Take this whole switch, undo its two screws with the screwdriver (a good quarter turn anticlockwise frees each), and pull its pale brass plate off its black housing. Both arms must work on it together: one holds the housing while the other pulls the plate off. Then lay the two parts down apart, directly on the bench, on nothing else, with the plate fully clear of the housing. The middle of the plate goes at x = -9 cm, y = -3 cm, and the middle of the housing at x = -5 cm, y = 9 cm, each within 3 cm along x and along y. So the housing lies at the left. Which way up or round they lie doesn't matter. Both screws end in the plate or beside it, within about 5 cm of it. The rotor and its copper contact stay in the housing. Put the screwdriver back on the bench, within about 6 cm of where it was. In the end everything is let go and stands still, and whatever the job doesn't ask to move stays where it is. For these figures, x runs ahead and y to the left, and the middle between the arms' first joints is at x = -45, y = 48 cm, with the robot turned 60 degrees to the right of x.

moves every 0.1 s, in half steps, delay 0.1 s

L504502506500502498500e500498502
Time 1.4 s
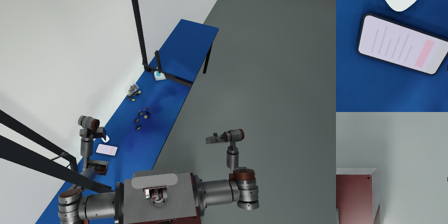C559 R585831382494596527599503510084e611818312 L373815380499600499599502513084e371798327

L513508523502510496500e500496504
L529510548506522494500e501492510
L546514571511530491500e503488514
L561516587515536487500e503484518
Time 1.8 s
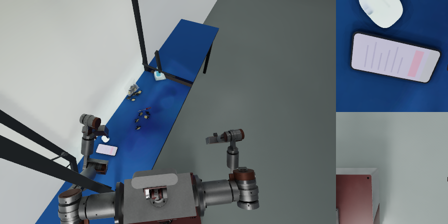C559 R585831382494596527599503510084e611818312 L381816392505600506600495495084e371796329

L575518600519542483500e503480522
L588516607521546481500e505476526
L596514611523546481500e506472528
L602510612527544481500e506470530
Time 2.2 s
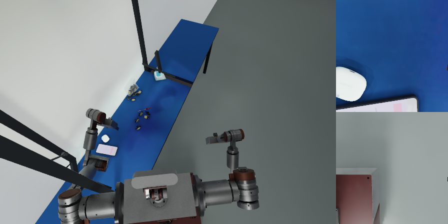C559 R585831382494596527599503510084e611818312 L398819413521596516592486463084e372791334

L604508608529542480500e506470528
L599504603529538482500e508468528
L591500599531532484500e508468528
L581496595531528484500e507468526
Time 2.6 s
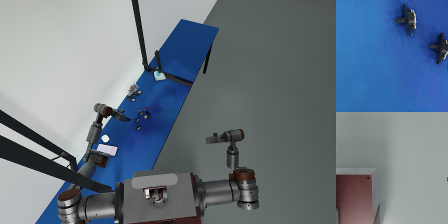C559 R585831382494596527599503510084e611818312 L422819438543585530573487433084e374784341

L567494586529522486500e507470524
L552492577527516489500e507472520
L538494566524512493500e505476518
L527494554520508495500e503482514
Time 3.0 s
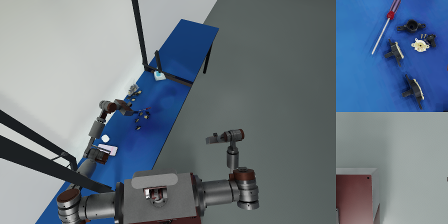C559 R585831382494596527599503510084e611818312 L433817452553576539564495423084e376779345

L516496537514506497500e502488508
L505502520508502498500e500494504
L498504508e498500500
L496506500
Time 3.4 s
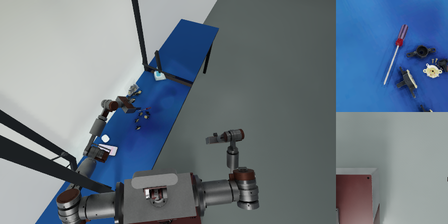C559 R585831382494596527599503510084e611818312 L436815458555571543562500421084e376777347

L496506498
L494508500
L494508500
L494506498
L496504498
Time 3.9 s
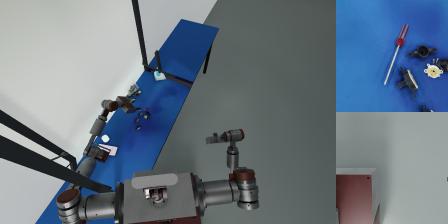C559 R585831382494596527599503510084e611818312 L436816458555571543562500422084e376777347

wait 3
R500500500500500500460 L500500500500500500460
R500500500500500500460 L500500500500500500460
R500500500500500500477 L500500500500500500460
R500500500500500500495 L500500500500500500473
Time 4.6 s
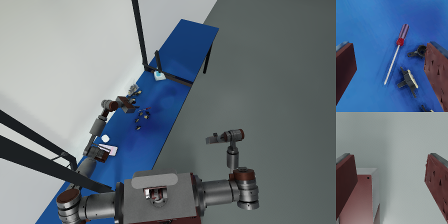C559 R585831382494596527599503510048e611818312 L436816458555571543562500422037e376777347

L500500500500500500486
L500500500500500500495
hold
hold
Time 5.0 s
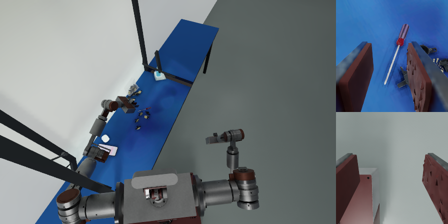C559 R585831382494596527599503510046e611818312 L436816458555571543562500422023e376776347

hold
L510504501500502500500e500496504
L534518498498508498500e503486510
L558536497498512496500e507474518
L564548497498512496500e509464523
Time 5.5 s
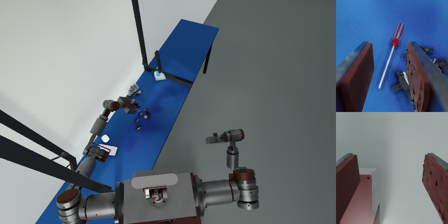C559 R585831382494596527599503510046e611818312 L444822457559571539557498418023e377772349

L556558501496508496500e511456527
L531562512e514452529
L505556522500496502500e515454525
L482546529504490504500e511460521
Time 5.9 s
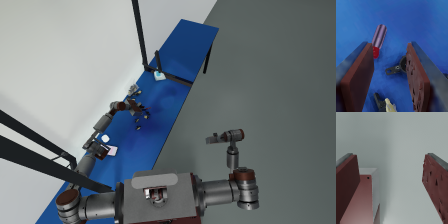C559 R585831382494596527599503510046e611818312 L449833459560571537556497417023e379765353

L472532529504490506500e507468514
L475518521502492504500e507480510
L489504509e502492504
hold
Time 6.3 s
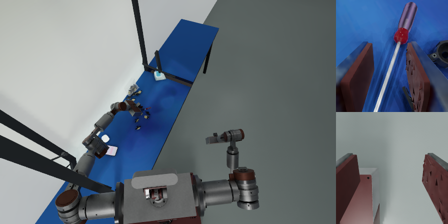C559 R585831382494596527599503510046e611818312 L445838463555572542560500420023e381760356

hold
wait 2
L502506502e512496503
L504520506e534490508
L506530504e547486511
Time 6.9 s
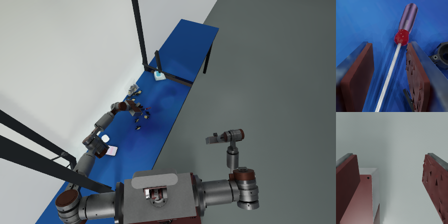C559 R585831382494596527599503510046e611818312 L445840464555572542560500420023e383760357

L508522500e540488508
L506508500e518494503
hold
hold
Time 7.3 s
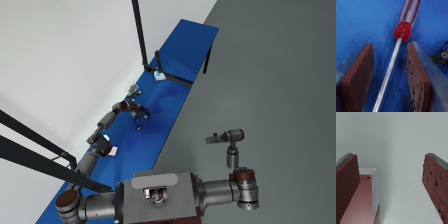C559 R585831382494596527599503510046e611818312 L446843464556572542560499420023e388758358

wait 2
Le504500500
L500504500e506500500
L500506500e508500500
Le504500500
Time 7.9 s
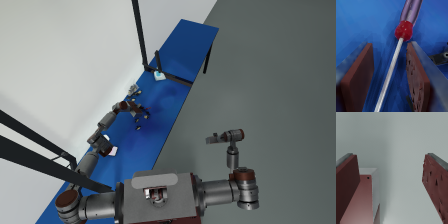C559 R585831382494596527599503510046e611818312 L446843464556572542560500420023e389758358

hold
hold
hold
hold
L500500500500500500477
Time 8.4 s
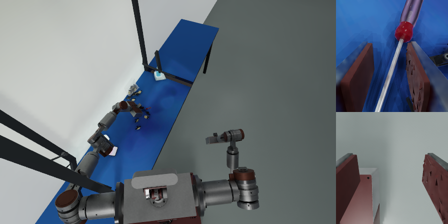C559 R585831382494596527599503510046e611818312 L446843464556572542560500420023e390758358

L500500500500500500477
L500500500500500500494
hold
hold
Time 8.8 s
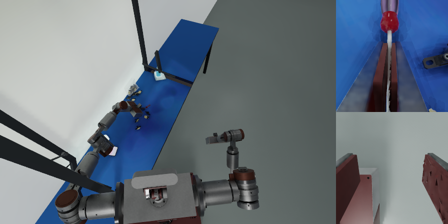C559 R585831382494596527599503510046e611818312 L446843464556572542560500420002e389758358

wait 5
L494484506e480498499
L483456509502500500499e446494497
L482446497e416488495
L483466485500500502499e426488494
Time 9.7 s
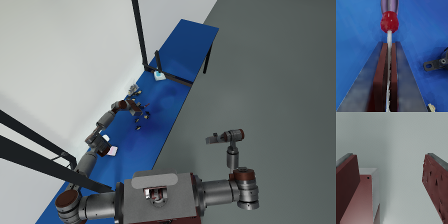C559 R585831382494596527599503510046e611818312 L444836464556572542561500421002e382757357

L489490487e468494496
L496500498
L500500500
hold
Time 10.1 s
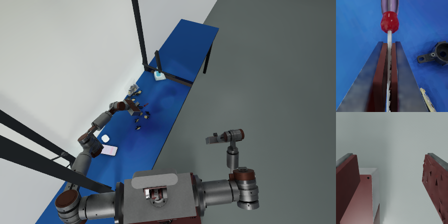C559 R585831382494596527599503510046e611818312 L443835463555572542561500420002e376756357

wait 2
L502496496500506500499e502500500
L511486485504516500498e496498500
L523474473508526498498e484498497
L524468467512532499498e482498497
L522468471512530497498e484498497
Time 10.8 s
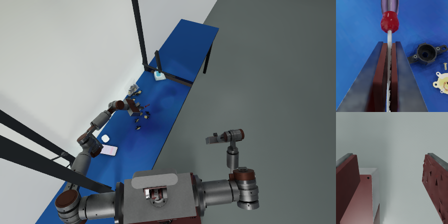C559 R585831382494596527599503510046e611818312 L447830458562570536545505411002e374756357

L513476481508520496498e490498497
L506490492502508498498e496498500
hold
hold
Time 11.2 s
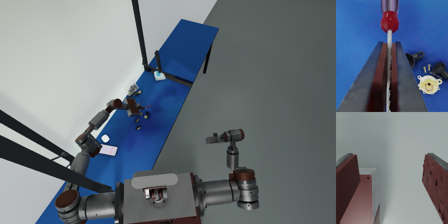C559 R585831382494596527599503510046e611818312 L449827456566567532537508407002e373755356

hold
hold
L502500496e496502500
L511500491502506498498e498506498
L519502481504512494498e500510496
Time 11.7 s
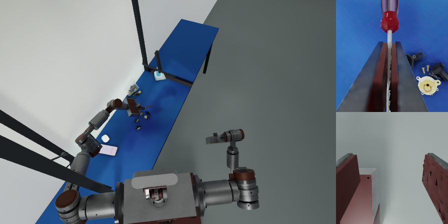C559 R585831382494596527599503510046e611818312 L450826455568566531534510406002e373756356

L530502472502514492498e500516494
L538500462505518488498e502522492
L544496456509524484498e503528490
L549492453511524483498e505530488
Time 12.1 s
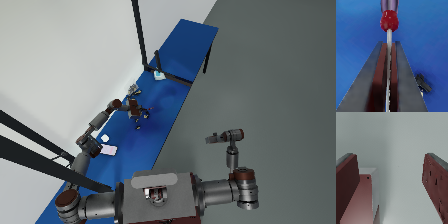C559 R585831382494596527599503510046e611818312 L457826448576559525522512403002e373760355

L551486449513526481498e503532488
L551480447517526477498e505534486
L551472449519524473498e505536484
L547466450522524471498e507538484
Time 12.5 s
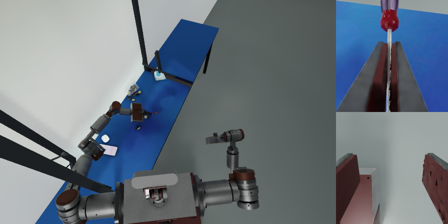C559 R585831382494596527599503510046e611818312 L468822437589543516506523403002e374767352

L541460454524522471498e509536482
L536454458526518469498e505536482
L528454461528514469498e503536480
L522452467528510469498e503534480
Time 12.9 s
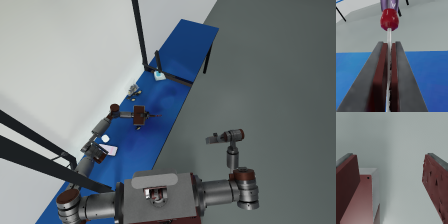C559 R585831382494596527599503510046e611818312 L476811428598518508500545410002e375775348

L513454473526506471498e503530482
L507458476523504475498e503526484
L503462482521502479498e505522486
L501468486519502481498e505518488
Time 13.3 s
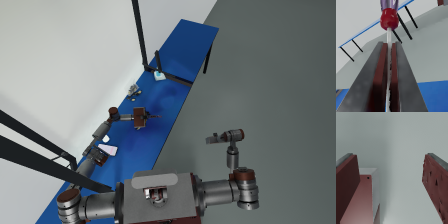C559 R585831382494596527599503510046e611818312 L477802423600499507506560420002e375780345

L501478490513500487498e504512492
L500486496506500492499e500508494
L500496498e502504498
hold
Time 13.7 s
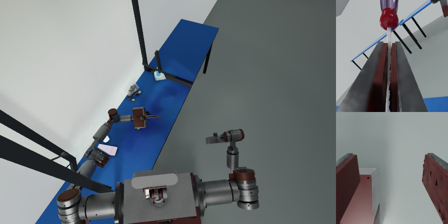C559 R585831382494596527599503510046e611818312 L477799422600493506509563423002e376782344

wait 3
R496500502e498500502
R488496507502506504500e492500506
R473494517501512510500e483500509
R459490526503516514500e475500517
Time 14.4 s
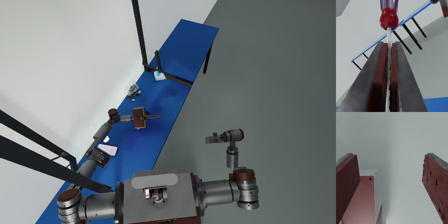C559 R583830384492596528600506505046e609818313 L478799422600493506509563423002e376782344

R444486533503520518500e469498520
R434482536503524522500e463498524
R424476542503526526500e457496526
R414470543502528528500e450494527
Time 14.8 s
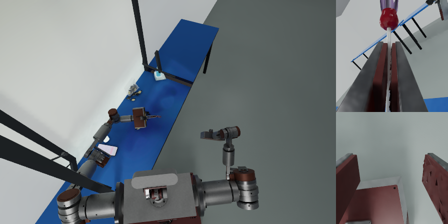C559 R567826392481593533596525485045e600817319 L478800422600493506509563423002e376782344

R405464545502530532500e448492531
R399458545500530534500e444490531
R395454544498530536500e442486533
R390448542496530536500e440484533
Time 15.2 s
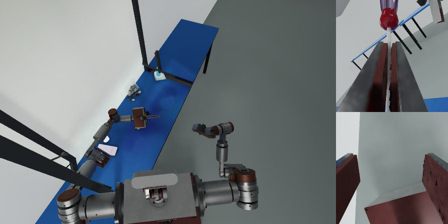C559 R546817402467586539580547463045e589815325 L478800422600493506509563423002e376782344

R388444538494530538500e440482533
R388440534492528538500e440480531
R390438528490526538500e440478529
R393436522488526535500e442476527
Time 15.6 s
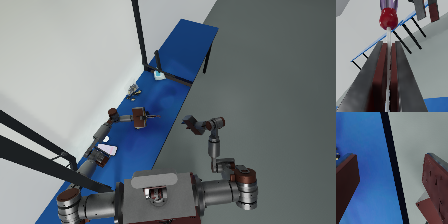C559 R523805409453578542553563443045e577811331 L478800422600493506509563423002e376782344

R399436517488522533500e447476523
R405436513488518531500e451476519
R413442509488518529500e455478518
R424448506489514525500e461480512
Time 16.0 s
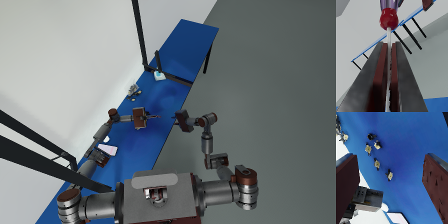C559 R504792411442570543529567431045e567806335 L478800422600493506509563423002e376782344

R436454503491510522500e467482510
R450462501491510518500e473486509
R464472498493506514500e480490505
R478484499498502508500e488494503
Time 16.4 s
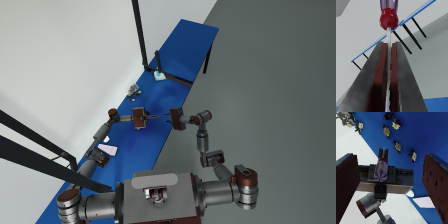C559 R495786411437565543517565426045e562804337 L478800422600493506509563423002e376782344

R492494500e496498502
hold
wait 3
R479510511500504498500e508500506
R444536531504508496500e525500517
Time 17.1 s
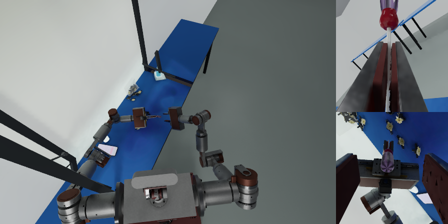C559 R492786412437565543516565426045e562803338 L478800422600493506509563423002e376782344

R442544533506506494500e531500518
R473526517e517500511
R496504504
hold
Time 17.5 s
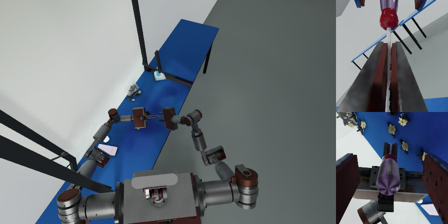C559 R485792416440565547516567427045e566803340 L478800422600493506509563423002e376782344

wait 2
R496504502e504500500
R490506505500498502500e510500505
R488506507e512500507
R494504504e508500502
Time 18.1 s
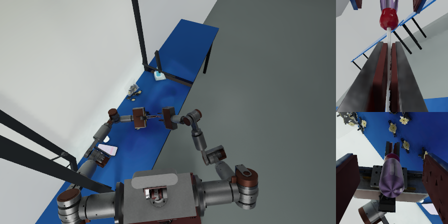C559 R483792417439564546515567427045e567803341 L478800422600493506509563423002e376782344

hold
hold
hold
hold
R500500500500500502460
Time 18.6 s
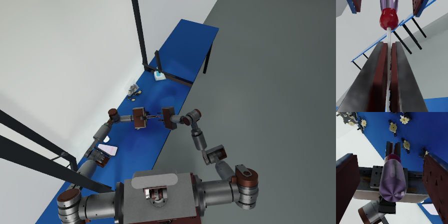C559 R483792417439564546515567427045e567803341 L478800422600493506509563423002e376782344

R500500500500500502460
R502500500500500500473
R500500500500500500486
R500500500500500500486
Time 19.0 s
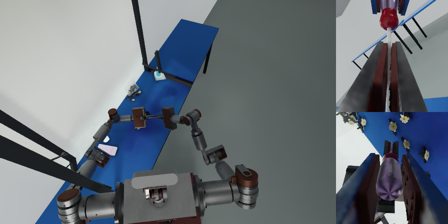C559 R483792417439564546516567427015e567803341 L477799422600493506509563423002e376782344

R500500500500500500486
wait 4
L500500500500500500540
L500500500500500500540
L500500500500500500540
L500500500500500500529
L500500500500500500517
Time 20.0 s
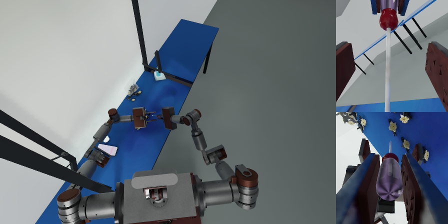C559 R483792417439564546516567427015e567803341 L477799422600493506509563423066e376782344

hold
hold
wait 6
L486498491507506510500e486492503
L451500473518522533500e461466514
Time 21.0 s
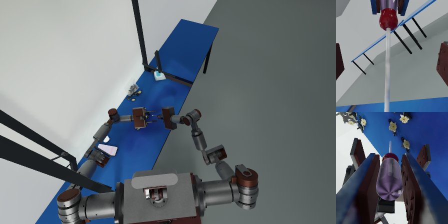C559 R483792417439564546516567427015e567803341 L477801421600496504506564423068e374779345

L416508469525530549500e447444521
L421508484522522543500e455450516
L460504496511508521500e478478507
L492498500504502504500
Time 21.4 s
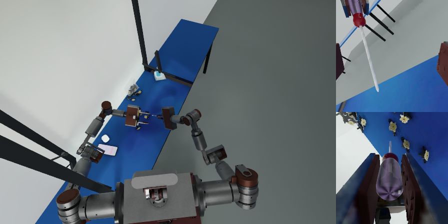C559 R483792417439564546516567427015e567803341 L464800417597523490477572435068e368773347

hold
hold
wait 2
L500506498500500504500e500498500
L503520488497504510500e504496502
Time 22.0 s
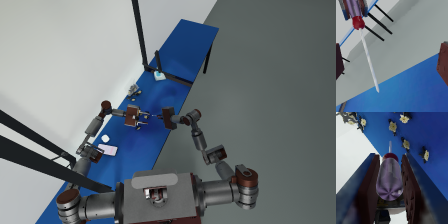C559 R483792417439564546516567427015e567803341 L464802416596525490475571434068e368772347

L503538478497510520500e510494507
L504556470496514530500e515490511
L500568464496514540500e517490511
L490576463497514548500e517490511
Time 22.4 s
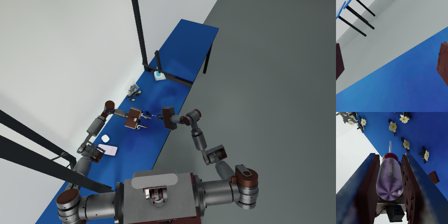C559 R483792417439564546516567427015e567803341 L464813411588543481456561434068e370771349

L478580471499514552500e521486513
L465580480501512556500e525484515
L455572490505510560500e525484515
L446560503509506561500e525484515
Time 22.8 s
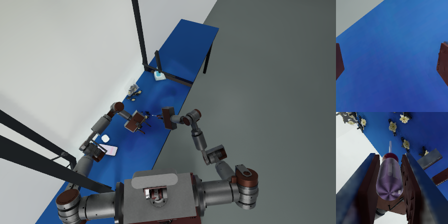C559 R483792417439564546516567427015e567803341 L455832406557579475428533440068e375767352

L441546517513502559500e525484513
L438532527517500557500e523484513
L440516535519498551500e523484511
L446504541522496545500e522486509
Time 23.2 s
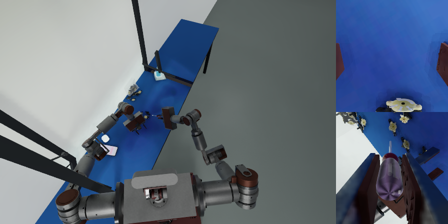C559 R483792417439564546516567427015e567803341 L444838411525596485420512441068e380765354

L456494540522496539500e520488509
L466488536518496531500e516488507
L474488529515496521500e512492505
L487492517509498513500e506496502
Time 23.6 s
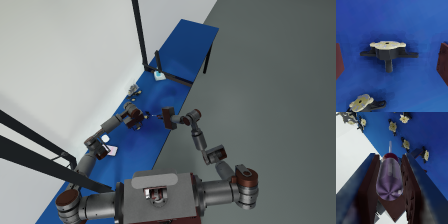C559 R483792417439564546516567427015e567803341 L436836418503600499421501439068e383762356

L496496506e504498502
hold
hold
hold
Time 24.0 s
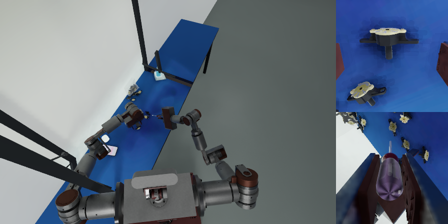C559 R483792417439564546516567427015e567803341 L436835419500600500420500439068e384763356

hold
L502520502500498500500e506508498
L504554504500492500500e516520493
L504560504500492500500e518522493
L502534500e510512497
L502508498
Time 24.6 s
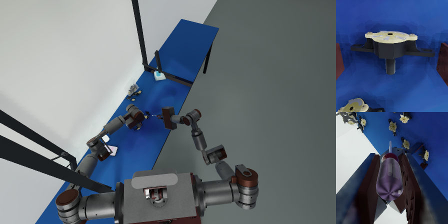C559 R483792417439564546516567427015e567803341 L436845419500600500423500436068e386765355

hold
hold
hold
L500500500500500500460
L500500500500500500460
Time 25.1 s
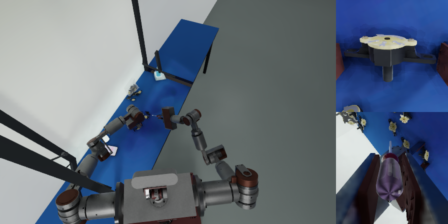C559 R483792417439564546516567427015e567803341 L436845419500600500423500436055e386765355

L500500500500500500460
L500500500500500500460
L500500500500500500460
hold
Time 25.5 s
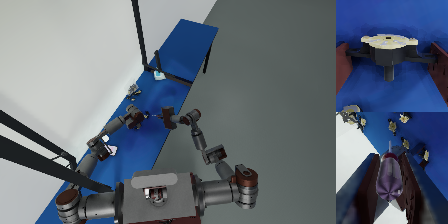C559 R483792417439564546516567427015e567803341 L436845419500600500423500436055e386765355

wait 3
L500484500e496494502
L500456500e492482506
L500450500e492480508
L498472502e496490504
L500494502
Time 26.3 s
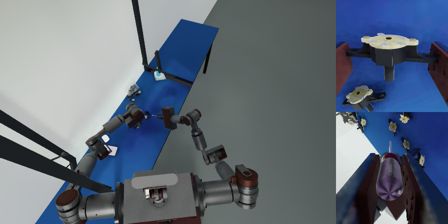C559 R483792417439564546516567427015e567803341 L436837420500600501423500436055e385763356

hold
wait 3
L508500498498498494490e496502500
L532502500495490476490e490504497
L564496505490480455490e482508495
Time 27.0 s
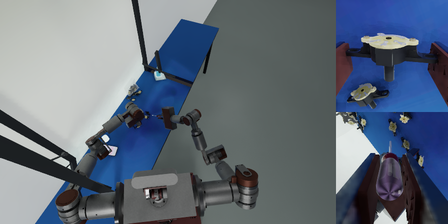C559 R483792417439564546516567427015e567803341 L441836420513599499427508432055e383763355

L581482516487470439490e476508493
L588458531488464429490e472512490
L579436548490460427490e471512488
L561426559493460436490e475512489
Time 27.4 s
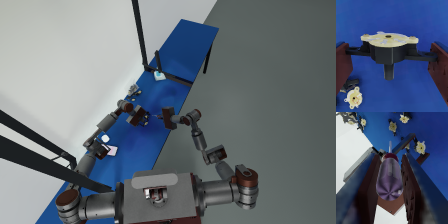C559 R483792417439564546516567427015e567803341 L459826428559581501458532415055e379765354

L537432558495466450490e478508491
L518454539496480468490e488504495
L505482514499492488490e496502498
L500496502
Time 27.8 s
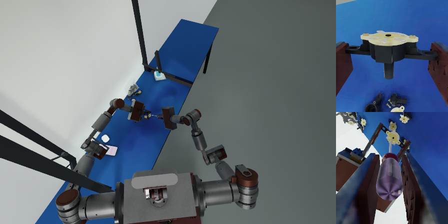C559 R483792417439564546516567427015e567803341 L462818434573568508476536410055e376766353

hold
hold
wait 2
R488512503498496502490e504500502
R466538508496492504490e512500507
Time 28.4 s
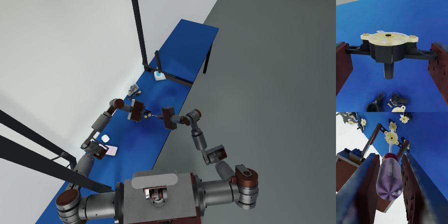C559 R481795418437564544515566427015e568803341 L462818434573568508476536410055e376766353

R461544510494492504490e514500507
R482524505e506500504
R496504502
hold
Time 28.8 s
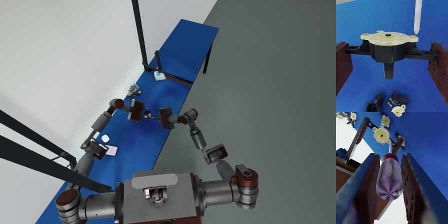C559 R477800419436565541517564425015e569803342 L462818434573568508476536410055e376766353

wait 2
R500498500e504500500
Re508498506
R500498502e508496508
Re504498504
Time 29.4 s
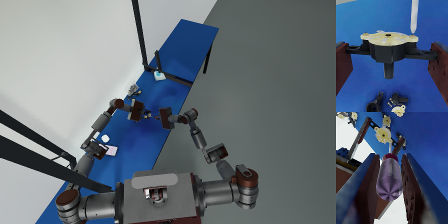C559 R477799419435564541517565426015e570802343 L462818434573568508476536410055e376766353

hold
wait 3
Re502500502
R500500498e508500502
R500502496e510500505
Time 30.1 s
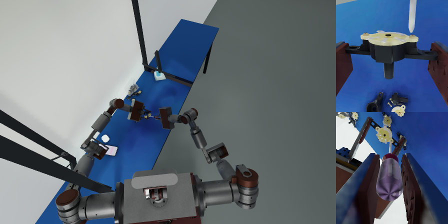C559 R477799419435564541517564425015e571802343 L462818434573568508476536410055e376766353

Re506500502
hold
hold
hold
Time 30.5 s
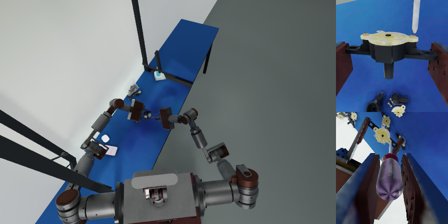C559 R477799419435565541517564425015e572802344 L462818434573568508476536410055e376766353

hold
Re502498502
R500500502e508498506
Re508496506
Re504498504
hold
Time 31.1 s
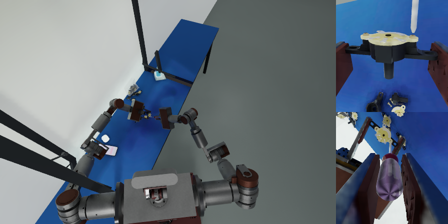C559 R477799419435564541517565426015e572802344 L462818434573568508476536410055e376766353

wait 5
R498502500e502500502
R498506502e506498504
R498506504e508498504
R500504502e504500502
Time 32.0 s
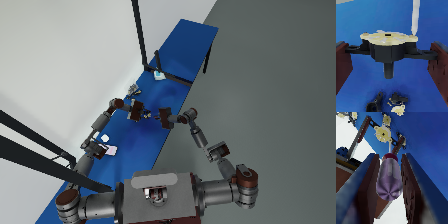C559 R477799419435564541517565426015e573802345 L461819434573568508476536410055e376766353

hold
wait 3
R498502502e502500502
R498504502e506498504
R498504502e508498506
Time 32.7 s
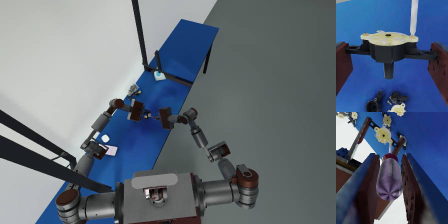C559 R476800419435564541517565426015e574801345 L461819435573568508476536410055e376766353

Re504498504
hold
hold
hold
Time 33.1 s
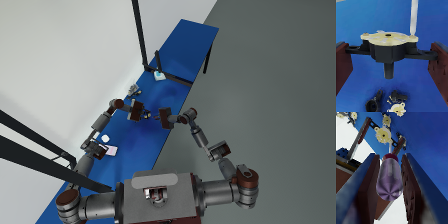C559 R476800419435564541519566427015e576801347 L461819435573568508476536410055e376766352

hold
R500500500510490495490
R500502500521480487490
R502502500523478483490
R502502500523476485490
R500500500525476485490
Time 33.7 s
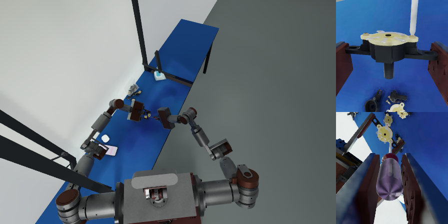C559 R476800419435564541535573441015e578800349 L461819434573568508476536410055e376766352

R502500500525478485490
R502502500523476485490
R502502500523476485490
R500502502525478485490
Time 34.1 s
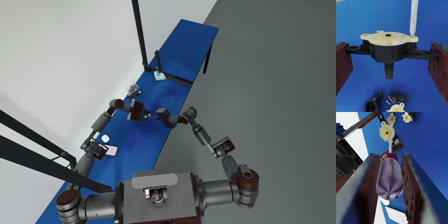C559 R477800419435564541552577463015e583798352 L461819434573568508476536410055e376766352

R500502502525478485490
R502500500523476485490e508498502
R502500500523476485490e506498502
R500502500521476487490
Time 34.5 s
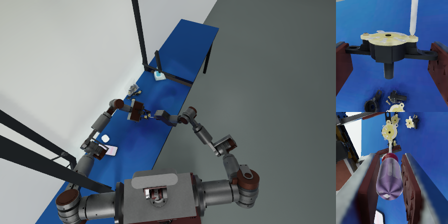C559 R477801419435564541565575487015e586796354 L461819434573568508476536410055e376766352

R502502502521474487490
R502502502523476485490
R500500500525480485490e502498502
R502500500525478485490e500502500
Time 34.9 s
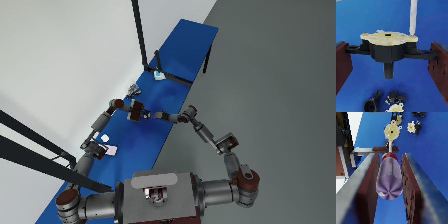C559 R477801419435564540574565516015e588794356 L461820434573568508476536410055e376767352

R500502500523476485490
R500502502523476485490
R502502502525476487490
R502500502525478487490e502502498
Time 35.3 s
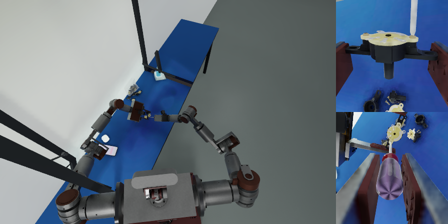C559 R477801419434564540575552540015e589793357 L461820434573568508476536410055e376767352

R502500502523478483490e494500500
R500502500519474485490
R500500502521472491490
R502502502523474491490
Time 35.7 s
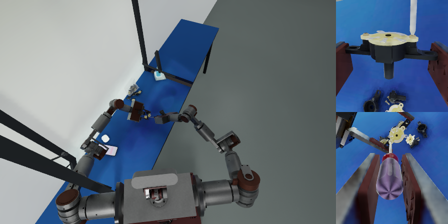C559 R477801420433564538570539559015e590792358 L461820434573568508476536410055e376767352

R502502502523476485490e496500500
R502502502523478485490e490504495
R498500500523478487490
R500500500523476487490
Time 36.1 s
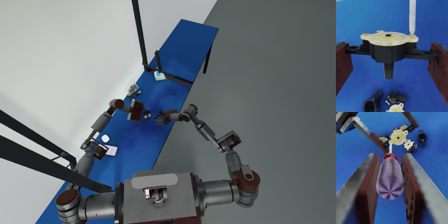C559 R477801420433564537561520576015e591791359 L461820434573568508476536410055e376767352

R500500500525476487490
R502500502525478485490e492504498
R502500502523478485490e486506495
R498502500521474489490
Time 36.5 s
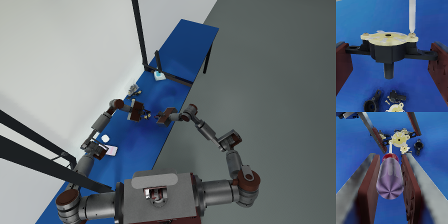C559 R477800420433565537547499588015e593790360 L461820434573568508476536410055e376767352

R500500502521474489490
R500500502523476487490
R500500502525476487490e492506496
R500500502525476487490e486512491
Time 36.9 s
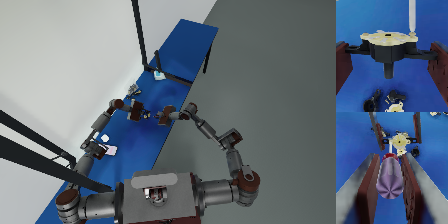C559 R478800421432565535526477594015e593788361 L461820434573568508476536410055e376767352

R500502500521476487490
R500502500521474489490
R500500502525476489490
R500500502525478487490e490506495
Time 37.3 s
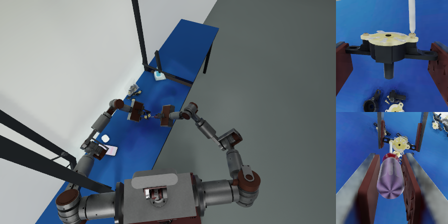C559 R478800421432565534506459591015e592788361 L461820434573568508476536410055e376767352

R500500502525478485490e484508493
R498502500521476487490
R500500500521472489490
R500500500510484495490
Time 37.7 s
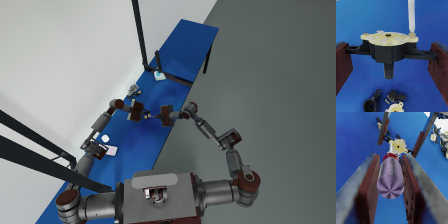C559 R478800421432566532487446583015e592788361 L461820434573568508476536410055e376767352

Re492508494
Re490510491
hold
hold
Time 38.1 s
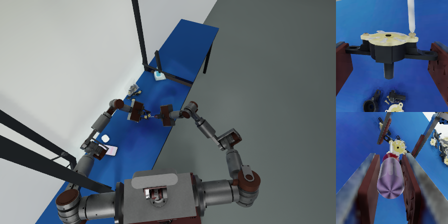C559 R478800421432566531486446583015e592788361 L461820434573568508476536410055e376767352

hold
R502500500
R504498498
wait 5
R506492494
R517482489
R512488493467532514490
R504498498434564528490e452538463
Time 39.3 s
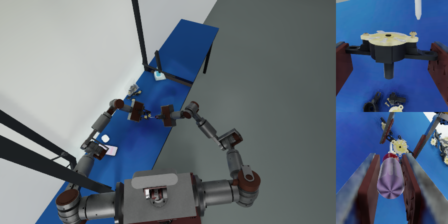C559 R480798420432566532497454589015e590790359 L462819434573568508476536410055e376767352

R498502498426570534490e436544456
R496502496426570534490
R498502498426570534490
R498500498426572534490
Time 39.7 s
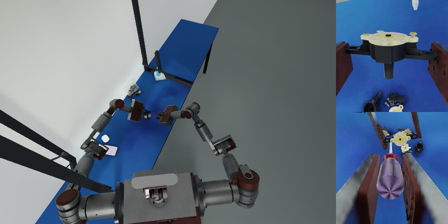C559 R480798420432566531551512585015e580796352 L462819434573568508476536410055e376767352

R498502498426572534490
R498500498428570534490
R498500498428570534490
R496500498426570534490
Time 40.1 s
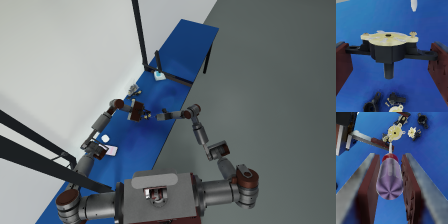C559 R480798420432566532574563525015e570800346 L462819434573568508476536410055e376767352

R496500498459538518490
R496500498490508503490e500498502
Re510500507
hold
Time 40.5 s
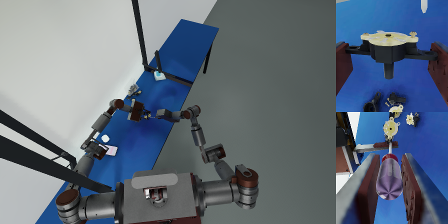C559 R480798419432567531570571500015e565800343 L462819434573568508476536410055e376767352

hold
hold
R501498510504504498490e513498511
R502494532510514493490e536488530
R504494536512516493490e540484534
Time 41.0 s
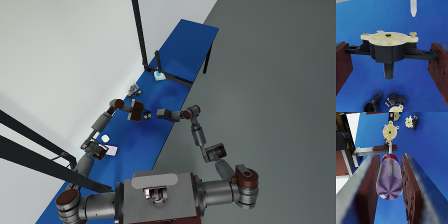C559 R480798422435567536572570498015e568800345 L462819434573568508476536410055e376767352

R503494520508508496490e523492519
R502498504
hold
hold
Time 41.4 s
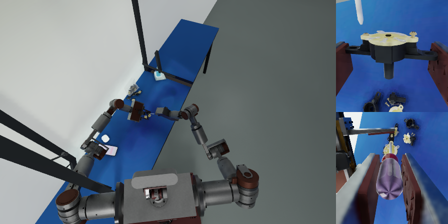C559 R480797425438566541572569499015e572798348 L462819434573568508476536410055e376767352

hold
R500502498e504498502
R498502496e510500505
R498502494e510500505
Re506500502
hold
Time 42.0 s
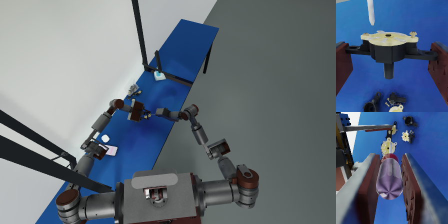C559 R480798424438567541573569498015e573798349 L462819434573568508476536410055e376767352

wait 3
R500500502e502498502
R500498506e506494508
R500496506e506494508
R500498504e504496504
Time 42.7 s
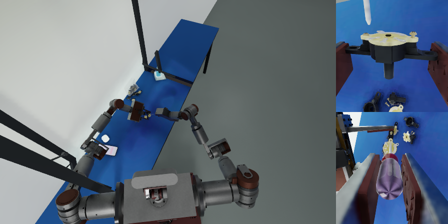C559 R480797424438567541573569499015e574798349 L462819434573568508476536410055e376767352

hold
hold
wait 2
R500502500e502500502
R498504502e506498504
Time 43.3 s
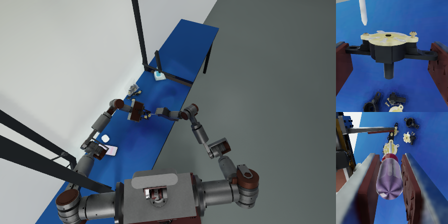C559 R480797424438567541573569499015e574797350 L462819434573568508476536410055e376767352

R498506502e508498504
Re504498502
hold
hold
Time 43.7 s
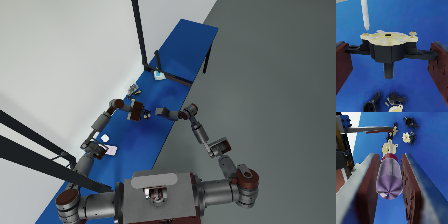C559 R479798425438567541573569499015e575797351 L462819434573568508476536410055e376767352

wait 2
R498502502e502498502
R498504502e506498504
R498504502e506498504
Re504498502
hold
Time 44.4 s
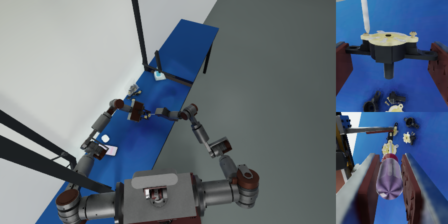C559 R479799425438566541573569499015e576797351 L461820434573568508476536410055e376767352

hold
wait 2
R500500500510490493490
R500500500521478487490
R500500500523476485490
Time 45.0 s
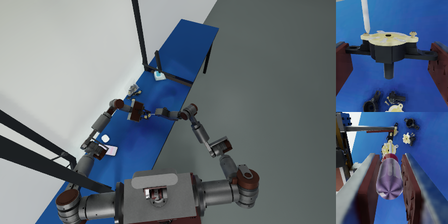C559 R479799425438566541575565510015e578796352 L461820434573568508476536410055e376767352

R500500502521476485490
R500500502523476485490
R502500502523476485490e504498504
R502502500523476483490e500498502
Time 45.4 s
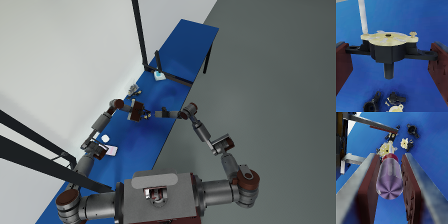C559 R479798425438567541578550537015e581794355 L462819434573568508476536410055e376767352

R500502500521476485490
R500500500521474487490
R500500502523474487490
R500500502525476485490
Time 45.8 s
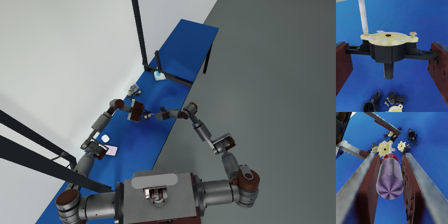C559 R479799425437567540574536556015e582793356 L461820434573568508476536410055e376767352

R500502500525478485490e500502498
R500502500523478485490e496504496
R500500500521474485490
R500500502521474487490
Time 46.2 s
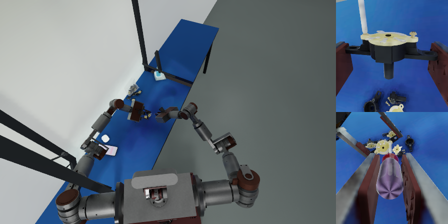C559 R479799425437566540563515576015e584792357 L461820434573568508476536410055e376767352

R500500502523476487490
R502500502523476485490e500500500
R502500500523476485490e494502498
R500500500521476487490
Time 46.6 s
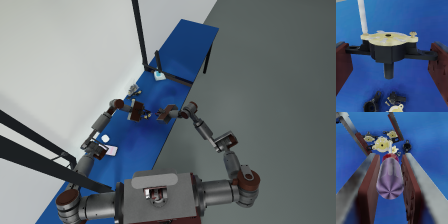C559 R479799426437567540551497586015e586791359 L461820434573568508476536410055e376767352

R498500500521474485490
R500500502521476485490
R500500502523476485490e494502498
R500500502523476483490e490504495
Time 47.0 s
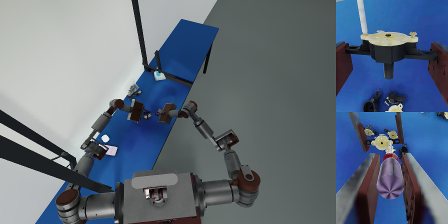C559 R479798426437567539532477592015e587789360 L461820434573568508476536410055e376767352

R498502500519474485490
R500500500521472489490
R502500500521476487490
R500500500521478483490e488498501
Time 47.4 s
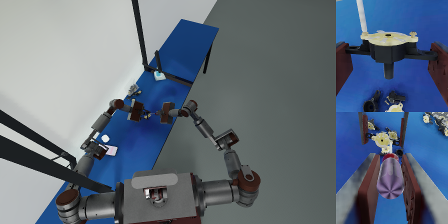C559 R479798426437568537508458590015e587788361 L461820434573568508476536410055e376767352

R500500500523476485490e486506495
R498502500521472489490
R500502500519474485490
R500500500521476483490
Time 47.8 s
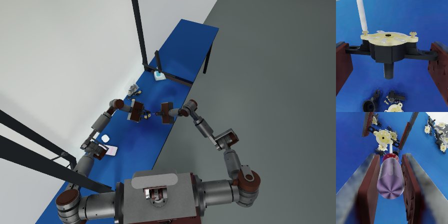C559 R479798426437569536489446584015e586788361 L461820434573568508476536410055e376767352

R498498500523476485490e488504495
R500500500523476487490e485510489
R498502500521474489490
R498500500521474487490
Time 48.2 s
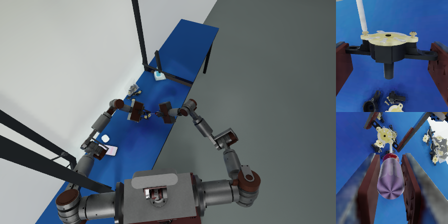C559 R479798426437569536468435569015e585787362 L461820434573568508476536410055e376767352

R500500500523476485490
R502500500525476485490e490506493
R500500500523476485490e484510491
R498502498519474489490
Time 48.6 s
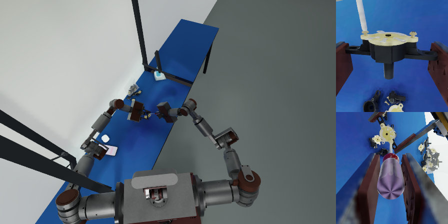C559 R479798426438570536447429547015e586786363 L461820434573568508476536410055e376767352

R498500500521472489490
R500500502523476485490
R500500502523476485490e488504495
R500500500523474485490e482510491
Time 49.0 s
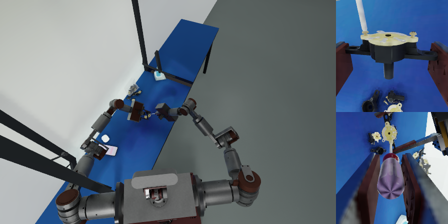C559 R479798427439570536433430523015e586785363 L461820434573568508476536410055e376767352

R498502498519474487490
R500502498510486493490
hold
hold
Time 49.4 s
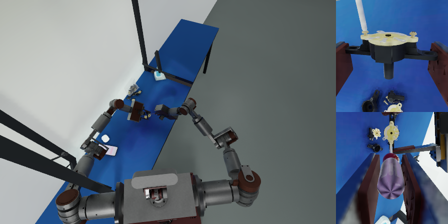C559 R479798426439571535428432512015e585786363 L461820434573568508476535410055e376767352

hold
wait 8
R507488490e494508494
R524462471e481524479
R546450460e472534466
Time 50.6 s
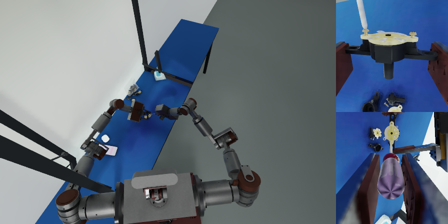C559 R481795424439571535427432512015e584787361 L462820434573568507476536410055e376767352

R546462470e478530471
R523484489e489514485
R504498498
R498500500
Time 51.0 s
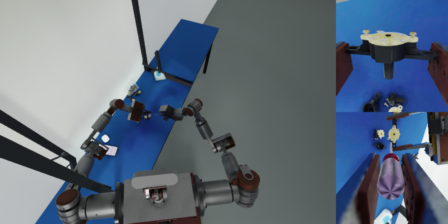C559 R487790420439571535428432512015e580792356 L462820434573568507476536410055e376767352

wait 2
R492512492492502506490e501510490
R472544470471508524490e498536464
R451580447443516545490e498568430
R442604433419528562490e498586398
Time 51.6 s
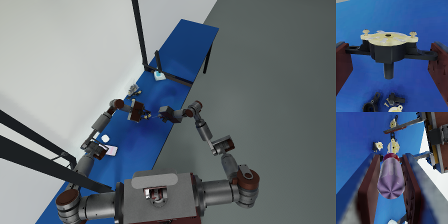C559 R481798414429566524442425532015e580799348 L462820434573568507476536410055e376767352

R448614431402540569490e497594372
R467620440392548570490e496588356
R491622453390554564490e498574352
R512620469399554553490e499554364
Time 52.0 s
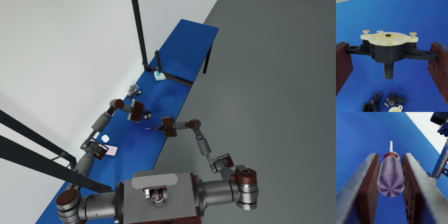C559 R473822402408536514498459591015e579815324 L462820434573568507476536410055e376767352

R523606477420544540490e500536390
R521570485451528523490e500520430
R510528493481512509490e500508470
R502506498
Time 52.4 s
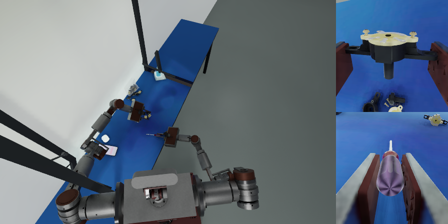C559 R477838399406525523523500597014e579821306 L462820434573568507476536410055e376767352

hold
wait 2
R500508500e498500502
R500526502e496500502
R498532500e496500502
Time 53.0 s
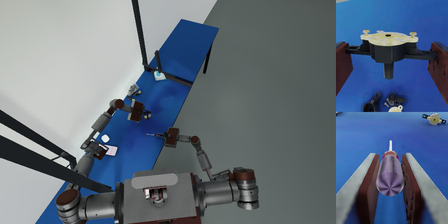C559 R477840399406524523524499597015e579822306 L462820434573568507476536410055e376767352

R498516500e496500500
R500504500
hold
hold
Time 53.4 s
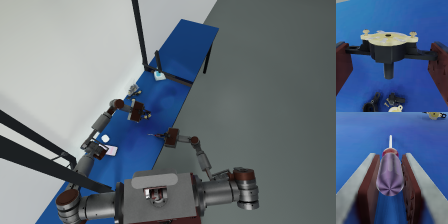C559 R477841400406524523524499597014e579821306 L462820434573568507476536410055e376767352

hold
R500502500500500500523
R500502500500500500523
R500500500500500500514
hold
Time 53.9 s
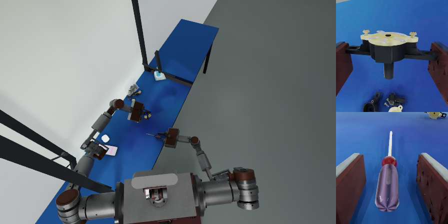C559 R477842400406524523524499597037e579821306 L462820434573568507476536410055e376767352

hold
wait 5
R496496502500498498500e500498508
R484486505500494492500e495494524
R467472510501492486500e488488543
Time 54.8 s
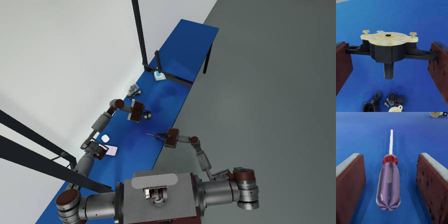C559 R476842400406527522522499597037e578820309 L462820434573568507476536410055e376767352

R459460518503490478500e483480561
R458454530504492470500e478472575
R464448542506498466500e475464583
R475442555510504464500e473458585
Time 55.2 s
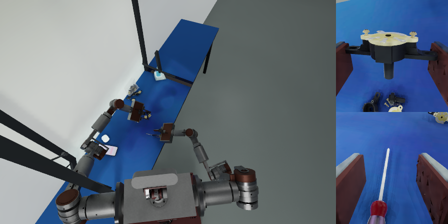C559 R467831407414548519518493598037e573814324 L462820434573568507476536410055e376767352

R486436565512510465500e473452583
R496432572514518467500e476450579
R504428574516522471500e478450571
R510430567515522477500e481454559
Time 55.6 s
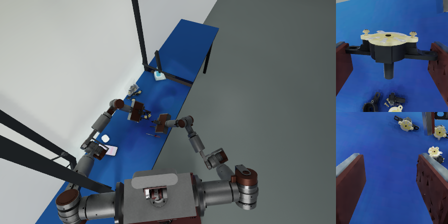C559 R467818422431564535528480594037e569805338 L462820434573568507476536410055e376767352

R511440553513518485500e486464543
R508462532508512492500e491478526
R501486512e495492510
hold
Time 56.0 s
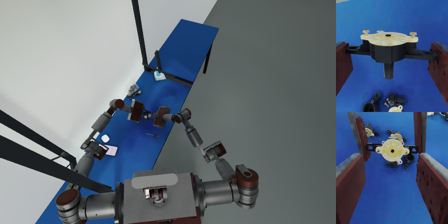C559 R469811428437565543534473590037e567800344 L462820434573568507476536410055e376767352

hold
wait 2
R488506507500498498500e503488516
R471522522500496494500e508470540
R474522529502498494500e510466543
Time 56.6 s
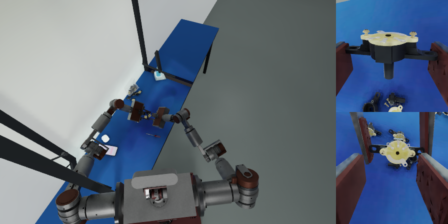C559 R465813429438566542532473591037e567799346 L462820434573568507476536410055e376767352

R491510518e507482522
R498502506
hold
hold
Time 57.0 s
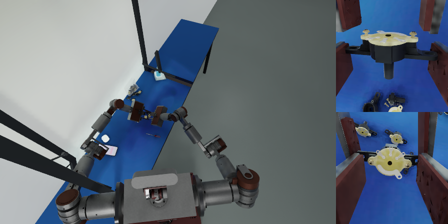C559 R464815431439567542532472590037e568795351 L462820434573568507476536410055e376767352

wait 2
R494502500498500498500e500492508
R482504499498502494500e495476522
R482504501498502492500e495474524
R490502501e495486514
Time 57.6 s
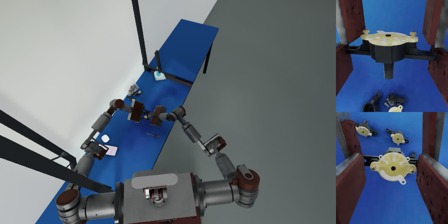C559 R462816431442569542532472590037e568793353 L461820434573568508476536410055e376767352

hold
hold
hold
hold
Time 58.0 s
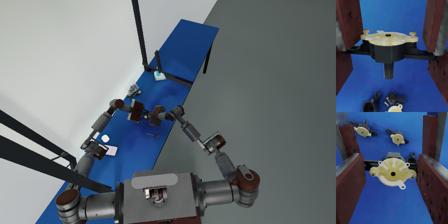C559 R461815432442570542532472590037e567791355 L461820434573568508476536410055e376766352

hold
R500500500500500500495
R500500502500500500495
R500500500500500500492
R500500500500500500492
R500500500500500500492
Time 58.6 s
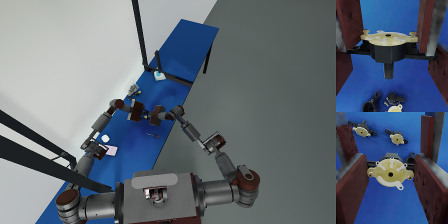C559 R461815432442570542532472590032e567791355 L461820434573568507476536410055e376767352

R500500500500500500495
R500500500500500500495
R500500500500500500506
hold
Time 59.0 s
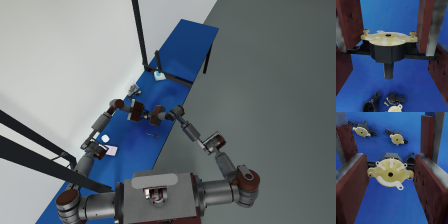C559 R461815432442570542532472590032e568791355 L461820434573568507476536410055e376767352

hold
hold
R514486493e512504501
R539462478e532508502
R543460474e536508502
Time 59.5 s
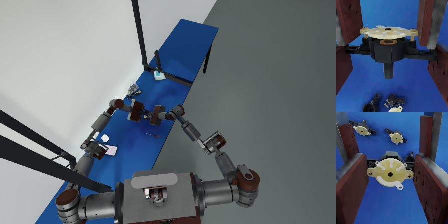C559 R464811429442570542531471591032e569792355 L462819434573568507476536410055e376767352

R527482489e520504501
R508498498
hold
hold
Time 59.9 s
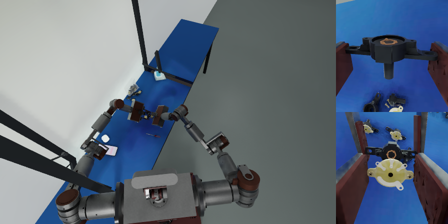C559 R468809428442570542531471590032e573792355 L462819434573568507476536410055e376767352

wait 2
L499510488498502504490e502502500
L490532457491508520490e500506498
L474556424486512537490e500510496
L455570405485512553490e494516492
L437570400487508561490e495520490
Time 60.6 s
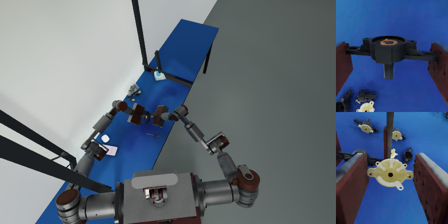C559 R468809428442570542531471590032e573793355 L457829420554584497463520409055e376768352

L425558412493504562490e495522490
L426544430499500558490e497520490
L439528451504498546490e498516492
L461512472504498528490e496510494
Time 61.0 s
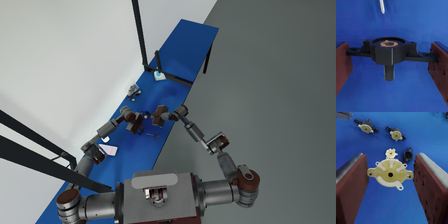C559 R468809428442570542531471590032e573793355 L442838405516599495459502409055e375771350

L485504489501498510490e498504498
L496500498
hold
hold
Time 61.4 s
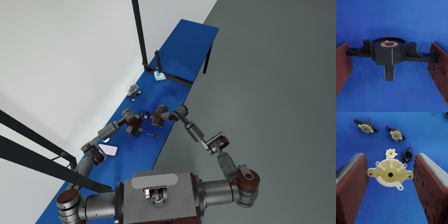C559 R468809428442570542531471590032e573793355 L440839404511599495460500408055e376773350

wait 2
L502510502e502504498
L506530502e508510496
L506534502e508512494
L502518500e504508496
L500504500
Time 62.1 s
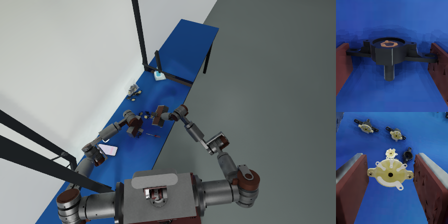C559 R468809428442570542531471590032e573793355 L441843404511599495460500408055e376774349

hold
hold
hold
L500500500500502500514
L502500500500502500514
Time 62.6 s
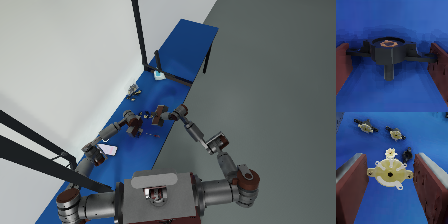C559 R468809428442570542531471590032e573793355 L441843404511599495460500409058e376774349

L500500500500500500510
hold
hold
hold
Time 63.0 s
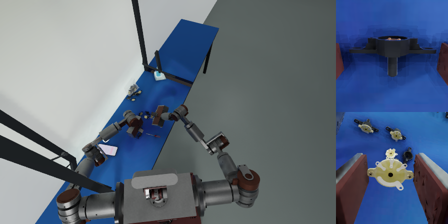C559 R468809428442570542531471590032e573793355 L441843404511599495460500409069e376774349

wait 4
L496484500e494494502
L490454499e486482505
L488448497e484482507
L492470500e490490503
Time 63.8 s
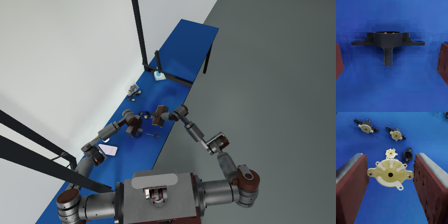C559 R468809428442570542531471590032e573793355 L439836404511599495460500409069e375772350

L496494500
hold
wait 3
R498504504498502500500e496496502
R495516512492504498500e484490505
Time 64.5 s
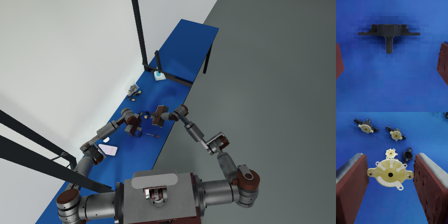C559 R468810428442570542532472590032e571792355 L439836404511599495460500409069e374771350

R491532520486508493500e466480508
R485546523480512491500e451472509
R481558519477512489500e441464511
R479566509473512487500e437460509
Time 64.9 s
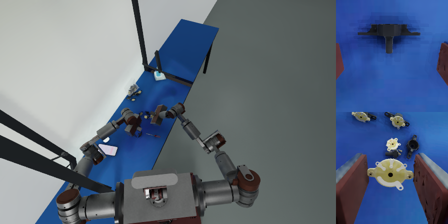C559 R466820432450579536538482591032e563787356 L439836404511599495460500409069e374771350

R482568497473514485500e434456506
R487566487475512483500e436458503
R491562477475510483500e442460499
R493552474479508487500e450464497
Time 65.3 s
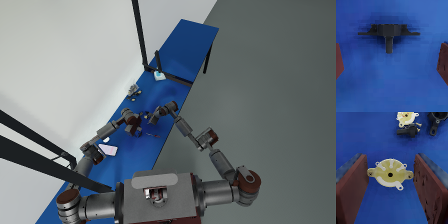C559 R464835431463590523545495589032e551779357 L439836404511599495460500409069e374771350

R497540476485506489500e464474496
R499524484490504491500e478484497
R498508492e490492499
hold
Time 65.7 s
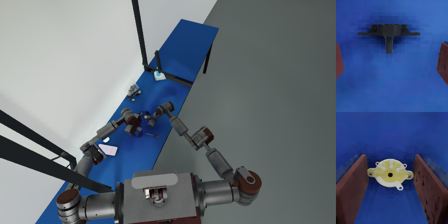C559 R463840427469594517548500588032e545775357 L439836404511599495460500409069e374771350

hold
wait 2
R500508502e500504498
R498524502e498504496
R498526502e498506494
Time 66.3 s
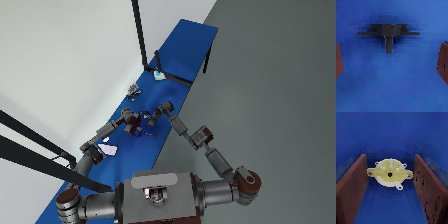C559 R463842428469594517548500587032e545774357 L439836404511599495460500409069e374771350

R500514500e500506496
R500504500
hold
hold
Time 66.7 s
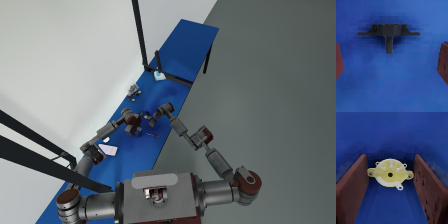C559 R463844428470594518548499588032e544774357 L439836404511599495460500409069e374771350

hold
R500500500500500500522
R500500500500500500522
R500500498500500500509
hold
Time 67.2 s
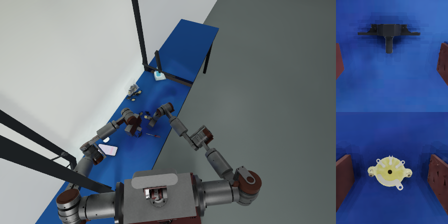C559 R463844428470594518548499588054e544774357 L439836404511599495460500409069e374771350

hold
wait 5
R504496502e506504500
R514480507500504504500e520510505
R529460514500508506500e538518510
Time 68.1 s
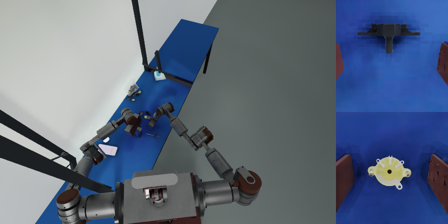C559 R464842428469593518549499587054e547775357 L439836404511599495460500409069e374771350

R549446519500512506500e549520515
R565434518500514506500e561522517
R579428514500514506500e571524516
R594426509502514504500e575524514
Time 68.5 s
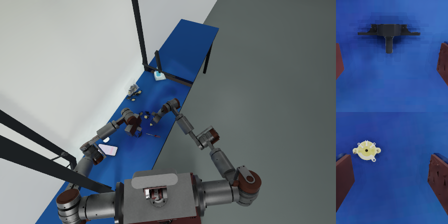C559 R479826431466592522558502582054e560780360 L439836404511599495460500409069e374771350

R602430502502516502500e580524510
R602436494504516500500e578522506
R599444487504514498500e572520504
R587456485504512498500e560516501
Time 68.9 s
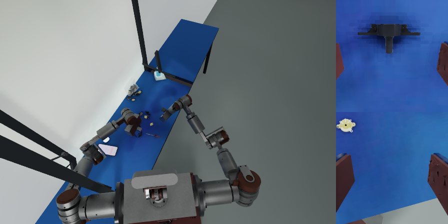C559 R497814430468591527566501576054e573784362 L439836404511599495460500409069e374771350

R567470486504510498500e548514499
R543484490502506498500e528508498
R516494497e512502499
hold
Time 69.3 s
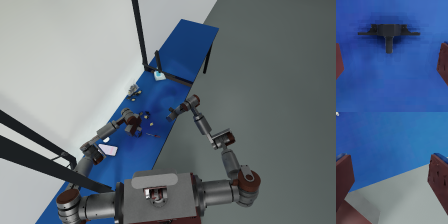C559 R506810428470591530569499572054e580786362 L439836404511599495460500409069e374771350

hold
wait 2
L522502495496498492500e502504498
L573502486490492469500e508512494
L627494481483484447500e513524491
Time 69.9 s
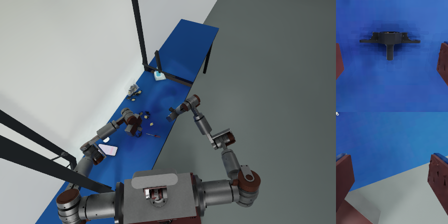C559 R506810428470591530569499572054e580786362 L446836403521597493462501408069e375773349

L649480484477478437500e517528487
L635468493479478441500e517526487
L586472501486484459500e511518491
L534486500495492484500e502508496
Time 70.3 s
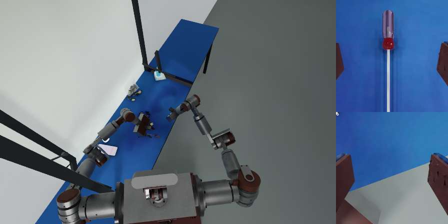C559 R506810428470591530569499572054e580786362 L472831401559580486476501403069e377777347

L506496500
L500500500
hold
hold
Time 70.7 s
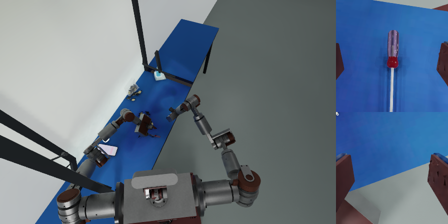C559 R506810428470591530569499572054e580786362 L473831401560579486477501403069e380779346

L514524497500502500500e518508497
L541570488500506500500e549528491
L547580485e555532487
L527540487e528516494
L506508496
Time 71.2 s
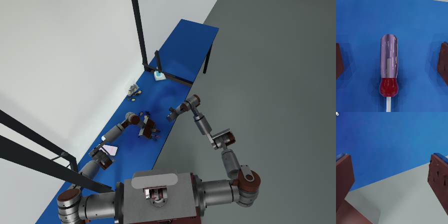C559 R506810428470591530569499572054e580786362 L479843398559579484474500403069e385782345

hold
hold
hold
L502500500500502500460
L500500500500502500460
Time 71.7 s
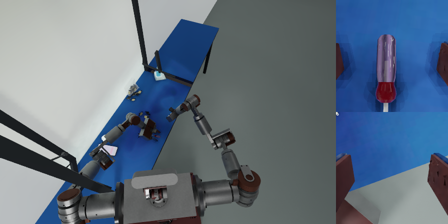C559 R506810428470591530569499572054e580786362 L479843398559579484474501403042e385783345

L500500500500500500460
L500500500500500500466
L500500500500500500479
L500500500500500500487
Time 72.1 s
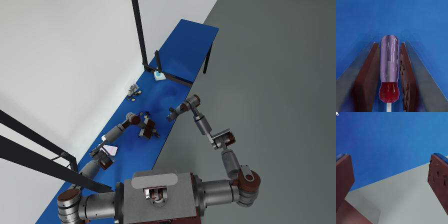C559 R506810428470591530569499572054e580786362 L479843398559579484474500403014e385782346

L500500500500500500487
L500500500500500500487
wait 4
L496460504e492488508
L484388505e471462520
L480374505e465456522
L486434503e481476511
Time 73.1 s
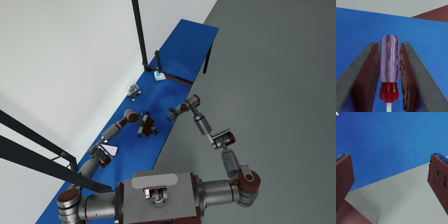C559 R506810428470591530569499572054e580786362 L477824400560579485474501403014e382778347

L496486502
hold
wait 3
L499504510500494500490e500498502
L498514538496480504490e502488508
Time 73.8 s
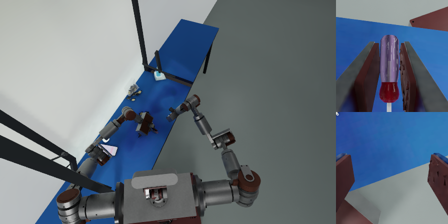C559 R506810428470591530569499572054e580786362 L477823400560579485475501403014e381775349

L494526576494462506490e505474516
L484534611494446508490e505466520
L467538636494434508490e507458522
L447536657498426506490e507452524
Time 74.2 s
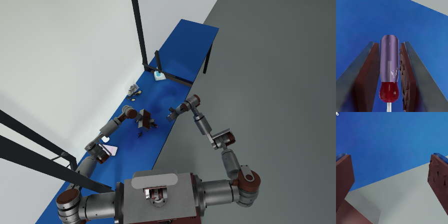C559 R506810428470591530569499572054e580786362 L473831421558581503514494401014e381769352

L427526666502424504490e507448524
L409512665506426502490e509448523
L402496653510434501490e509452519
L407484629512446499490e507460516
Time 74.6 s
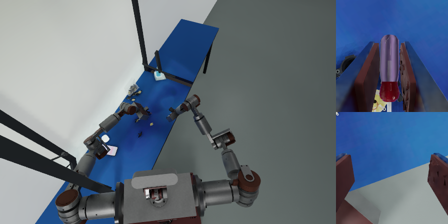C559 R506810428470591530569499572054e580786362 L455835455546582535564496423014e383760357

L423480598512460499490e505468510
L451486557508476498490e502480506
L481494523504490500490e500492502
L496498504
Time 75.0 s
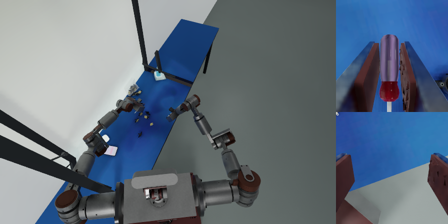C559 R506810428470591530569499572054e580786362 L444832469539579548578500438014e384755358

hold
hold
hold
hold
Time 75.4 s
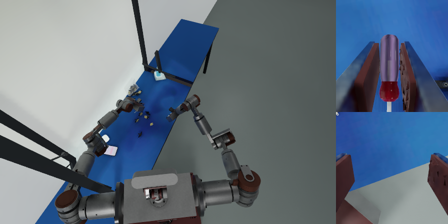C559 R506810428470591530569499572054e580786362 L444832469538579548578501438014e386756358

L502520502e516506499
L502558502e540520498
L504566498e544522496
L504538494e524512497
L502508498
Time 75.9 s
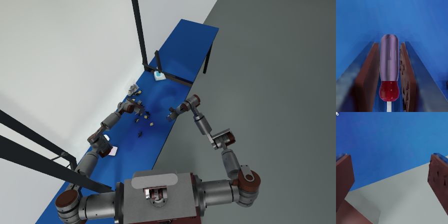C559 R506810428470591530569499572054e580786362 L444842469538579548578500438014e390758358

hold
hold
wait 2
L500500500500500500526
L500500500500502500526
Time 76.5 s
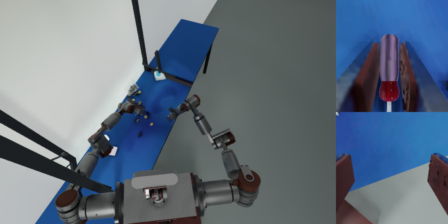C559 R506810428470591530569499572054e580786362 L444842469538579548578500438023e390758358

L500500500500502500516
hold
hold
hold
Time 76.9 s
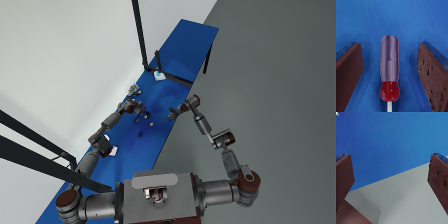C559 R506810428470591530569499572054e580786362 L444842469539579548578500437039e391758358

hold
hold
hold
hold
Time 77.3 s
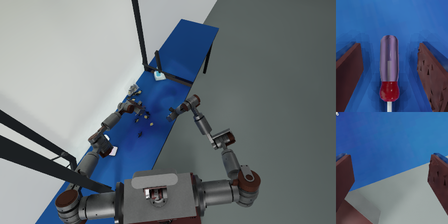C559 R506810428470591530569499572054e580786362 L444842469539579548578500437039e389758358

L502496498e494502500
L500484494498500498500e478506497
L497470488e460510494
L491456483498502498500e444510491
L483446479e439510487
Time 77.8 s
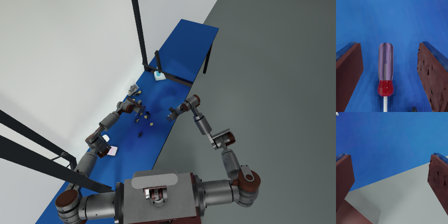C559 R506810428470591530569499572054e580786362 L444835467540579547577498437039e383759357

L475440479e437510485
L469444480502498502500e441510485
L471452484504498504500e453506485
L480470491e470504490
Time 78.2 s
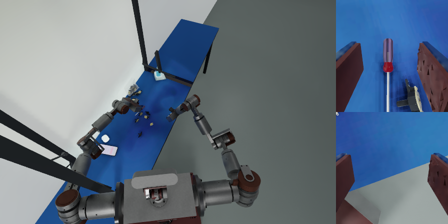C559 R506810428470591530569499572054e580786362 L439823463539578548578500437039e372761354

L492490496e488502497
hold
hold
hold
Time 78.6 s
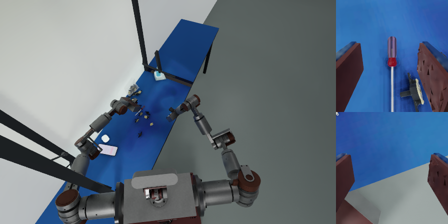C559 R506810428470591530569499572054e580786362 L438822462539578548578500437039e370761353

hold
hold
hold
hold
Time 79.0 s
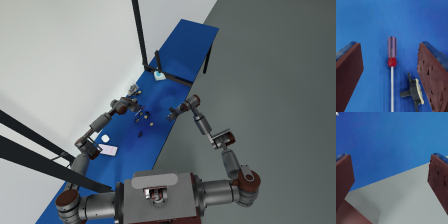C559 R506810428470591530569499572054e580786362 L438822462539578548578500437039e370761353

hold
hold
hold
hold
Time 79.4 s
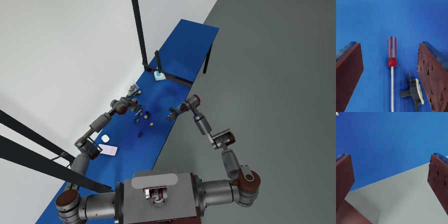C559 R506810428470591530569499572054e580786362 L438822462539578548578500437039e370761353

hold
hold
hold
hold
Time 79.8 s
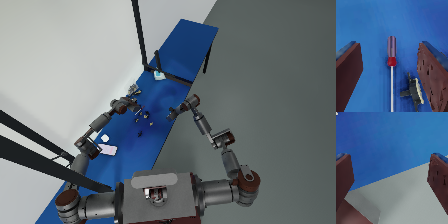C559 R506810428470591530569499572054e580786362 L438822462539578548578500437039e370761353

done
